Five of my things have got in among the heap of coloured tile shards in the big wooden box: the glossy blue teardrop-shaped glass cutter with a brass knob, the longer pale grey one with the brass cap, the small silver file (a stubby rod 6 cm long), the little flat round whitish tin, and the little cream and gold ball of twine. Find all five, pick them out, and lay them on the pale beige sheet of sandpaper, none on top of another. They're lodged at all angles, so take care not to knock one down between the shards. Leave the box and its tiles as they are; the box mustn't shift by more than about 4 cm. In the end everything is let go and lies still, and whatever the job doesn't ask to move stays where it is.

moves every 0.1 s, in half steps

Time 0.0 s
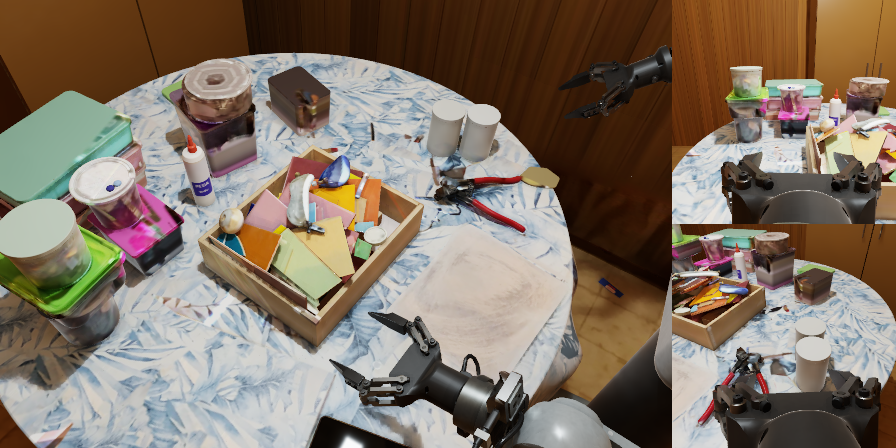C551 R610671471418556511513499599090e701655380 L503669340422523558560500580089e631652245

L483504527498496491476
L465508552495492483476
L446502591497488475483e389584589
L432508611494486468500e292570552
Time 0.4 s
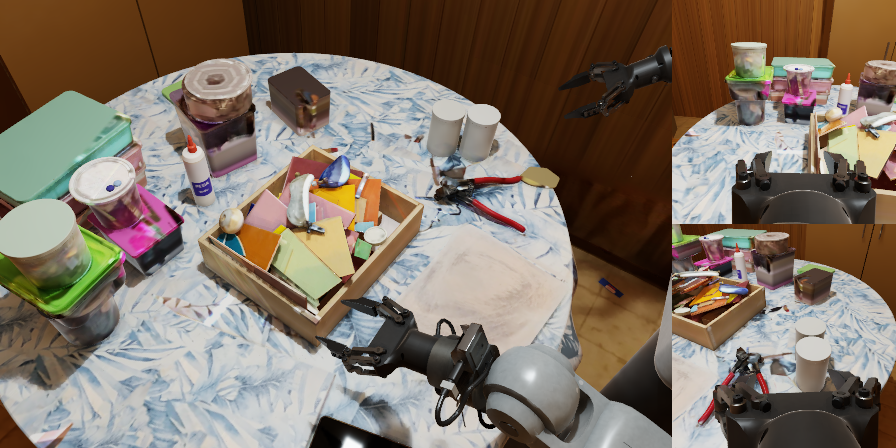C551 R610671471418556511513499599090e701655380 L495673351422538550552493585067e615662255

L428502629494488468500
L423512624486488467500e180484534
L420522629483486462500e215466596
L409522631481482460500e263456650
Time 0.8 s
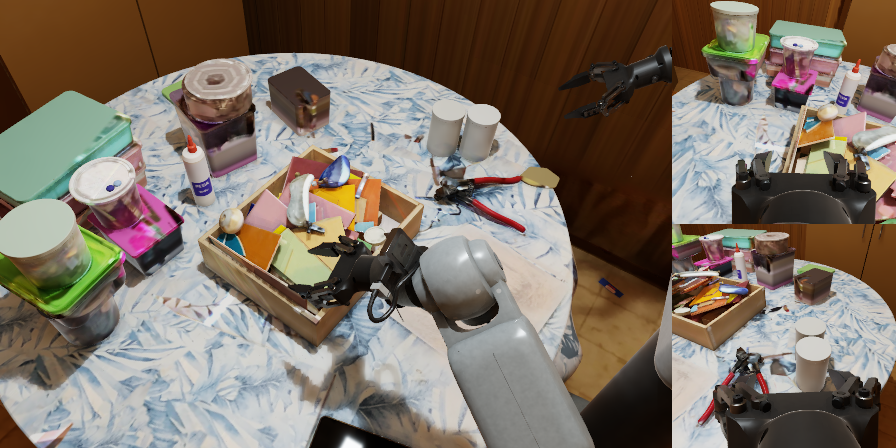C551 R610671471418556511513499599090e701655380 L482676374430559540540486590066e568663266

L406514630483482462500e323448678
L413510624488484467500
L422520611488484465500
L424522608489482463500e423408658
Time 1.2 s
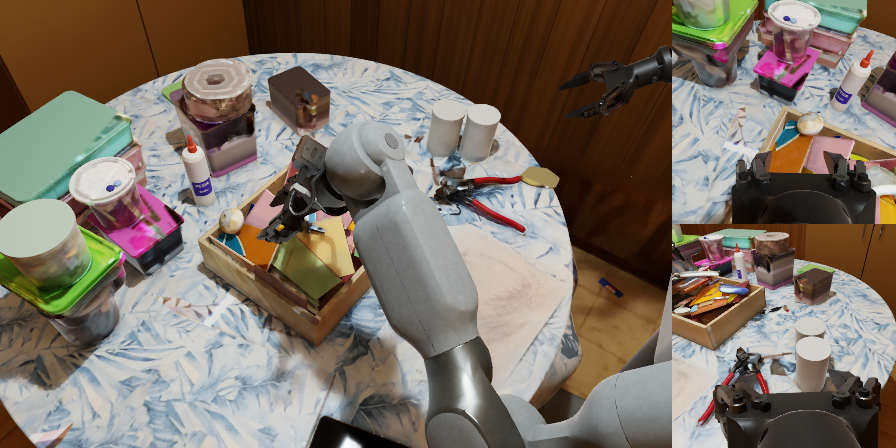C551 R610671471418556511513499599090e701655380 L467678400445578528526484595066e543652300

L432526577490486476500
L449534545493492484500
L468544518496496491500e470458521
L478532510e470466498
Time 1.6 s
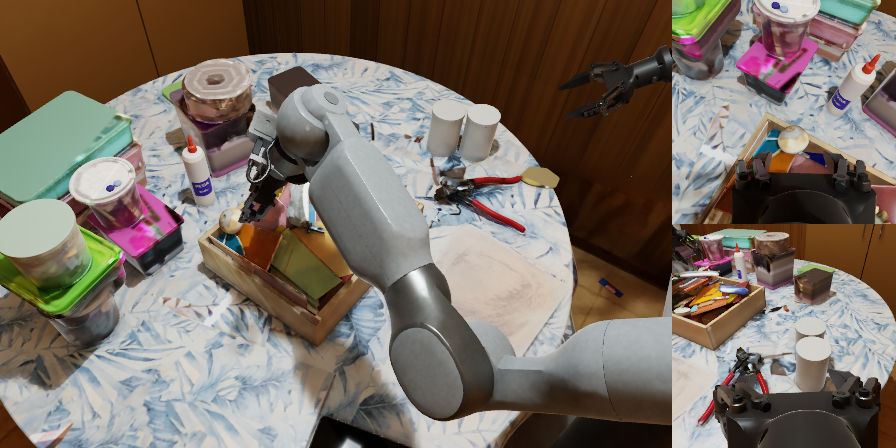C551 R610671471418556511513499599090e701655380 L458684410452584524520484597066e535639314

L486520497
L496508497
hold
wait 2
L486522508500492500500
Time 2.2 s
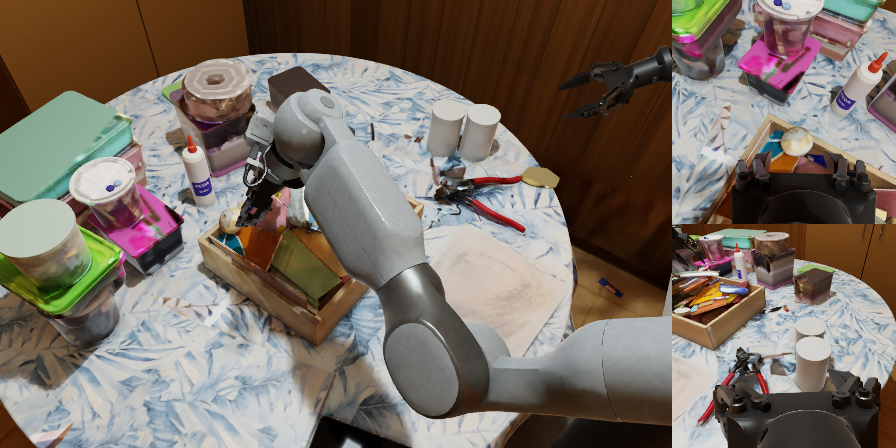C551 R610671471418556511513499599090e701655380 L457686410451584522519485597066e533637314

L475542514500484500500
L473554511498486500500
L472554509498492500500e484466521
L475542503e477462512
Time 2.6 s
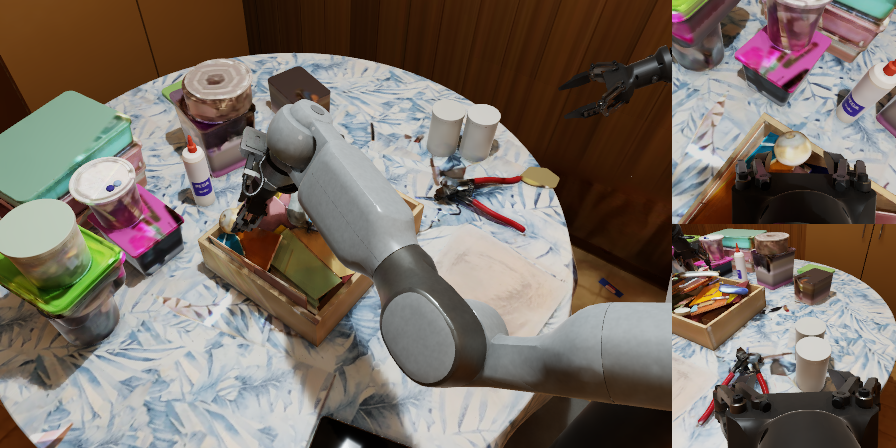C551 R610671471418556511513499599090e701655380 L452695414450584520512484598066e532634319

L476530495
L489516496496498499460
L498508498498498500460
L500500502500500500460
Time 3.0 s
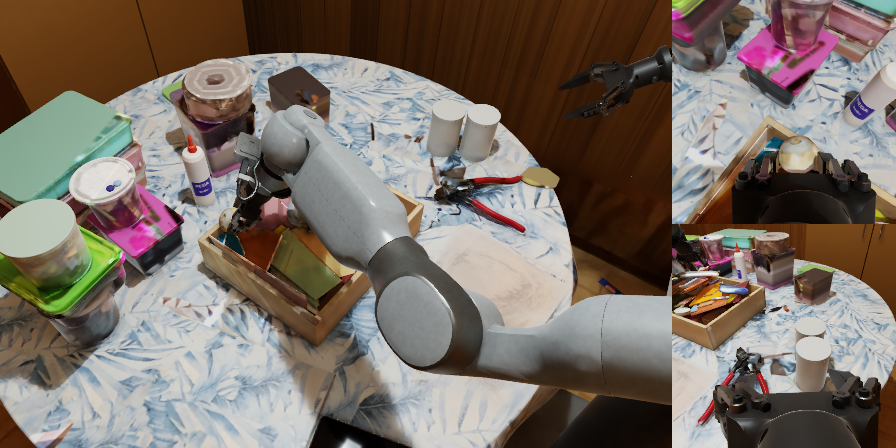C551 R610671471418556511513499599090e701655380 L450698413450585518511486598046e531631321

L500500500500500500460
L500500500500502500460
L500500500500502500460
hold
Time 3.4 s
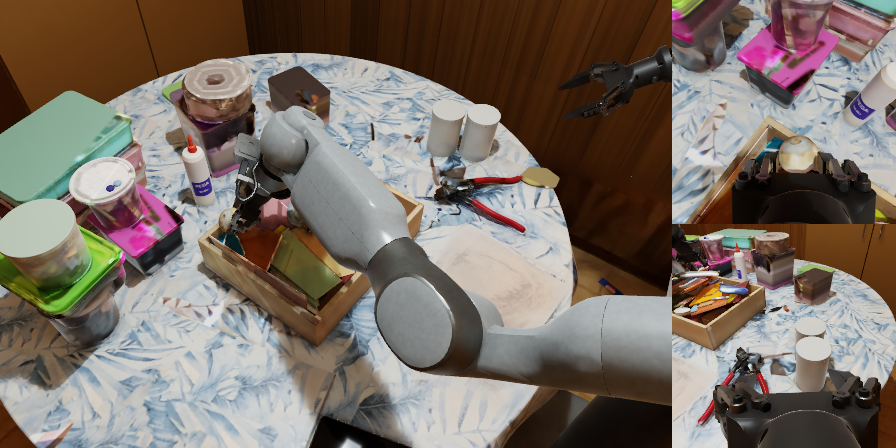C551 R610671471418556511513499599090e701655380 L450698413450585518511485598046e531631320

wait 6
L505470497
L509440496
L514396501
L518372501e470466478
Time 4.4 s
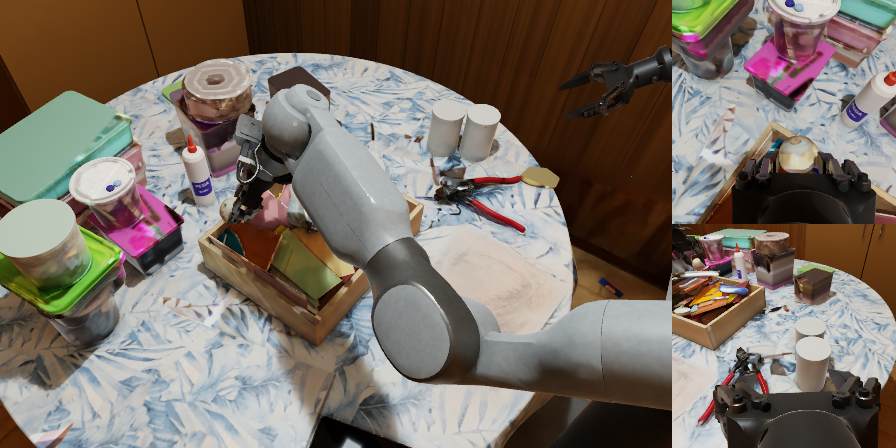C551 R610671471418556511513499599090e701655380 L453685411451585517511487599046e529631317

L537384497505508507490e469480451
L556414484503514515490
L601468475503524517490
L626494471504532519490e500540382
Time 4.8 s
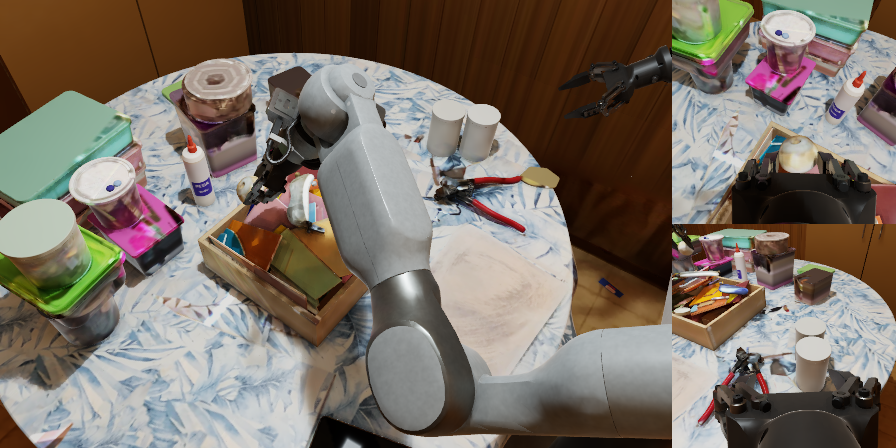C551 R610671471418556511513499599090e701655380 L465672406445580524523487596046e526632302

L635510463506534522490e502528372
L635506463506536522490
L639508464504536521490
L639508464504536521490
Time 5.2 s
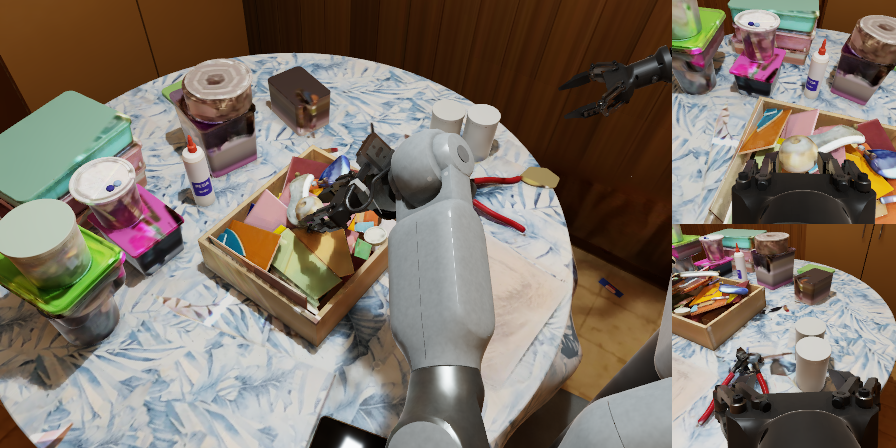C551 R610671471418556511513499599090e701655380 L490674398440569540547490588046e528637279

L640510462504536519490
L638510459504534519490
L630520462505530517490
L625532463505528515490
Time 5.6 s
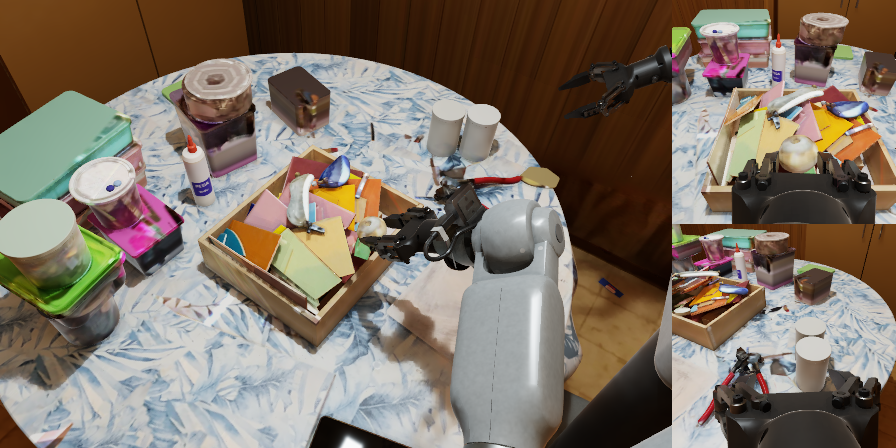C551 R610671471418556511513499599090e701655380 L515676390441558556567496575046e534639262

L608550466502524513490
L600564468500520510490
L581580473501516506490e542520459
L572596473499512504490e546524464
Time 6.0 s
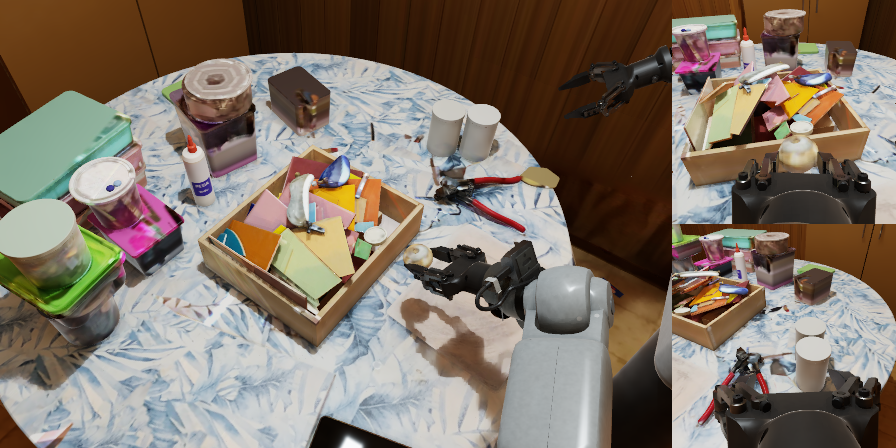C551 R610671471418556511513499599090e701655380 L534689385445552565577501564046e541641252

L550612473
L541622479498502500490
L527604487
L517584487
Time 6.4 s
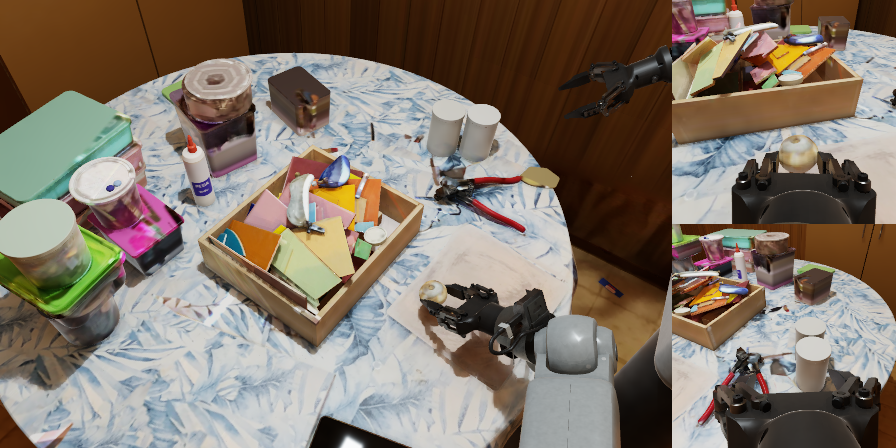C551 R610671471418556511513499599090e701655380 L542709381446552566578501563046e547646251

L509554494e524520501
L505542495e523516498
L500522498
L494508501
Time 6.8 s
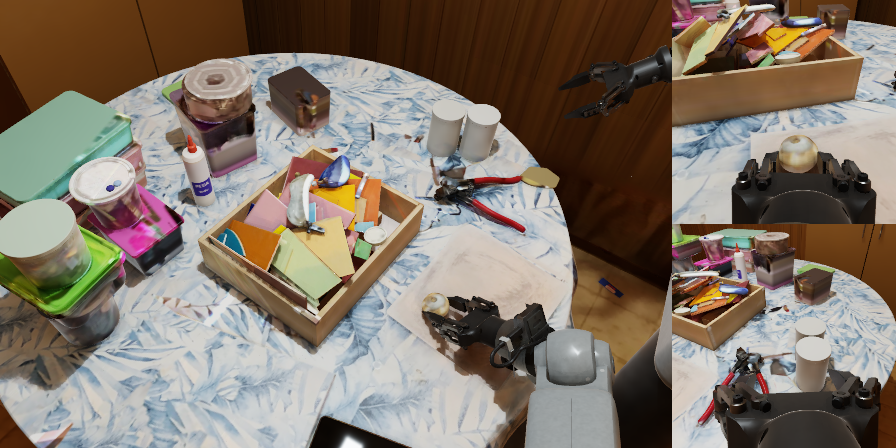C551 R610671471418556511513499599090e701655380 L543716380446553566578502563046e550648251

L494500501
L496498501
L496498501
L496498501
L496500501
hold
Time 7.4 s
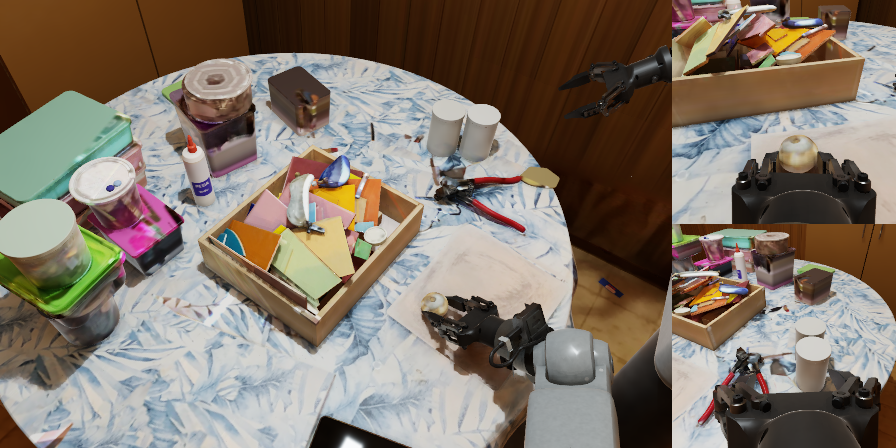C551 R610671471418556511513499599090e701655380 L543716381446553565578501563046e550648251

hold
hold
hold
L500500500500500500515
L500500500500500500515
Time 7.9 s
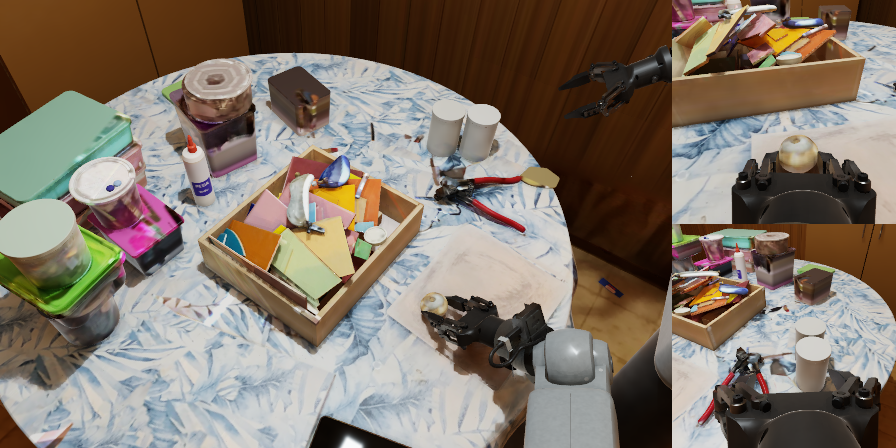C551 R610671471418556511513499599090e701655380 L543716381446553565578501563051e550648251

L500500500500500500514
L500500500500500500505
hold
hold
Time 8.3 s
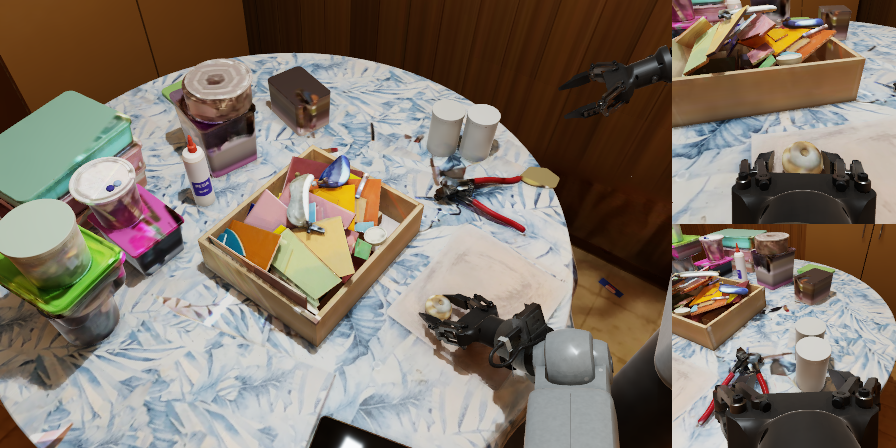C551 R610671471418556511513499599090e701655380 L543716381446553565578501563060e550648251

hold
L495466503501496496500
L489434504504490491500
L485390513507486483500
L481372513508482479500
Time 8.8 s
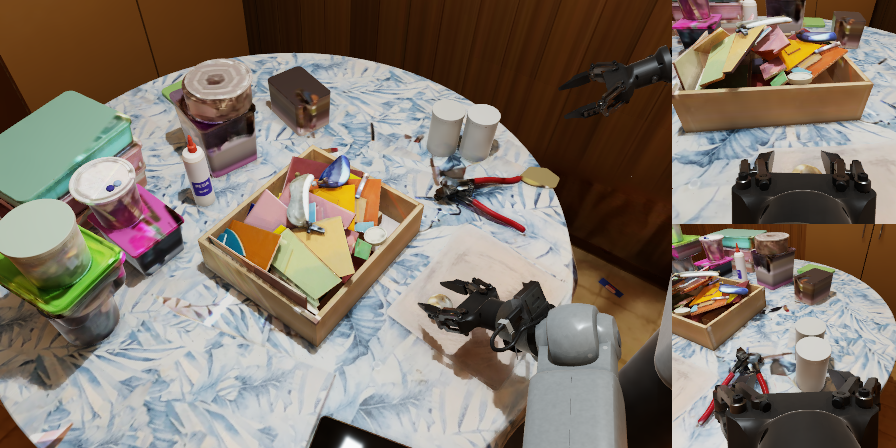C551 R610671471418556511513499599090e701655380 L540703381445557561571494570060e549648251

L476364520510480478500e508512512
L478380520511478476500e515526525
L474402519511474474487
L470416519512474472486
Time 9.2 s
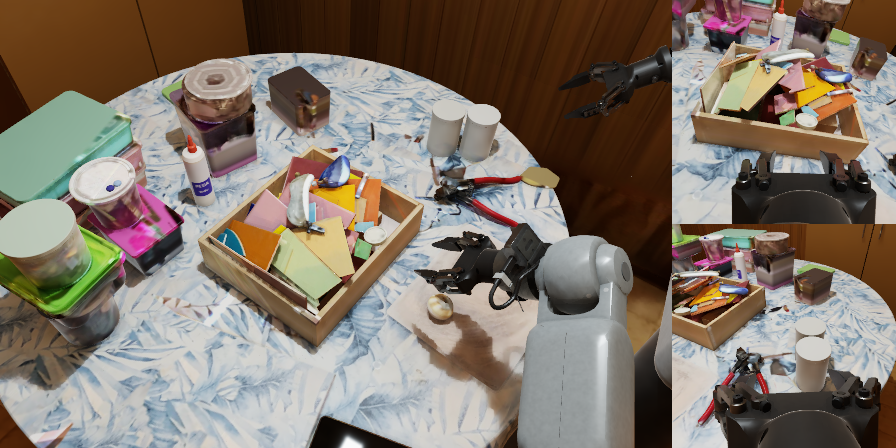C551 R610671471418556511513499599090e701655380 L535682384446564555555477581054e551652257

L461436521512470470490
L457450522512468468500e513532561
L453474521513466464500e515530562
L448488518512462461500
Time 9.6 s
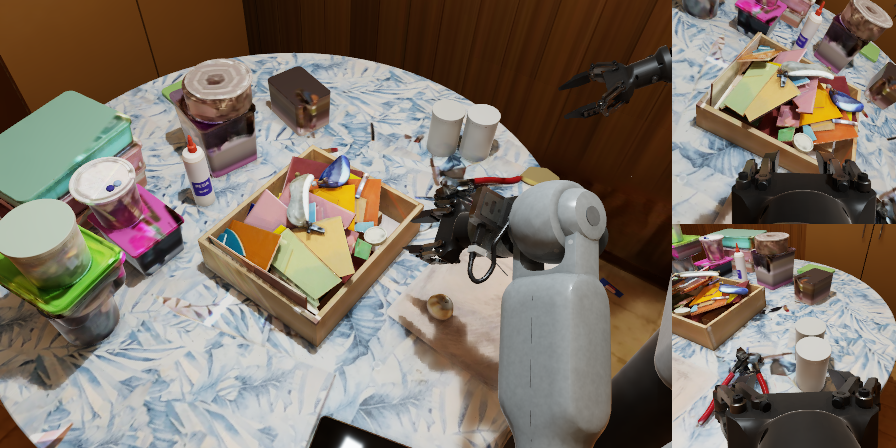C551 R610671471418556511513499599090e701655380 L527674388452573548527460588048e551656269

L446496518510462461500
L445492522511462463500
L440494517508464467500
L448498518509464465500
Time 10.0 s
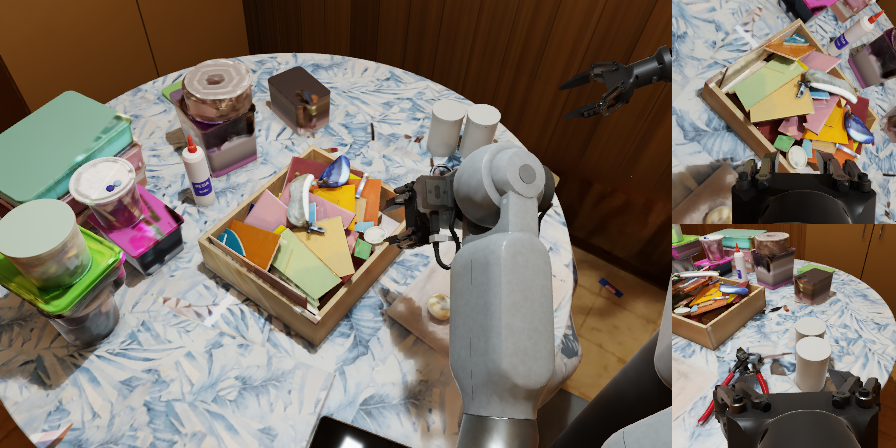C551 R610671471418556511513499599090e701655380 L518673392462582543490450586048e539649275

L448498518510462461500e461466523
L443494520509464463500e469472525
L443494520511462463500
L447496520512462461500
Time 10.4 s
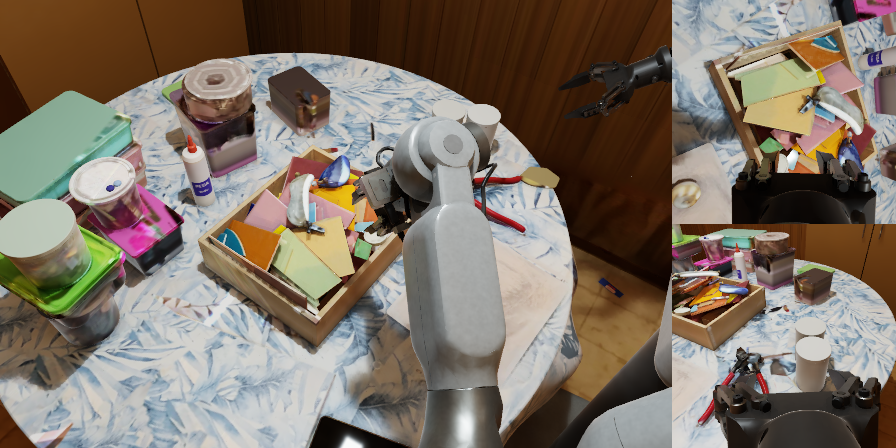C551 R610671471418556511513499599090e701655380 L508672397475588541454452575048e534644281

L449498521510462459500e481482525
L445496520510462461500e475476522
L444494518509462463500
L448498518512462461500
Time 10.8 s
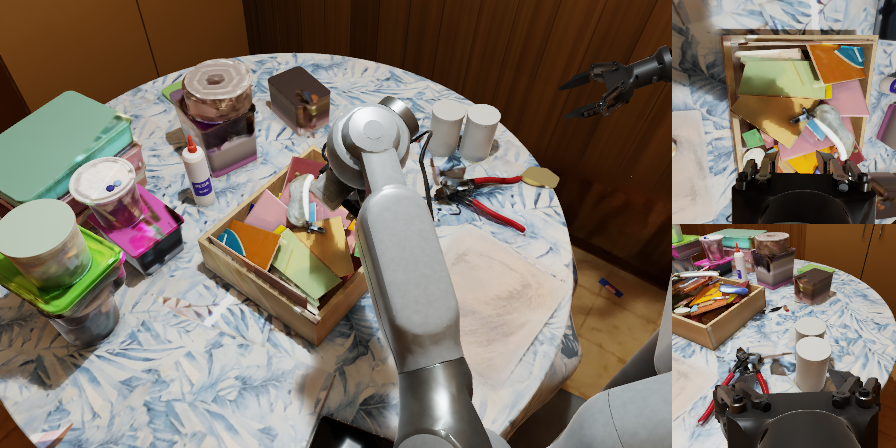C551 R610671471418556511513499599090e701655380 L499671401489590543424465554048e531642287

L449498521512462461500e489488524
L448498518512462460500e487484524
L446496518510464461500
L448498518510462461500
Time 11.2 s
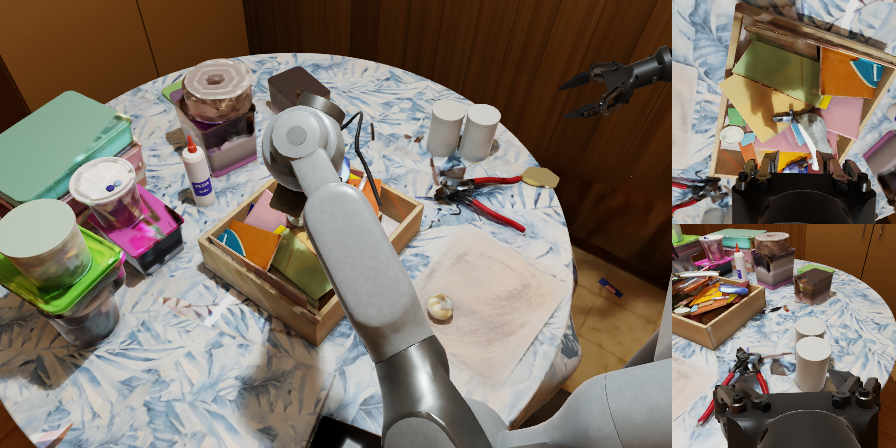C551 R610671471418556511513499599090e701655380 L489671405502587549405486529048e531641293

L451496521510464461500
L451496519512464461500
L466508520507474473500
L487522524505486483500
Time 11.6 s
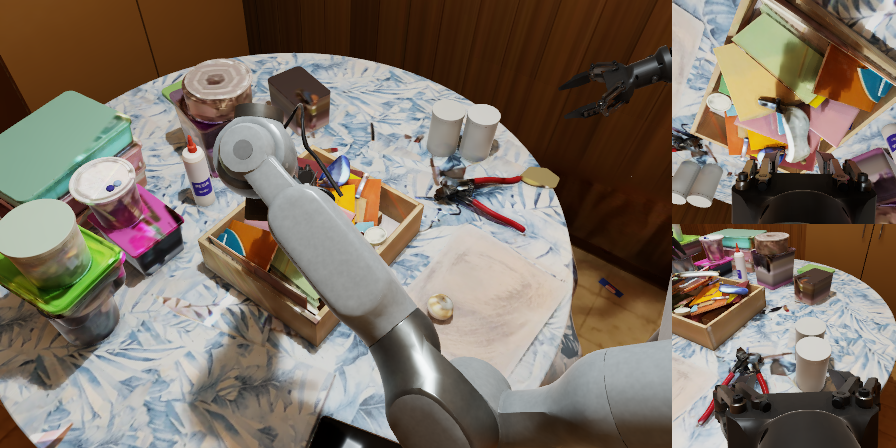C551 R610671471418556511513499599090e701655380 L481671410510583555401506509048e533642303

L496528520502494492500
L499526518
L502516511
L503504505
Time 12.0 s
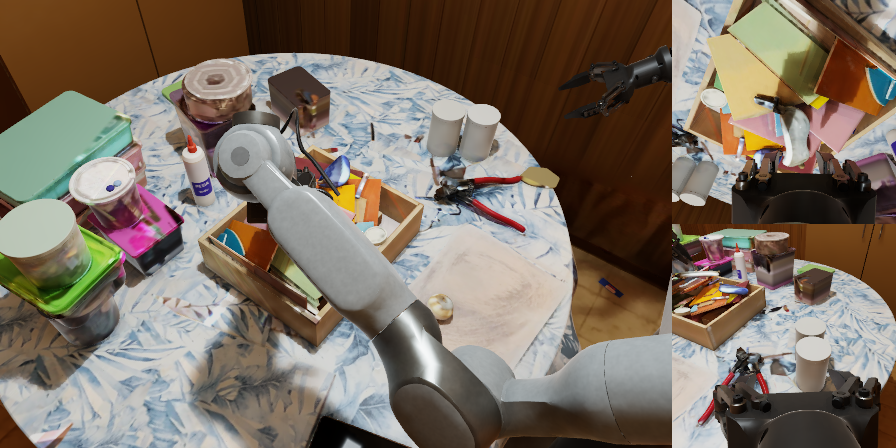C551 R610671471418556511513499599090e701655380 L481675413511582556401509507048e535643307

hold
hold
L504516513504496501500
L507534526506494503500
L515544529
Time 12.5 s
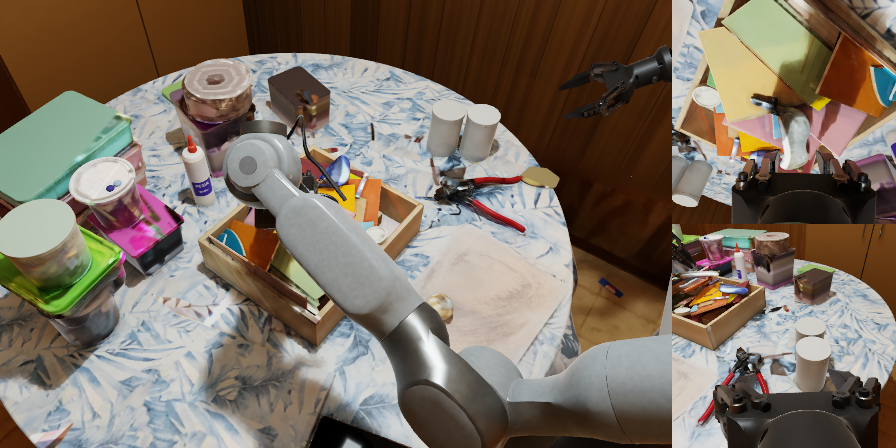C551 R610671471418556511513499599090e701655380 L482679416508581558400507504048e538646308

L511538529502498500500
L504530521
L505526517e503500507
L500512508500500500460e496496499
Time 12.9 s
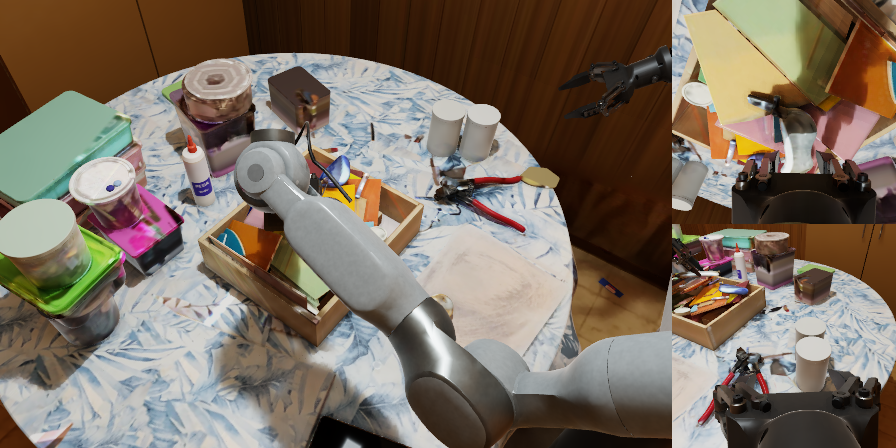C551 R610671471418556511513499599090e701655380 L483685420508581559400507503042e541647311

L500506502498500502460
L498500500500500502463
L498500500500500500466
L498500500500500500465
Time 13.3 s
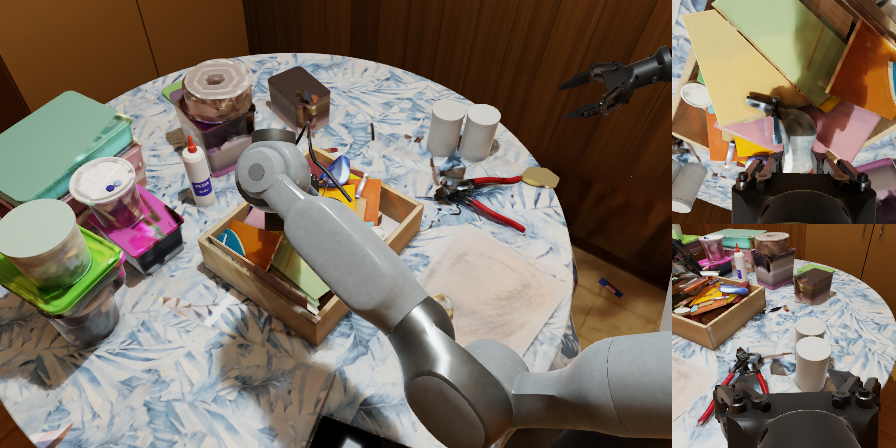C551 R610671471418556511513499599090e701655380 L483685420508581558400507503035e540647311

L500500500500502500466
hold
hold
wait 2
L501468496
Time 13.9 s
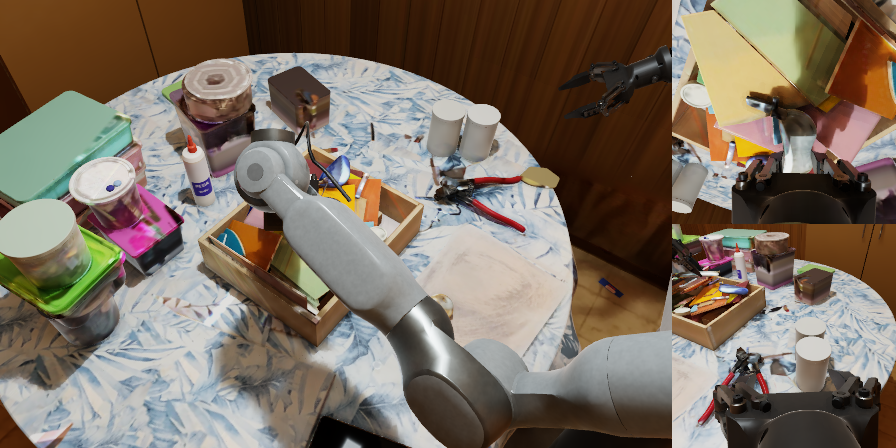C551 R610671471418556511513499599090e701655380 L483685420508581558400508504035e540647310

L504436491
L528418483501508504490
L559422479506514503490
L596460466506524501490
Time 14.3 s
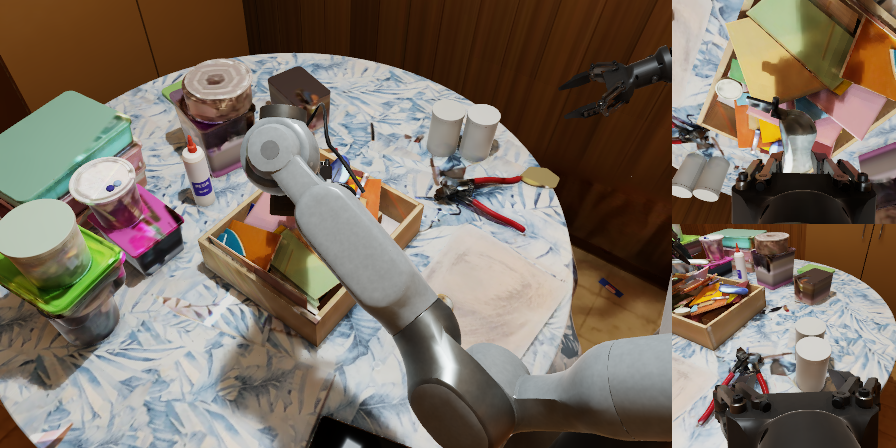C551 R610671471418556511513499599090e701655380 L492672415513580558401507512035e541648307

L615492451504530503490
L629512443499534504490
L636508449501534504490
L634508449501536504490
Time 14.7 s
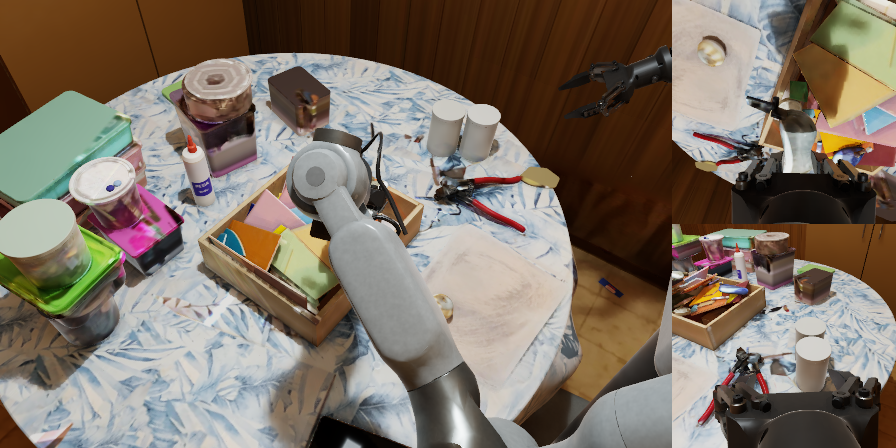C551 R610671471418556511513499599090e701655380 L517674404525580555406505534035e541651288

L636510449504538503490
L635510447504536503490
L635510447504536503490
L630516450504534503490
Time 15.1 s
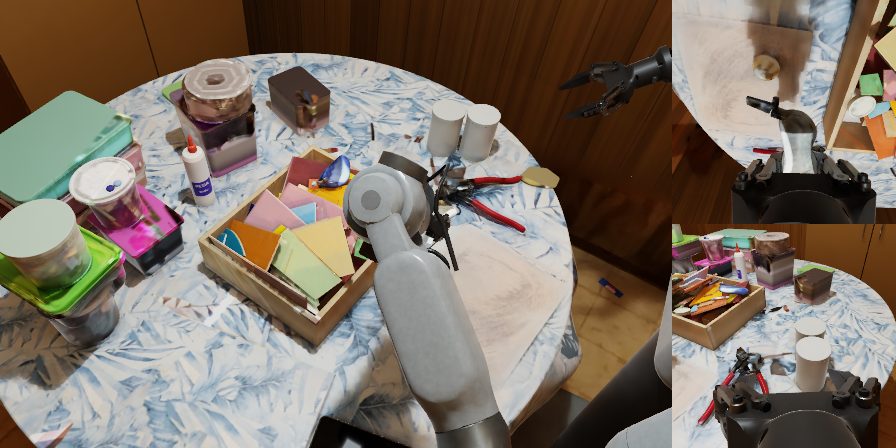C551 R610671471418556511513499599090e701655380 L543676393536579549418503557035e544653275

L621526452504532503490
L610544456502528502490
L599556460502522502490
L582574467502516500490
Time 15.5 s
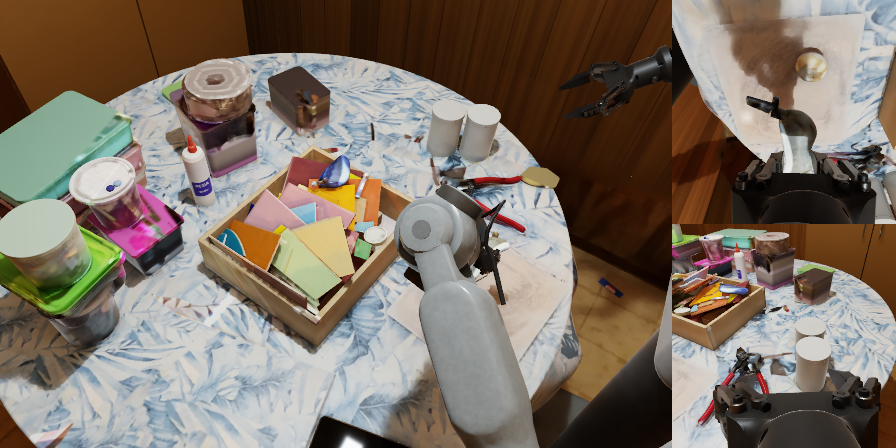C551 R610671471418556511513499599090e701655380 L563686385543579543429500570035e552656266

L573588471502514500490e569530469
L556606476500508500490e574530476
L548616483
L531602486
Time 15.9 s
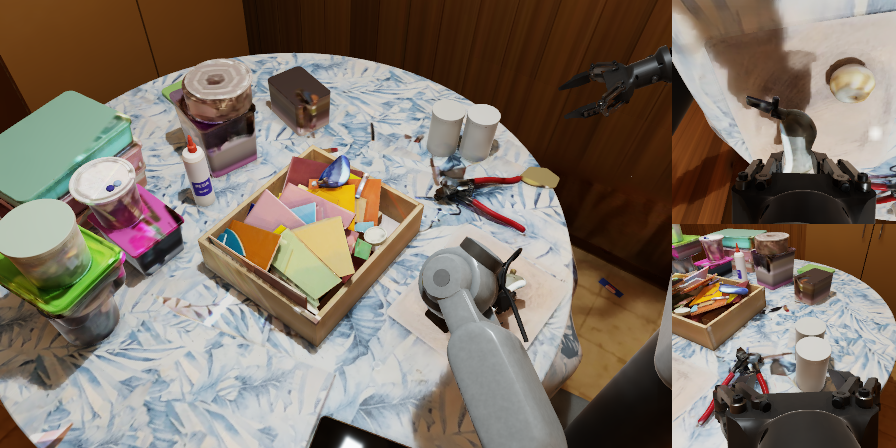C551 R610671471418556511513499599090e701655380 L573707381544579542433499574035e565661261

L527584489
L515556495
L513540494e530512504
L506518499e521510506
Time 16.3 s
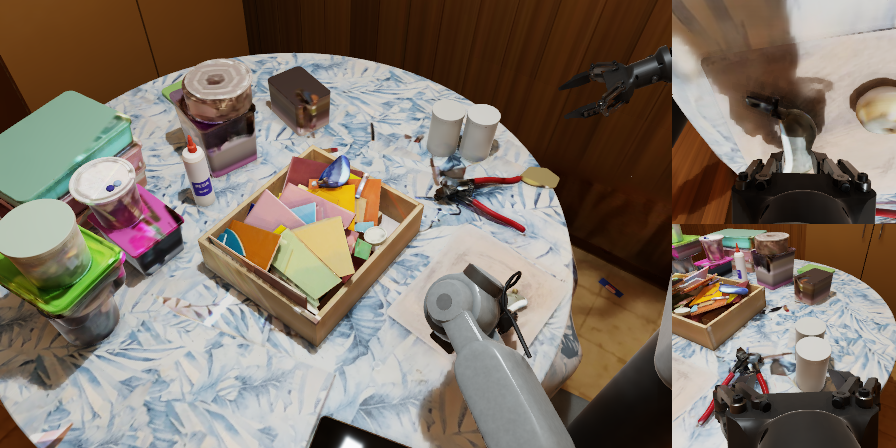C551 R610671471418556511513499599090e701655380 L576718379545579541433499574035e570663260

L504504501
hold
hold
L500500500500500500515
L500500500500500500515
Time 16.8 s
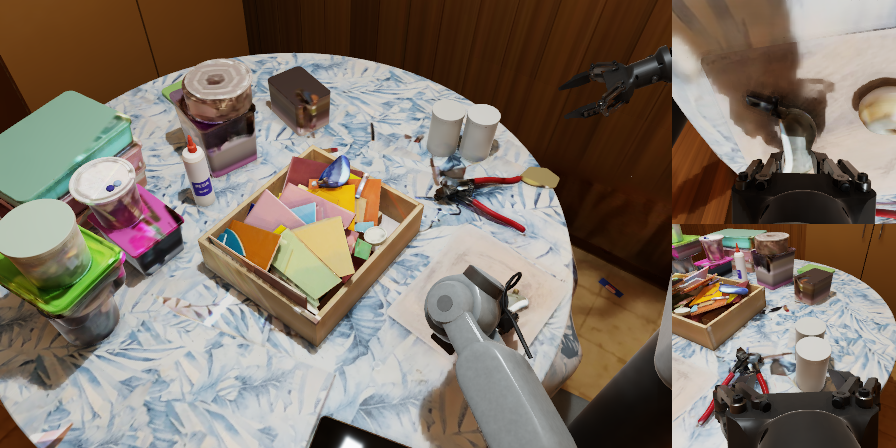C551 R610671471418556511513499599090e701655380 L577718379545579541433500574040e571663260

L498500500500500500514
L500500502500500500505
hold
hold
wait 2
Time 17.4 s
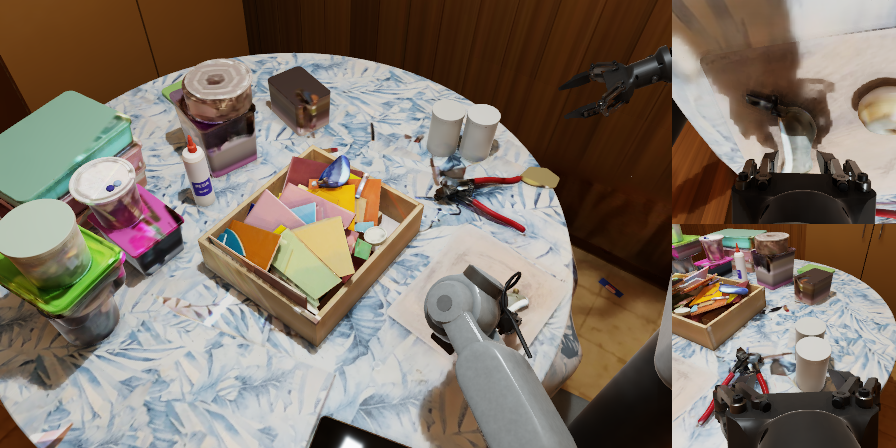C551 R610671471418556511513499599090e702655381 L577718380545579541433500574049e570663260

R471490494501492494476 L491474492
R441480491502486488476 L483448482
R399462485506474481482e536454631 L461422468502502502500
R377454480507468475495e548414684 L452412454501502506500
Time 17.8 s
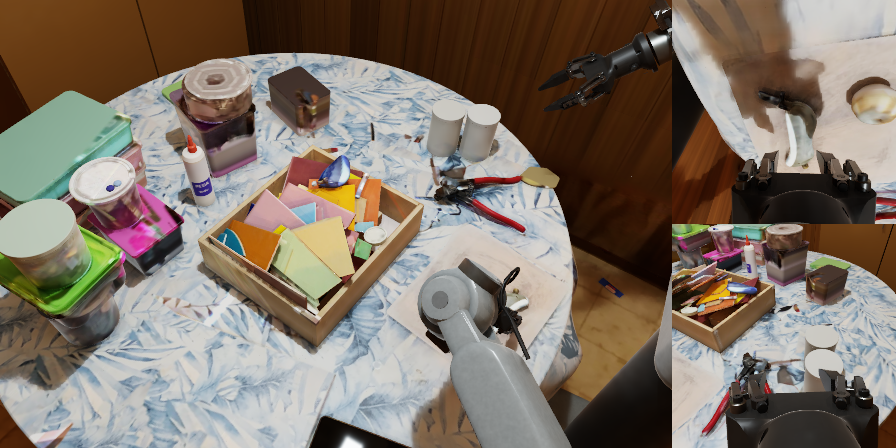C551 R596666470422563504504499600066e705647397 L572708374545580540434501575049e567660256

R369460471510460471500 L435428436502504513500
R372476465510456467500e528234764 L433446424503506515500
R375500462509456463500e444256748 L426470408503508517500
R366506466509454463500 L426482400502508519500
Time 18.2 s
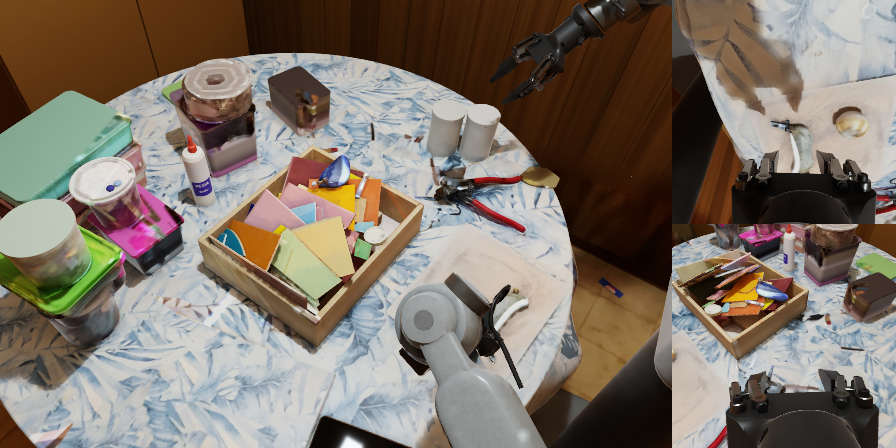C551 R571661464435575488478497598066e706608439 L558699357539584539438493578049e563651243

R362508465511452465500 L422488395501508518500
R364506476514454468500 L424486398501508518500
R368516477518454469500 L424488400501508518500
R366528474518452469500 L427490402501508518500
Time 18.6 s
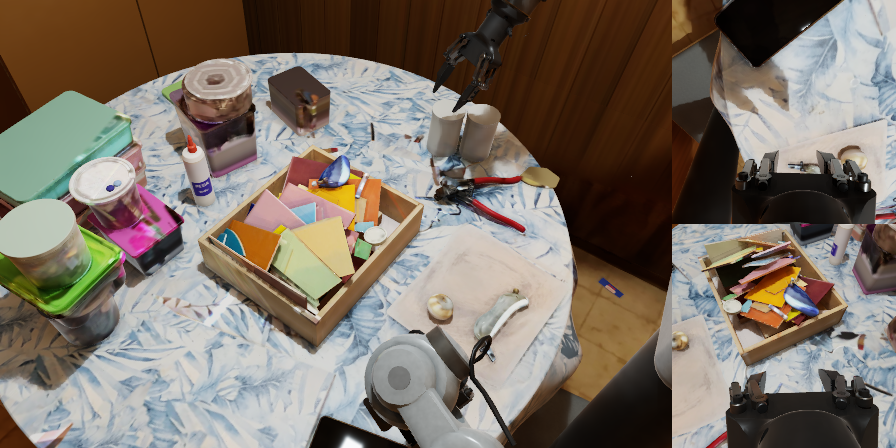C551 R545662457455586476450498586066e668572463 L542697336529588537445484582049e564639228

R364538466516450469500 L444492422499506514500
R364538466514452470500 L455494438498504510500
R364536464513454474500 L471494460501502506500
R361536463513454476500 L477496471501500504500
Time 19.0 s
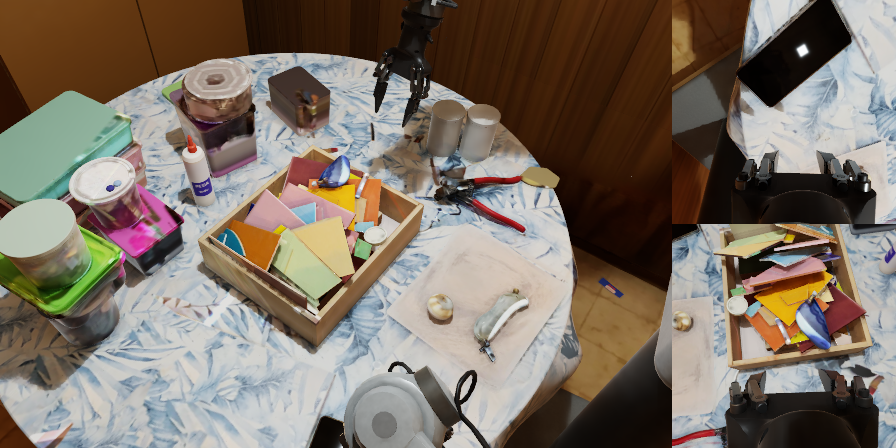C551 R520668450481594472424504565066e619560458 L534696325524590536449481584049e569637224

R367538462513456476500 L490498486
R371542463512460478500 L497500495
R409548466509474485500
R445556471505486493500
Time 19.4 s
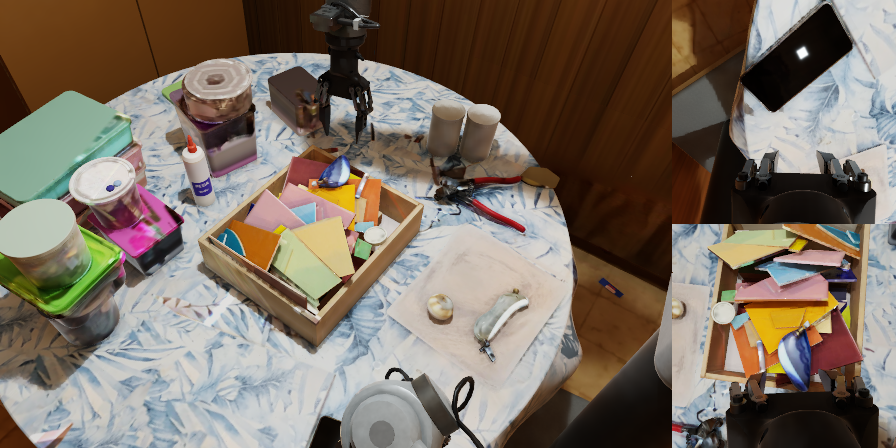C551 R500676444500597476412511546066e585572439 L533696323524590536449480584049e570637223

R481548484503494496500
R492538490
R497520495
R498508500
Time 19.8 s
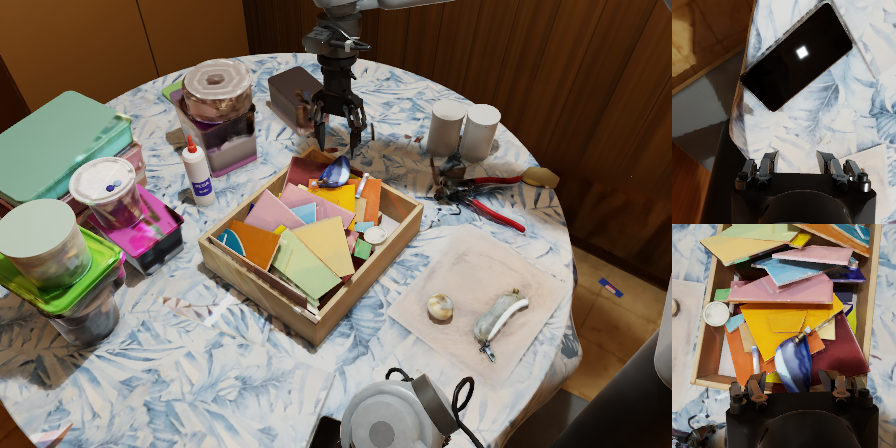C551 R499682442501597476411512545066e581578436 L533696323524590536449480583049e570637223

hold
R497498504
R497500504
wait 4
R497520493498498500500
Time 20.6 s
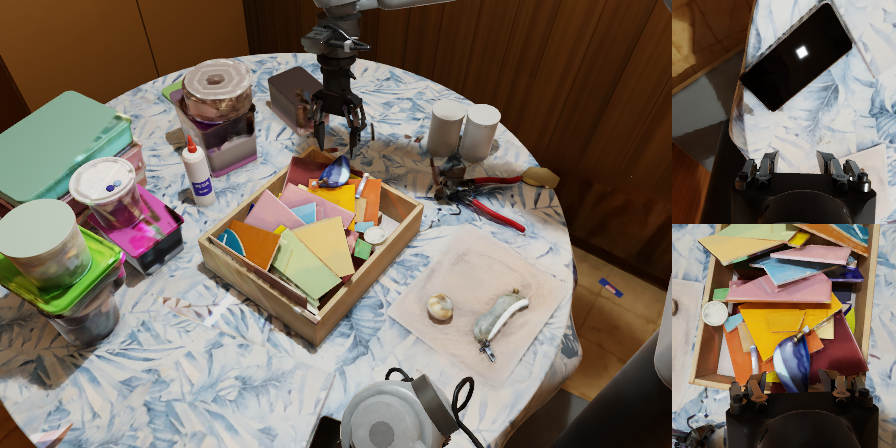C551 R498683442501597477411512545066e581579435 L533696323524590536449480583049e570637223

R495540485498494498500
R498552477499494496500
R498552477
R501540486
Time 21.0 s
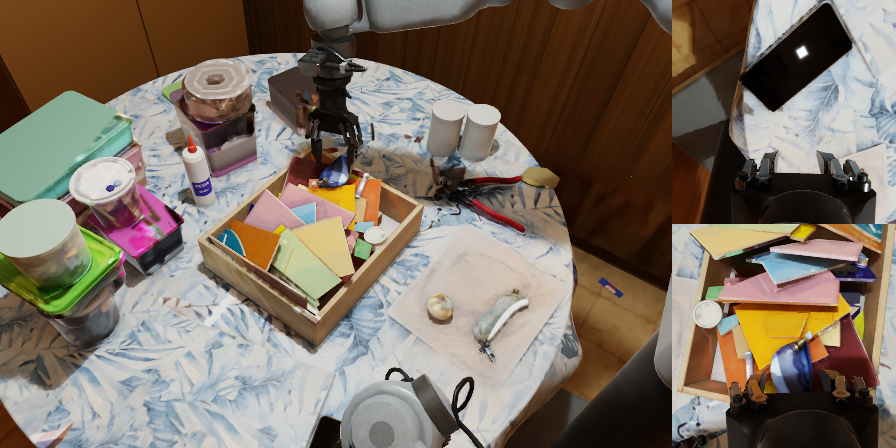C551 R497692439503597476411513543066e578586432 L533696323524590536449480583049e570637223

R502530490
R501514496500498500460
R500506498498498500460
R500500498498500500460
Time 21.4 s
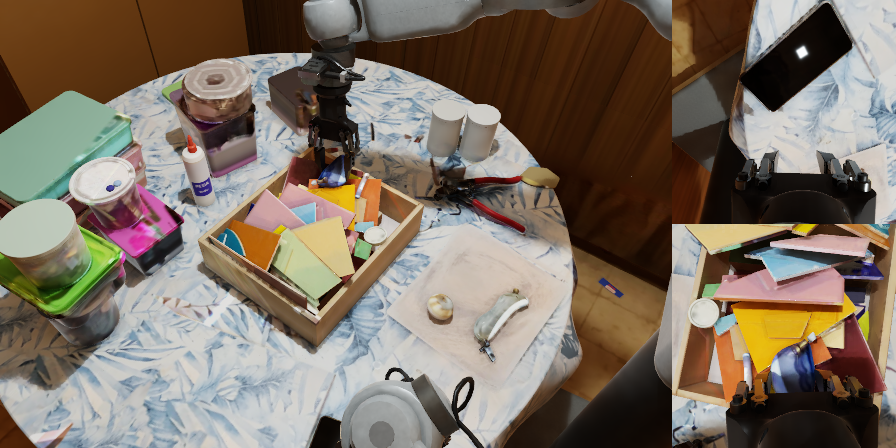C551 R498694438503597476410514542053e577588431 L533696323524590536449480583049e570637223

R500500498500500500460e503498505
R500500498500500500460
R503500494498500500460
R504500499
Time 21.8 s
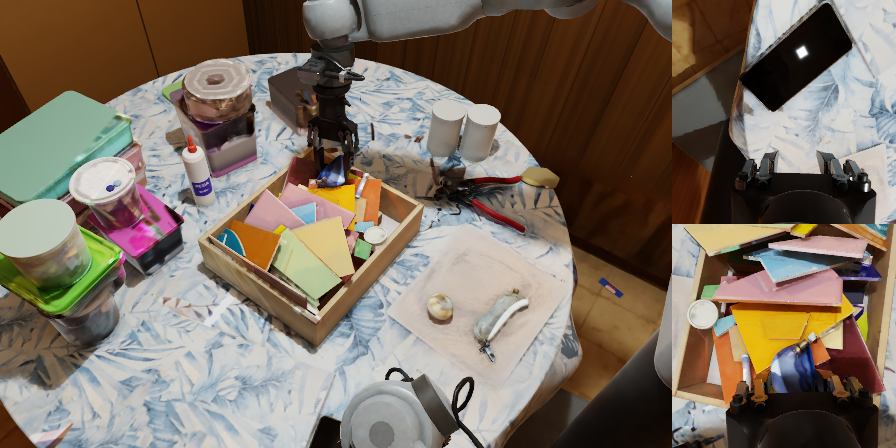C551 R497694438503597476410513542053e578588431 L533696323524590536449480583049e570637223

R504502499
hold
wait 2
R506472501
R510444502
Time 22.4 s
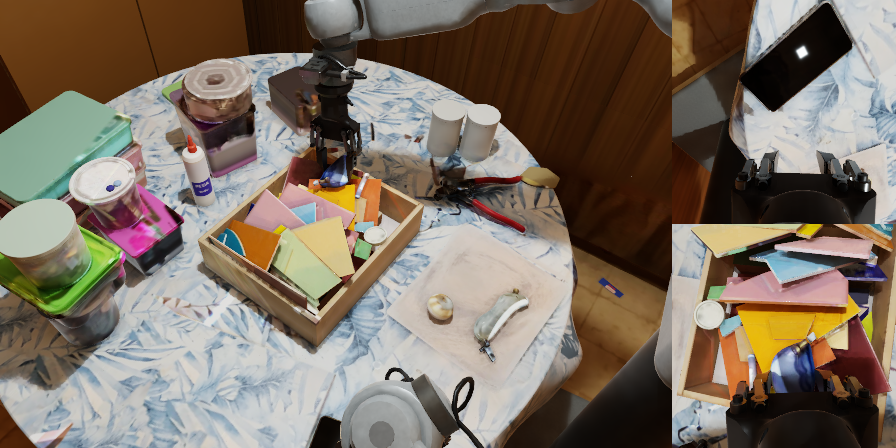C551 R499692437504597476410514542053e580585434 L533696323524590536449480583049e570637223

R527428495503502505490
R550432481505506505490
R590462456505506505490
R607490443509510508490
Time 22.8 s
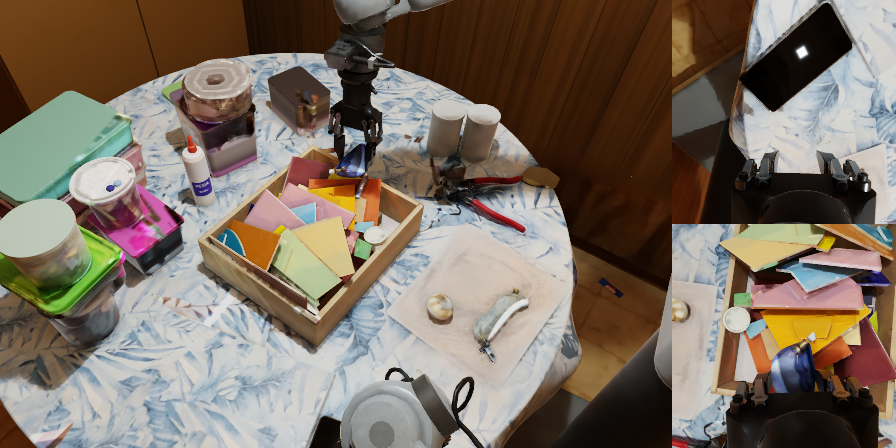C551 R509683432498598481413508548053e593567445 L533696323524590536449480583049e570637223

R626506429507510507490
R626508427505508507490
R620510427505508507490
R616512427507510507490
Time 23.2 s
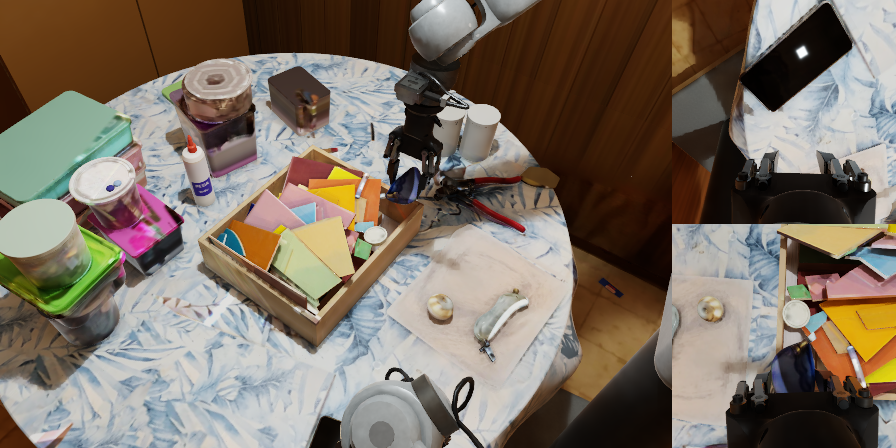C551 R533686419492599488416500555053e611560455 L533696323524590536449480583049e570637223

R607524431505508505490
R600536434503506505490e529490510
R588558448504506503490e504500501
R582572457504504501490
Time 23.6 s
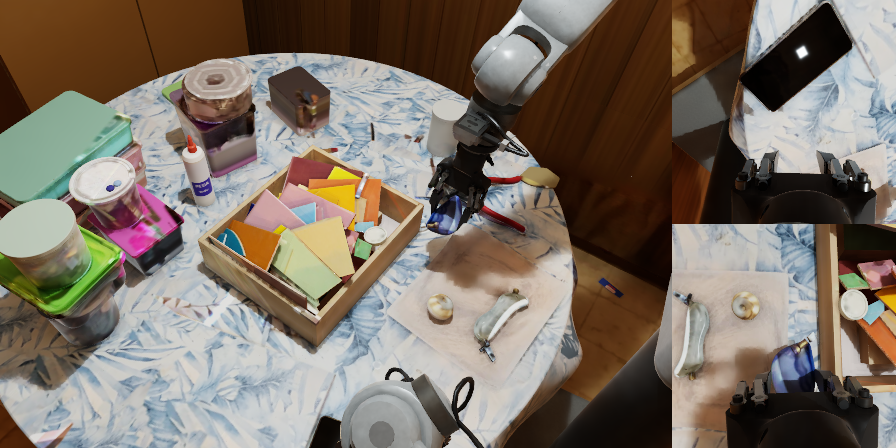C551 R550694408486599492420493559053e616561458 L533696323524590536449480583049e570637223

R566590462
R561604467500502498490e456548494
R543594478e446534483
R534578484
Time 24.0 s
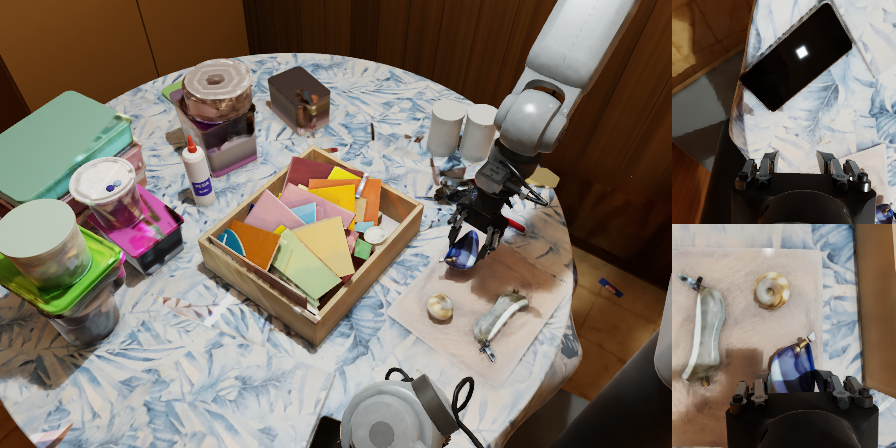C551 R559712402486599493421493560053e610569457 L533696323524590536449480583049e570637223

R516554493
R506542503e459504478
R497522506e467490479
R496508511
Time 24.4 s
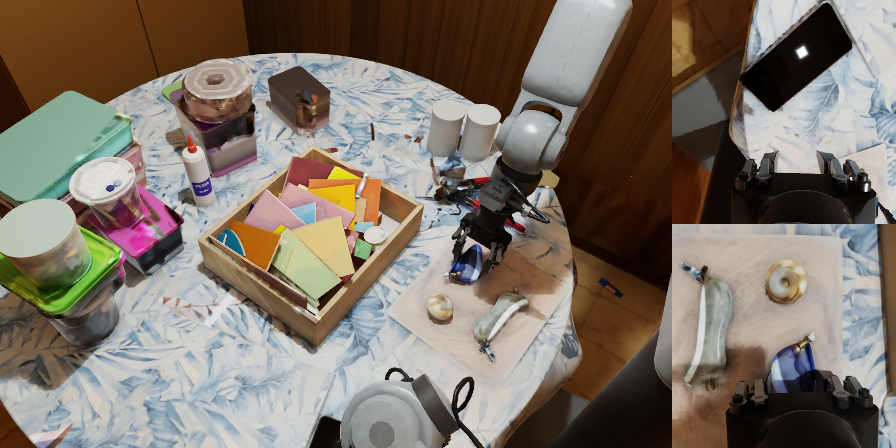C551 R562718401487599492420494560053e604571455 L533696323524590536449480583049e570637223

R490502510
R492502509
R492502509
R492502509
R492502509
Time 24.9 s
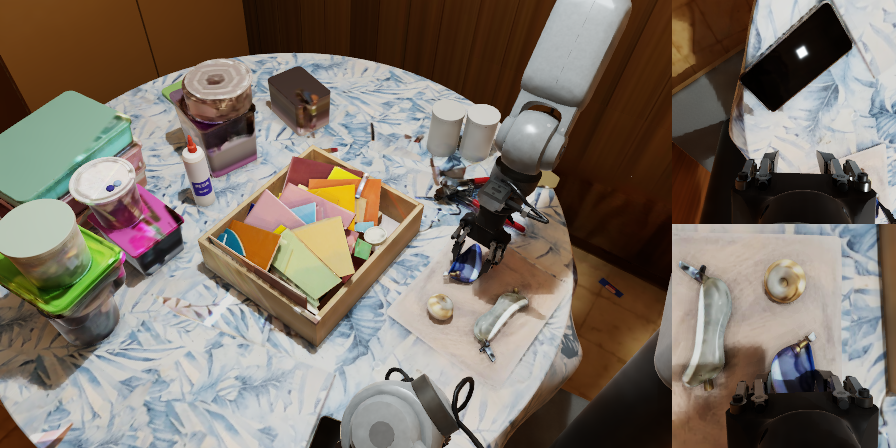C551 R562718401487599493420494560053e604571455 L533696323524590536449480583049e570637223

R492502509
R493502507
R493502507502500502514
R492500509502500502514
R495500507502500502512
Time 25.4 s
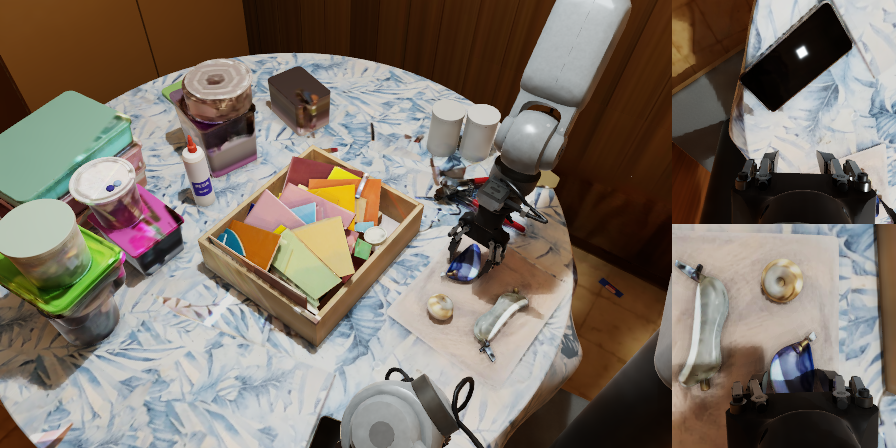C551 R561718401486599493420493560064e604571455 L533696323524590536449480583049e570637223

hold
hold
hold
hold
R495468505
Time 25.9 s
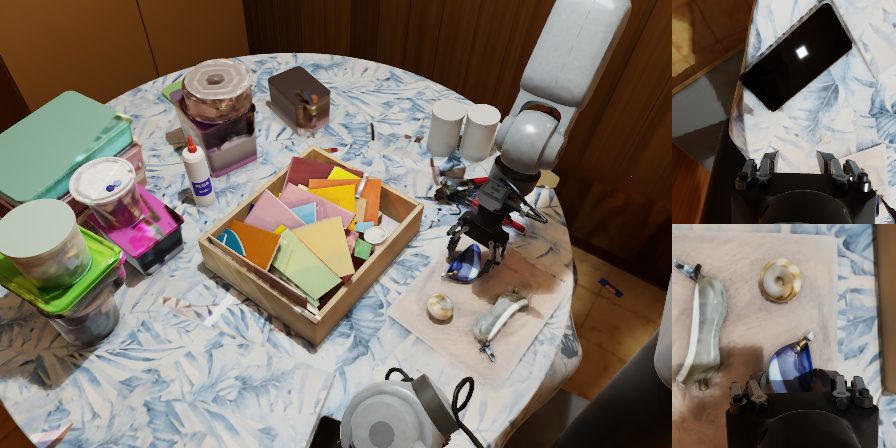C551 R561717402486599494420493560066e604569454 L533696323524590536449480583049e570637223

R490438508500498498500
R477402512e514400478
R464384516500494500500e517380467
R445388532502488500460
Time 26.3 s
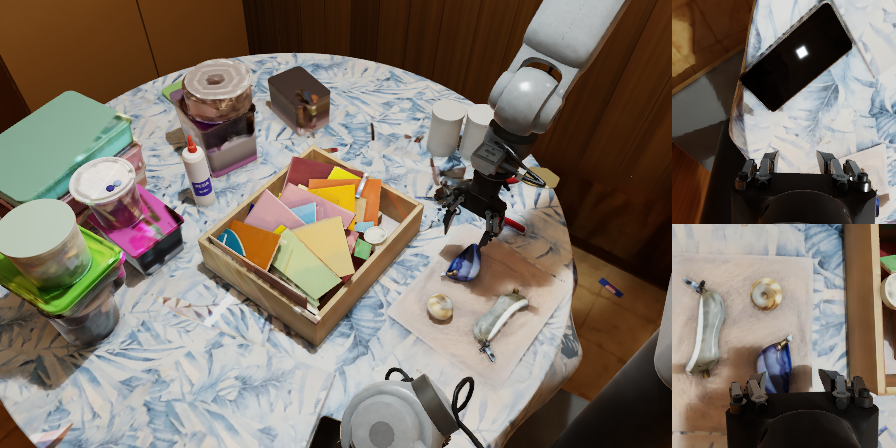C551 R556700405489599492419495558061e607553451 L533696323524590536449480583049e570637223

R437402541502488498460
R415422561504488499466e487428451
R402434567504488499485e470442445
R391452581507486497495
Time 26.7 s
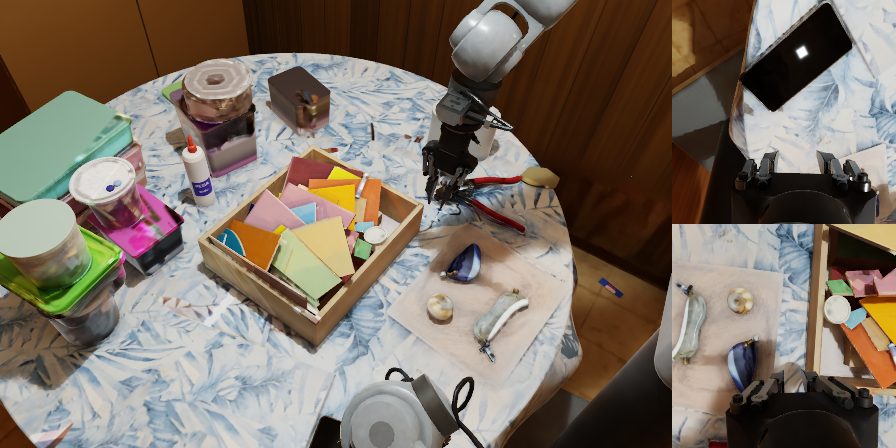C551 R541685415492599491413497550023e605542443 L533696323524590536449480583049e570637223

R382464581507484497500
R382476583505484497500
R385480580505484495500
R406486567505488497500e451552491
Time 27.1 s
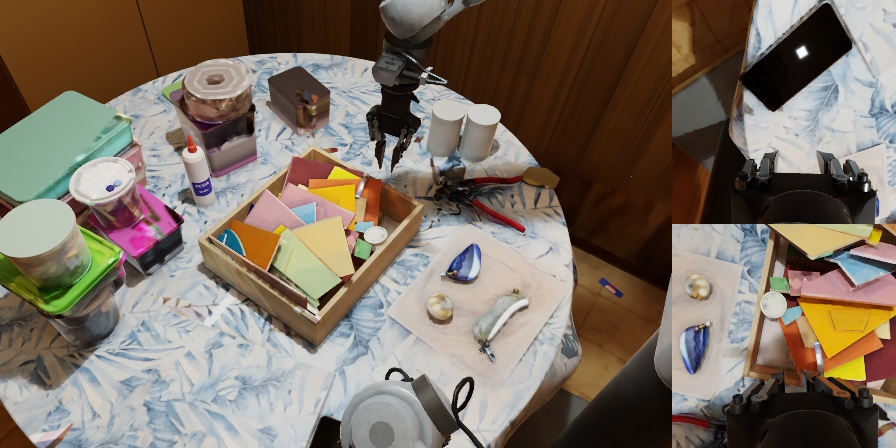C551 R519679431496600494408499539022e595545437 L533696323524590536449480583049e570637223

R424492546504490499500e464554499
R458510516
R478522506
R497518495
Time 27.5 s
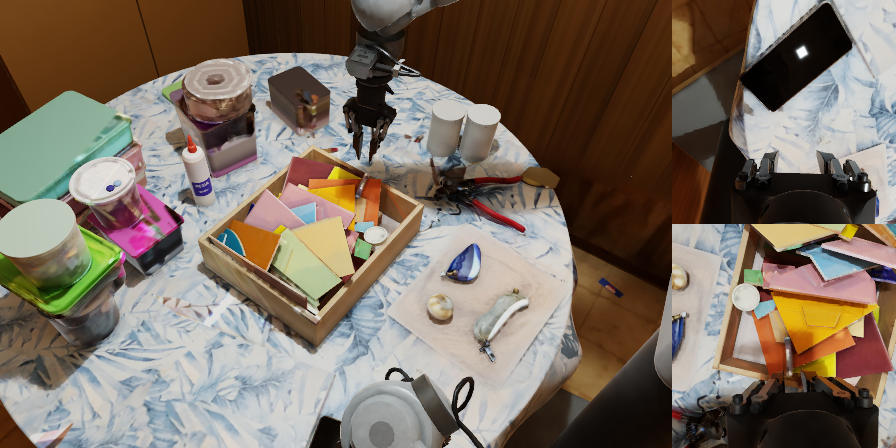C551 R512681436497600494407499537022e591552437 L533696323524590536449480583049e570637223

R499508496
R497500495
R499500496
R499500496
R499500496
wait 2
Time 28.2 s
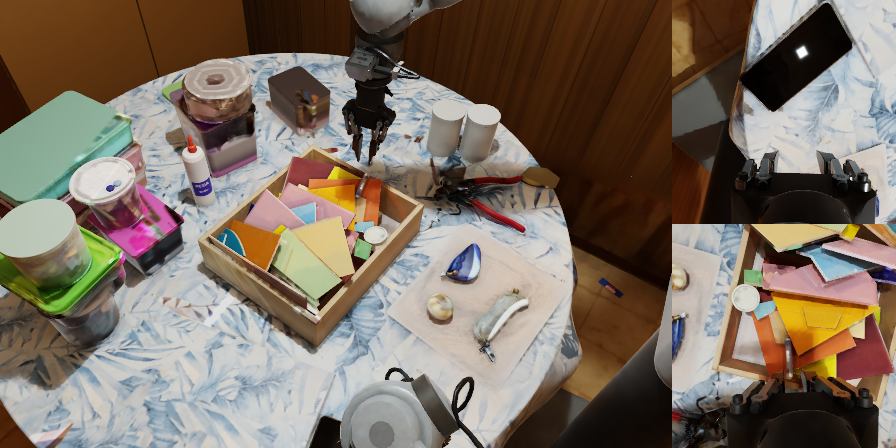C551 R511681436497600494407499536022e590553437 L533696323524590536449480583049e570637223

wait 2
R500524498
R499548496
R503558494
R501556494e491548513
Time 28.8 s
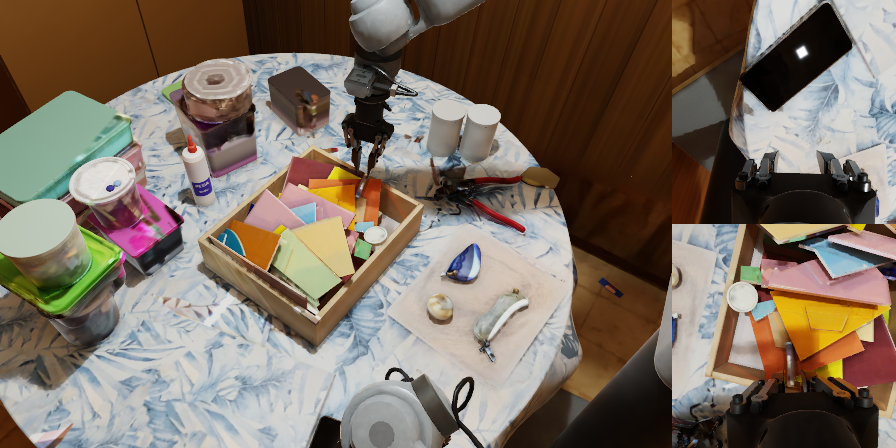C551 R511689435497600495407499536022e588558437 L533696323524590536449480583049e570637223

R500544498e497544516
R500534498
R499516504498502500478
R499506504500500500477
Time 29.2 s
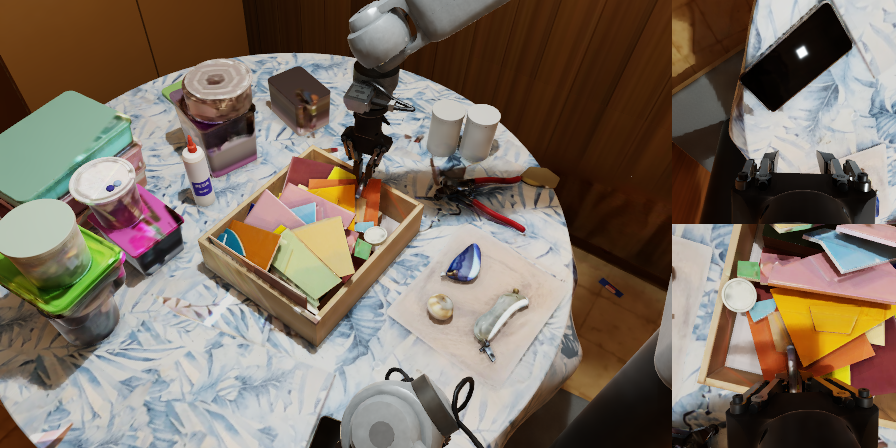C551 R511695434497600494407499536011e587563439 L533696323524590536449480583049e570637223

R500500502500500500486
R500500502500500500491
R500500502500500500491
R500500502500500500491
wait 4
R504470501
R508442500
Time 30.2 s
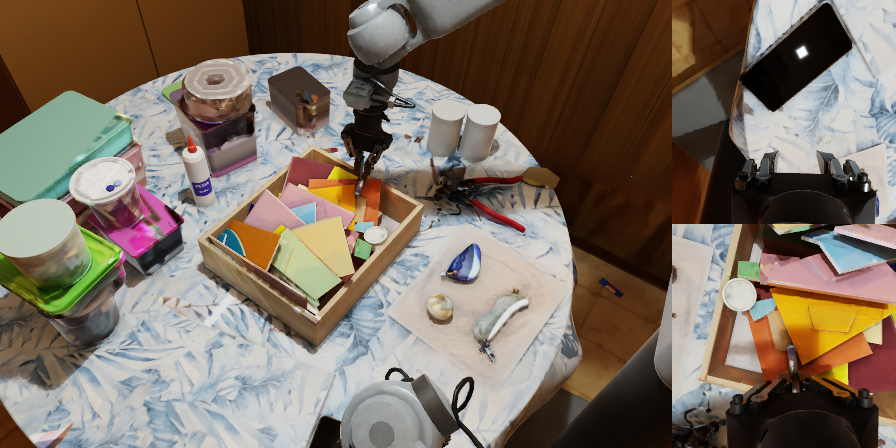C551 R511692435497600494407499536009e589561440 L533696323524590536449480583049e570637223

R542438484498506502491
R574450465493508503491e577448545
R610478448489510502491e596462559
R624496440489514504491
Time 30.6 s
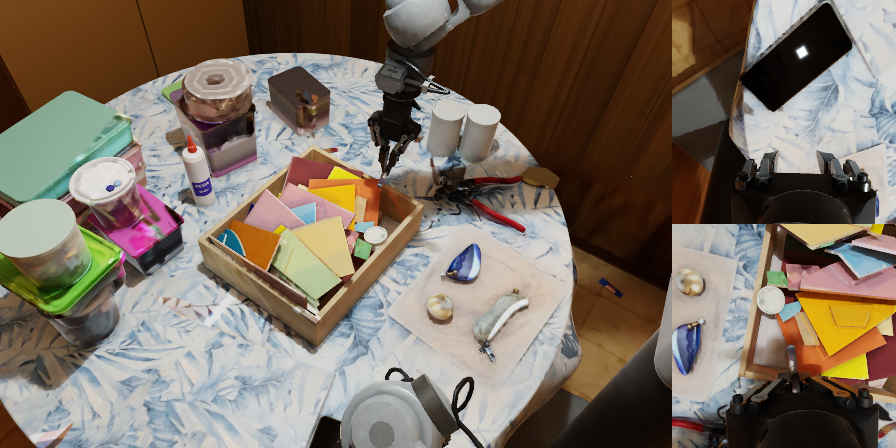C551 R525684429493599492410497542009e603552447 L533696323524590536449480583049e570637223

R640508431487516502491
R640508429487514504491
R637510433487514504491
R637512433485514501491
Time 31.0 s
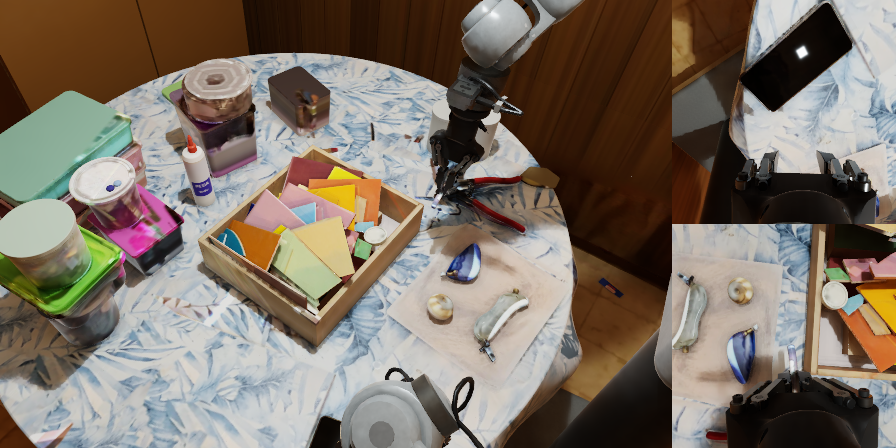C551 R550686418489598487415497552009e622551457 L533696323524590536449480583049e570637223

R624526436487512502491e575502525
R615538441489512502491e554504515
R606556449492508500491
R595570451492508498491
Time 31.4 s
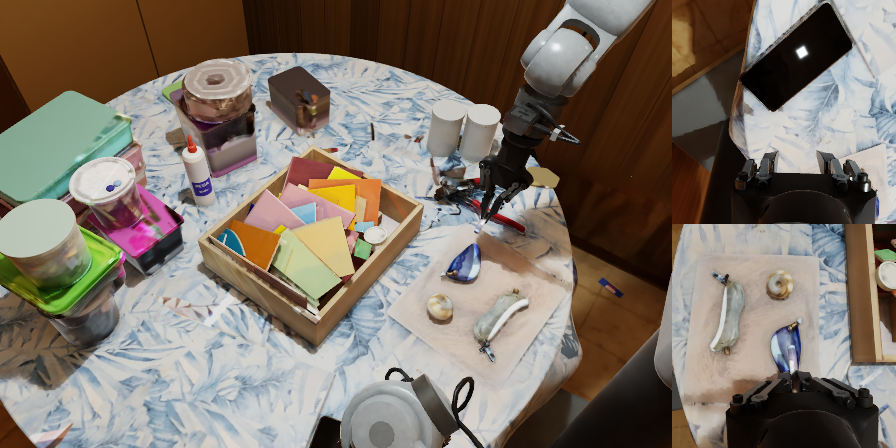C551 R568695410484597483419497559009e632555461 L533696323524590536449480583049e570637223

R579590458494506497491e481550513
R569600460494502497491e460558509
R557592470497500495491
R542580482
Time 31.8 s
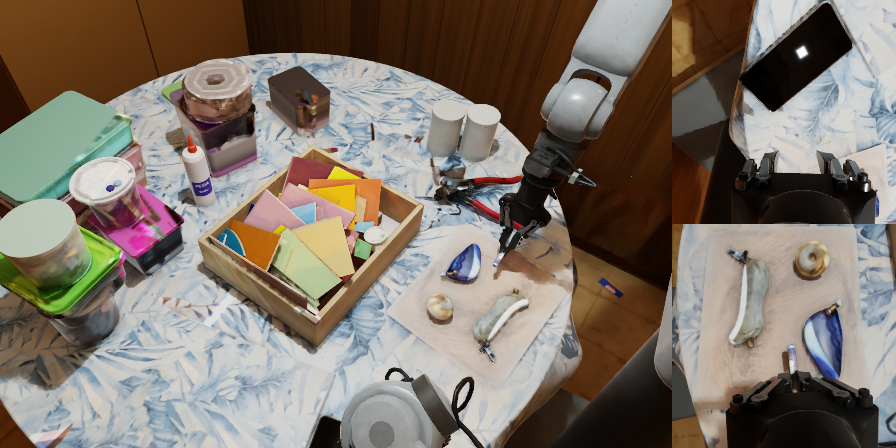C551 R579712404484597481421498561009e627565463 L533696323524590536449480583049e570637223

R522556490
R516540491
R507520493
R505508497
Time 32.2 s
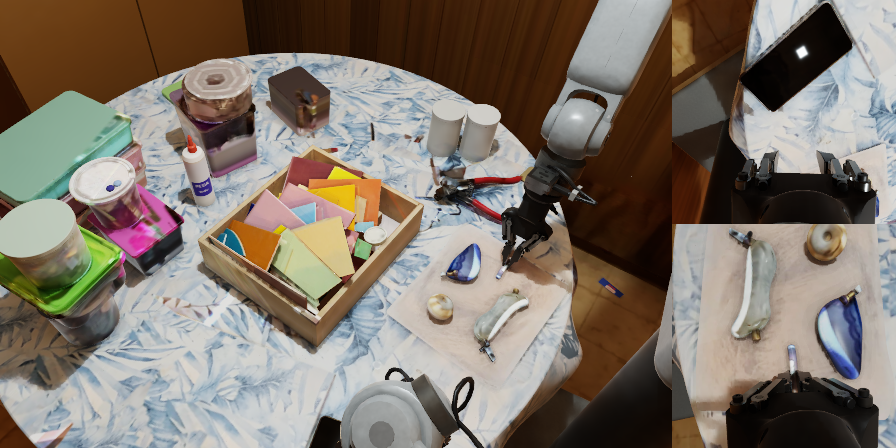C551 R581719403485597481421499561009e623571463 L533696323524590536449480583049e570637223

Re491494496
Re491494496
hold
hold
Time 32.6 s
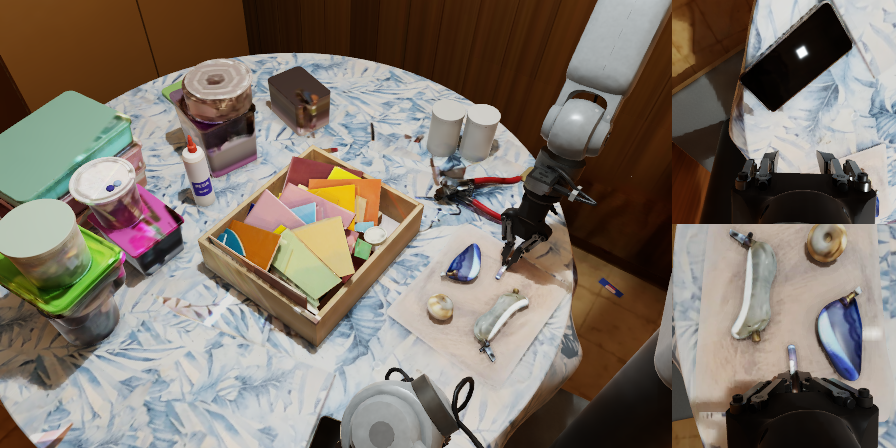C551 R581719403484597481420499561009e622571463 L533696323524590536449480583049e570637223

hold
R500498500500500500515
R500496500500500500515
R500496500500500500513
R500496500500500500505
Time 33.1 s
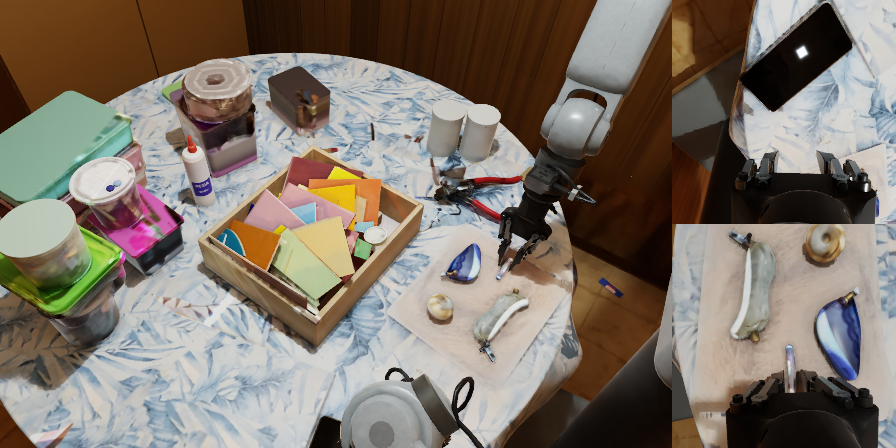C551 R581719403484597481421499561023e623569463 L533696323524590536449480583049e570637223

R494464499498498500500
R488432500
R465400499496496499500e531420488
R453386499494494499500e528410479
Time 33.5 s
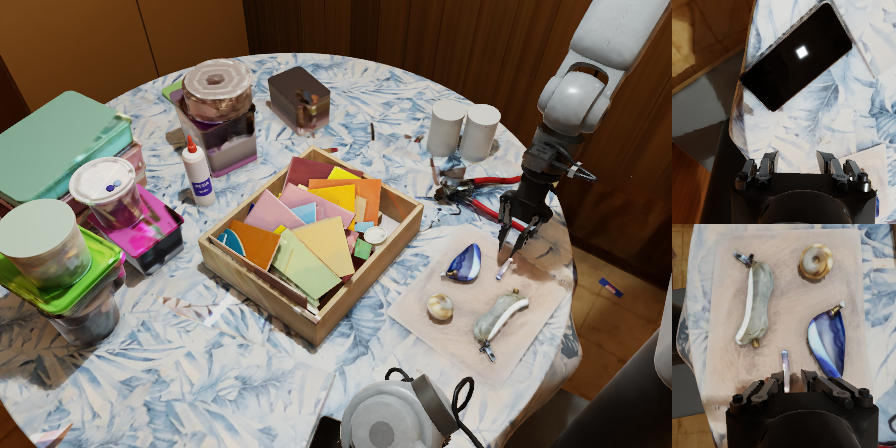C551 R577706404487597478420503559023e626560461 L533696323524590536449480583049e570637223

R425394508496492501529
R413410510494490501529
R386434523494488501520
R373450524494488501505
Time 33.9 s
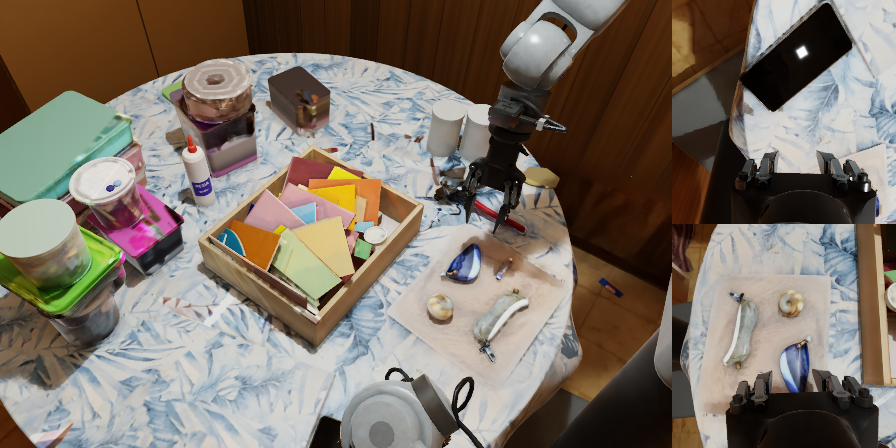C551 R560690405490595472416507553051e623550456 L533696323524590536449480583049e570637223

R361470526494488501500
R357482523490486498500
R355488525491486496500
R355490523492486498500e404558467
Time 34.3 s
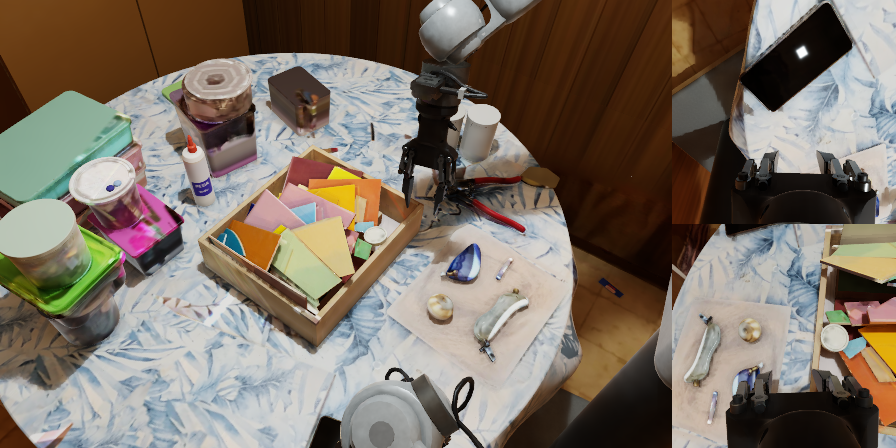C551 R533685410496593464411513544051e606553450 L533696323524590536449480583049e570637223

R381494516492488498500e422558473
R409498509494492499500
R449512500
R475520491
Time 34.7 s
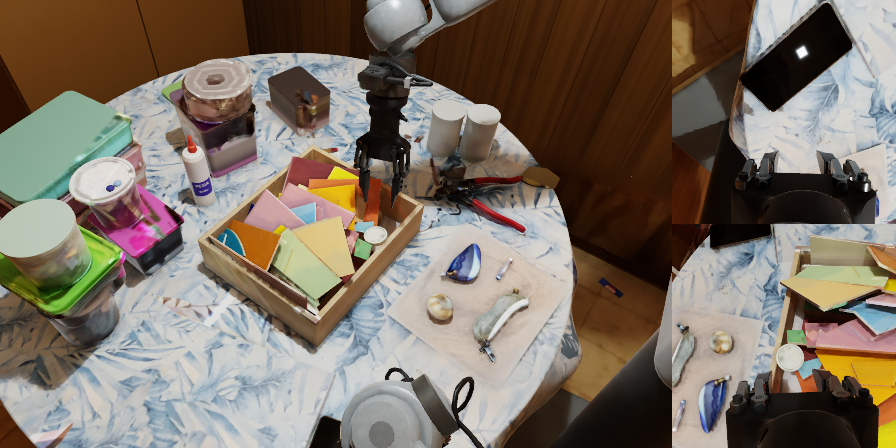C551 R518685412498592461409514540051e595561446 L533696323524590536449480583049e570637223

R496516489
R497506493
R496498497
hold
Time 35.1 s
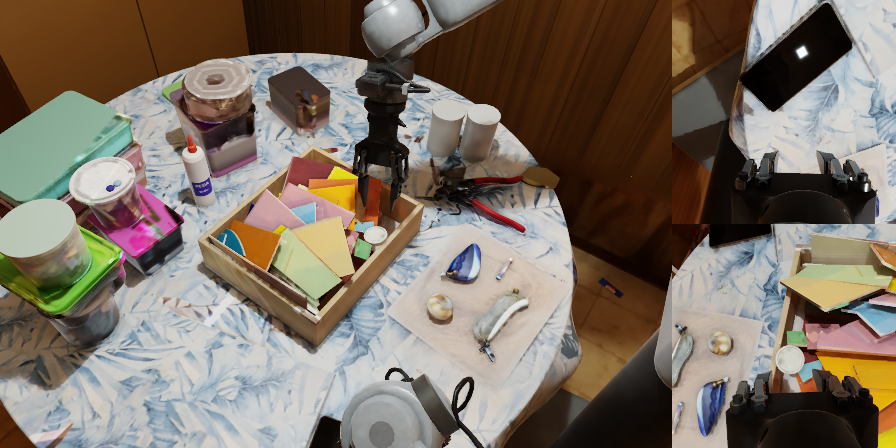C551 R517687411498592461409515539051e594563445 L533696323524590536449480583049e570637223

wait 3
R500522488
R500542478
R503554472
R503552474
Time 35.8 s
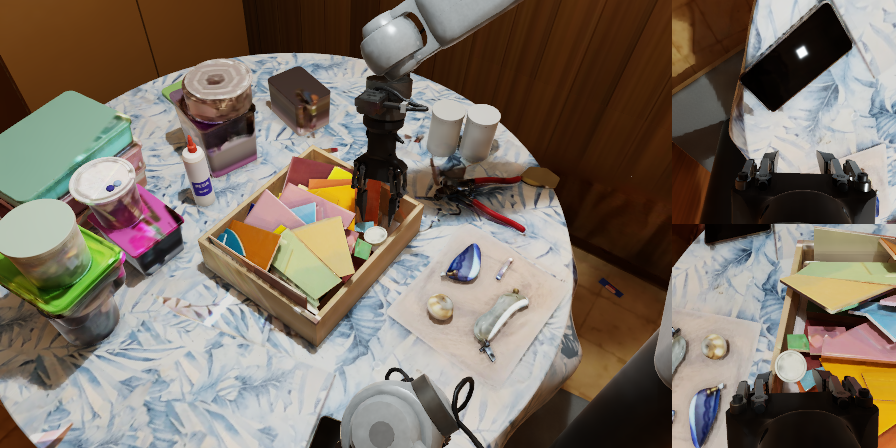C551 R517694407498592461409514539051e591567444 L533696323524590536449480583049e570637223

R502542480
R501532486
R499516494498500500460e499520504
R500506498498500500460e503512507
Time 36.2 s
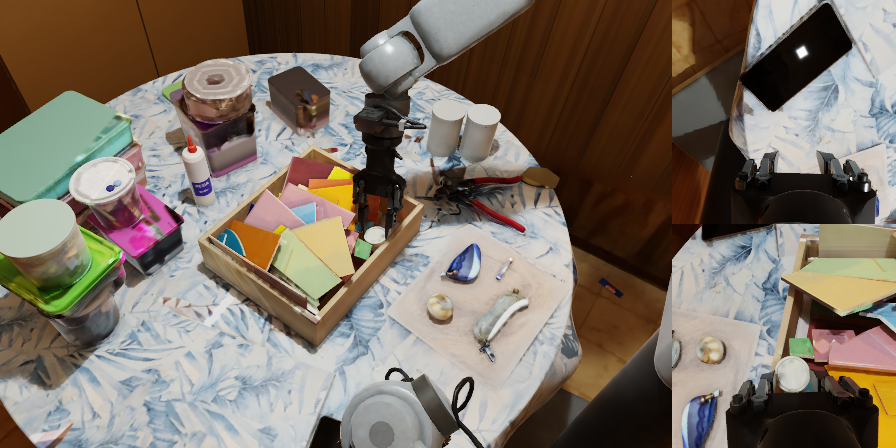C551 R517699405498592460409515539043e590571443 L533696323524590536449480583049e570637223

R502502502500500500460
R502502502500500500460
R502502502500500500460
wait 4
R506472509
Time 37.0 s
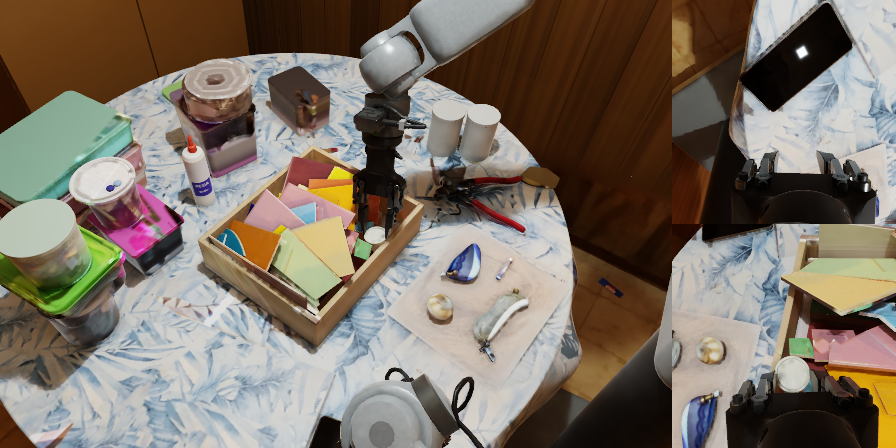C551 R517698405498592460409515539043e591570444 L533696323524590536449480583049e570637223

R513444515
R541428510502504502490
R569432501501506504490
R609458486501510506490
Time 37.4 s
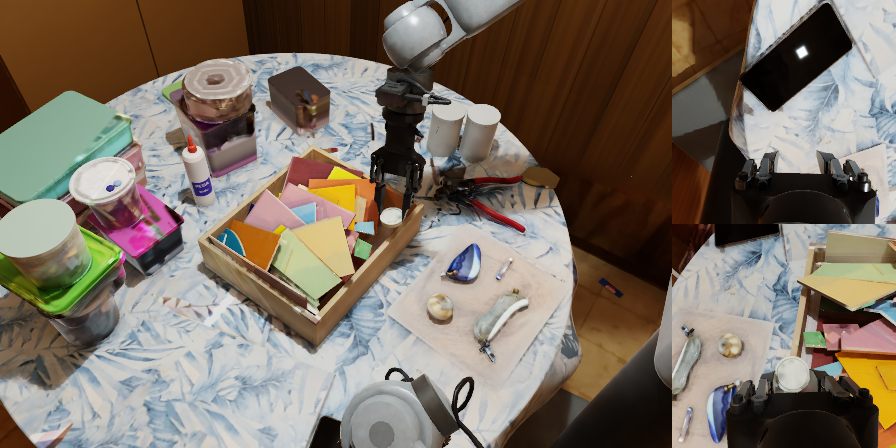C551 R525687407494592462410511543043e602561450 L533696323524590536449480583049e570637223

R629482478502512509490
R649496466501512506490e640490564
R647498465500512508490e646506559
R644496461498514510490
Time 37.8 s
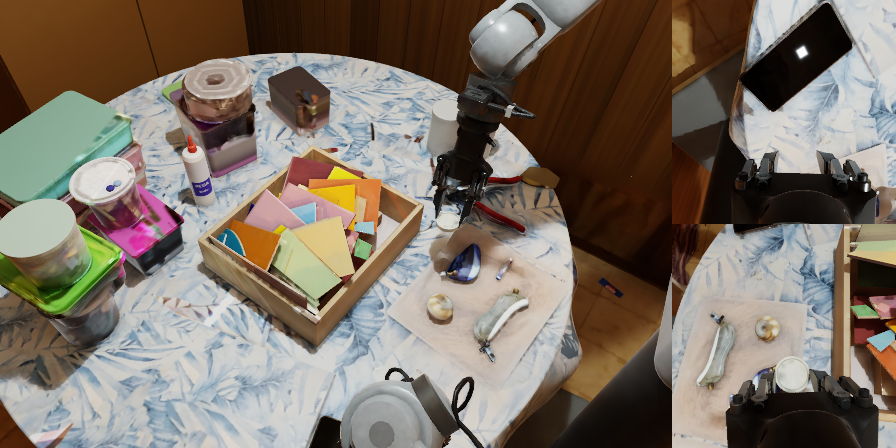C551 R552687404484593467414504551043e627558461 L533696323524590536449480583049e570637223

R644498463498514508490
R632512462498512508490
R621524464498510508490
R608544468497508504490
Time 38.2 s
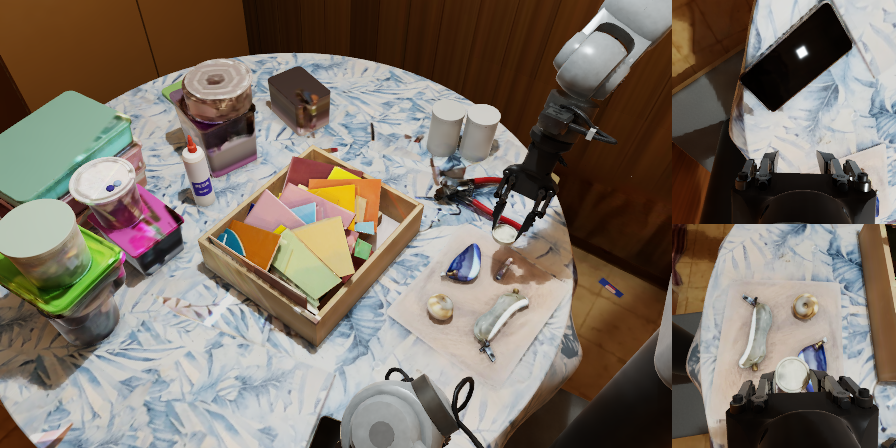C551 R576692400476592470418497557043e651563465 L533696323524590536449480583049e570637223

R596558470497508504490
R578580474498506502490e511542508
R573594471496504499490e478546510
R556590482
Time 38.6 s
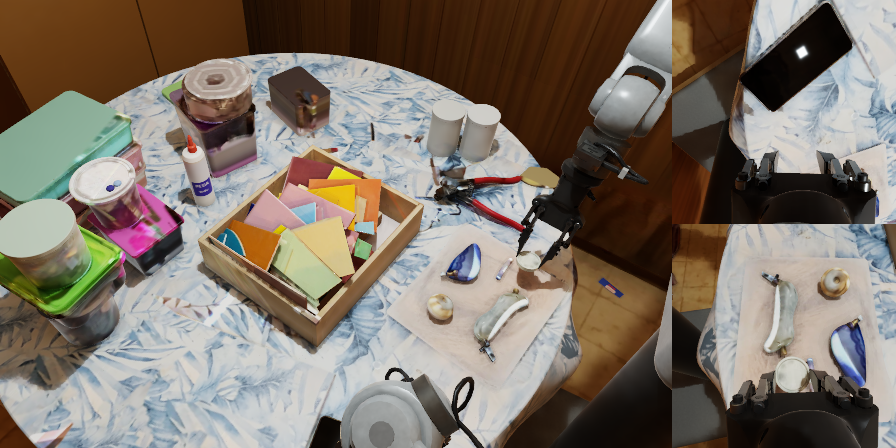C551 R588707396472591471420495560043e654572467 L533696323524590536449480583049e570637223

R542580492499500494490
R521556496
R515540497
R507520497
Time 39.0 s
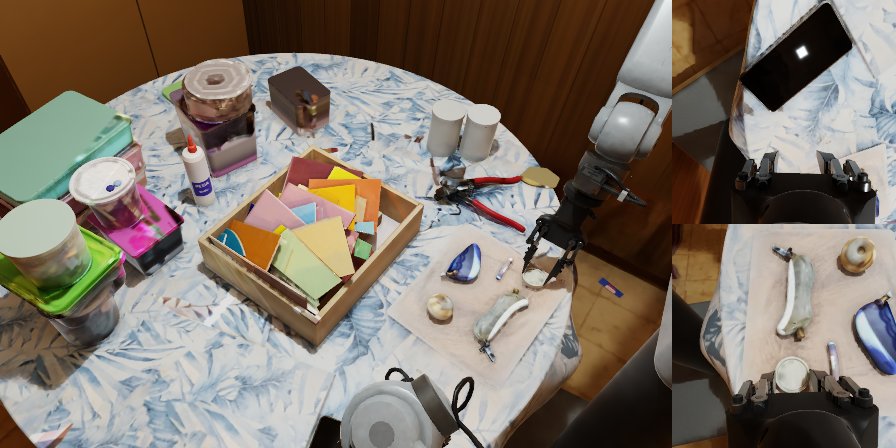C551 R593717395474592470420497560043e648578468 L533696323524590536449480583049e570637223

R502508498
hold
Re506502501
Re506502499
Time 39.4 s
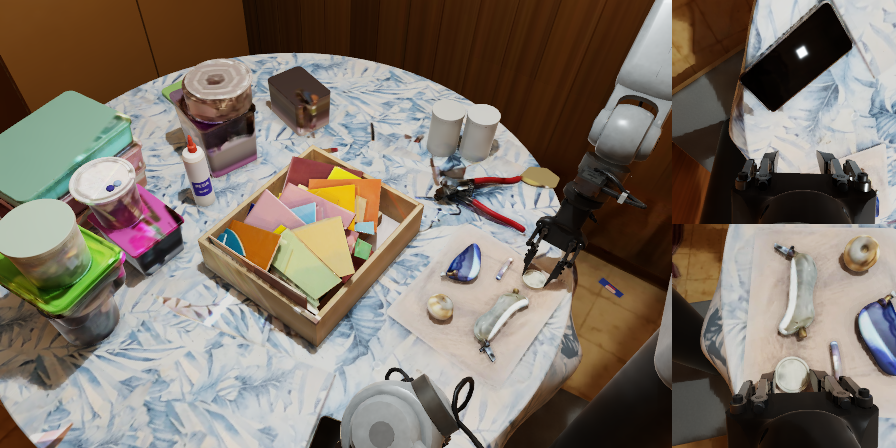C551 R593718395474592470420497560043e648578468 L533696323524590536449480583049e570637223

hold
hold
hold
R500500502500502500516
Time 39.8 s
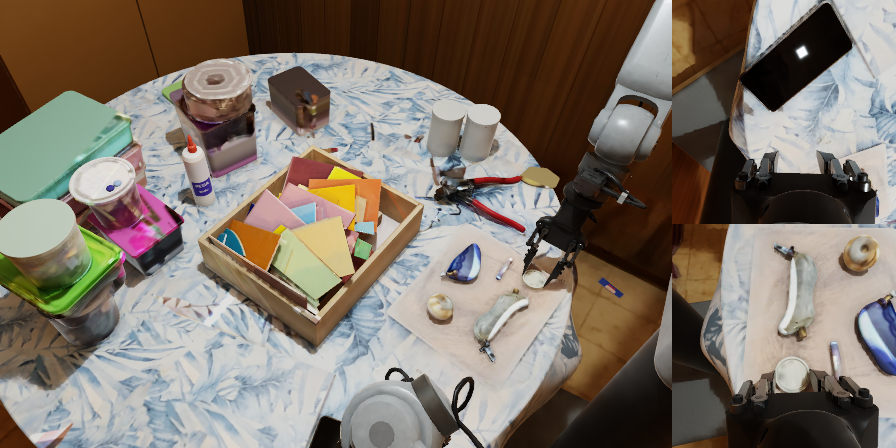C551 R593718395474592470420497560043e648579468 L533696323524590536449480583049e570637223

R500500502500502500516
R500500502500500500514
hold
hold
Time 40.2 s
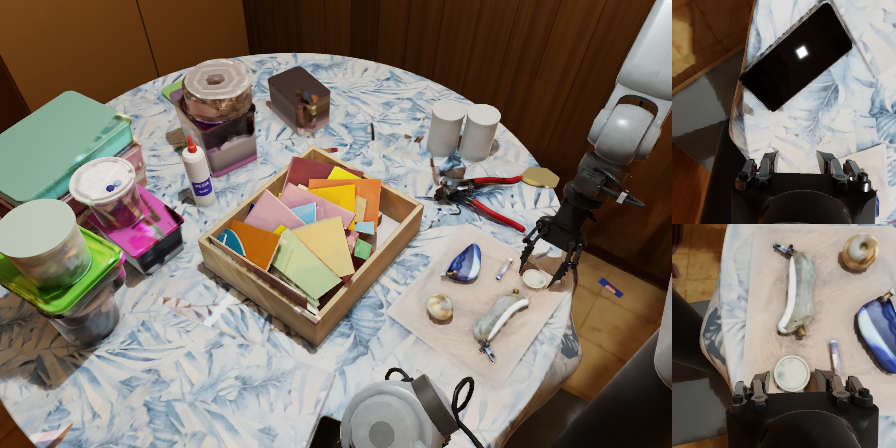C551 R593718395474592470420497560057e650578468 L533696323524590536449480583049e570637223

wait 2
R501470506
R501442515
R499406518
R498384522
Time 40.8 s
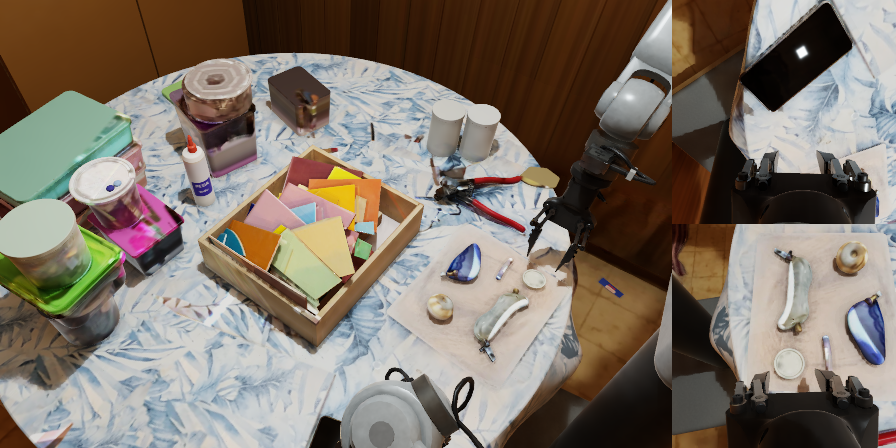C551 R596707400476593471420499559057e662571466 L533696323524590536449480583049e570637223

R486394518499504506500e616458467
R483410515498502508500e554434472
R486446508
R497480506
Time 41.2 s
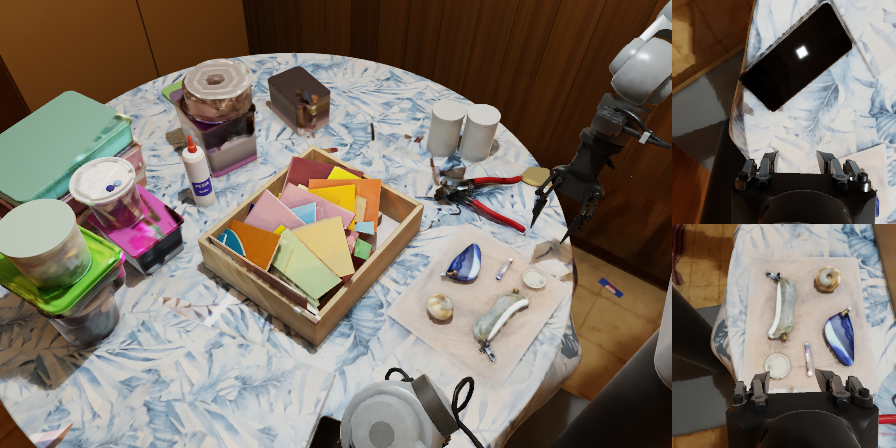C551 R593693403473592471421496561057e674562461 L533696323524590536449480583049e570637223

R503496493
R506498489
R506498491
R506498491
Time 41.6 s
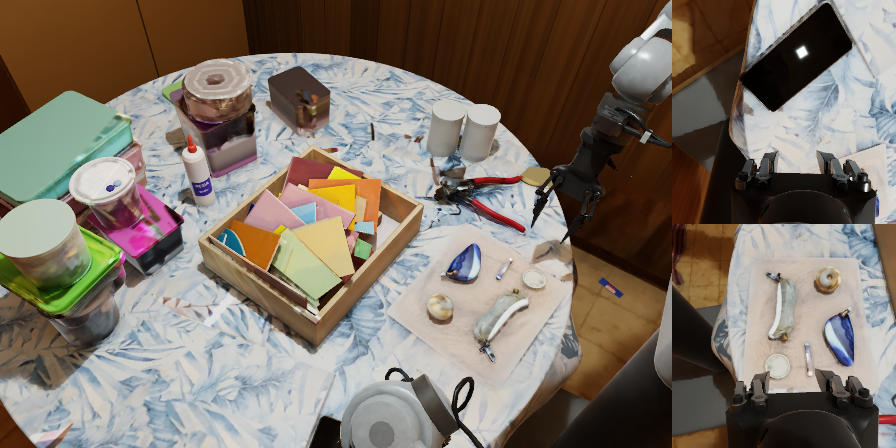C551 R593693403473592470421496561057e674562461 L533696323524590536449480583049e570637223

R503498494
R501500496
R500500498
hold
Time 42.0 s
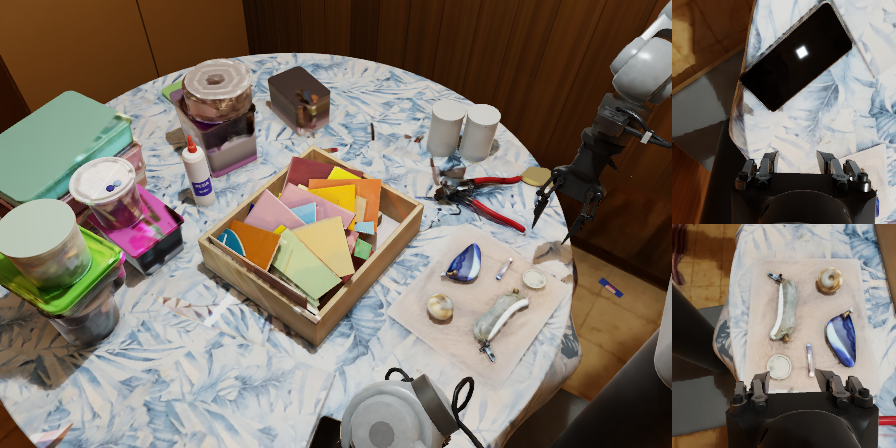C551 R594693402473592470420496560057e674562461 L533696323524590536449480583049e570637223

hold
hold
hold
hold
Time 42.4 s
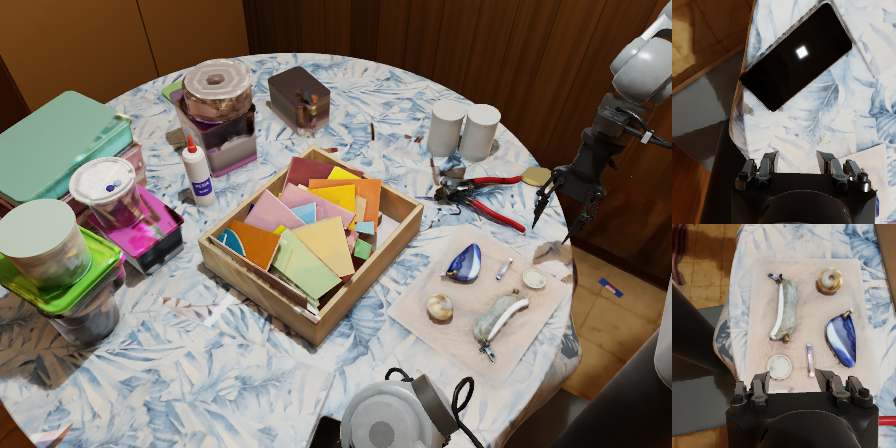C551 R594693402473592470420496560057e674562461 L533696323524590536449480583049e570637223

hold
hold
hold
hold
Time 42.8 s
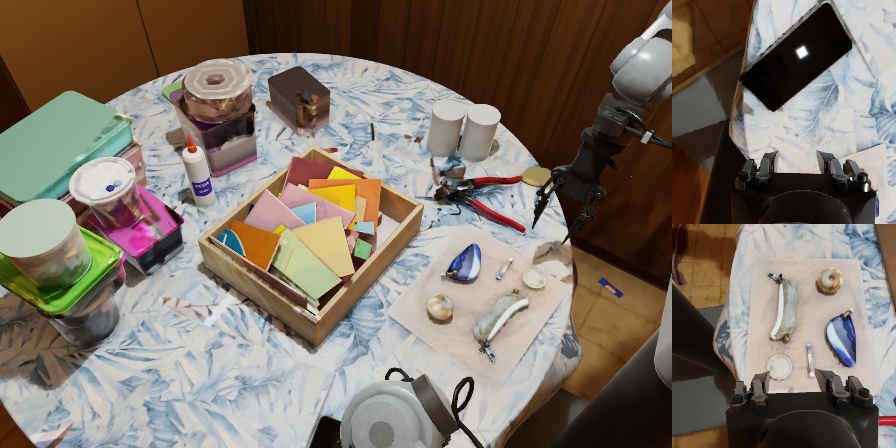C551 R594693402473592470420496560057e674562461 L533696323524590536449480583049e570637223

hold
hold
hold
hold
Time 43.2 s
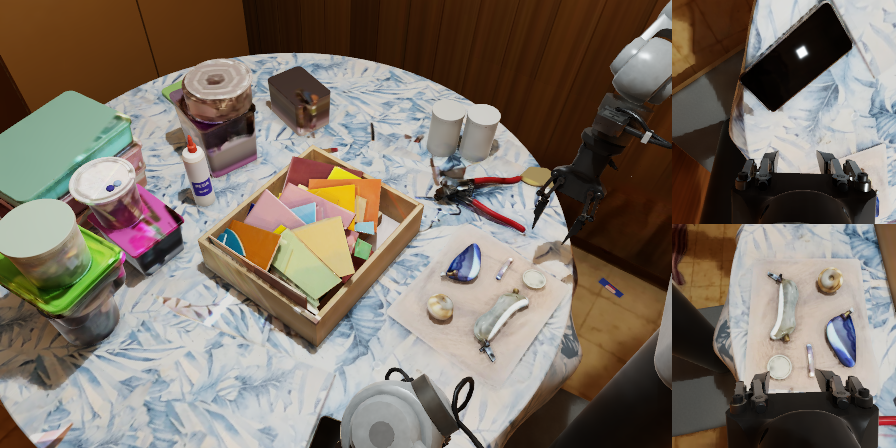C551 R594693402473592470420496560057e674562461 L533696323524590536449480583049e570637223

done
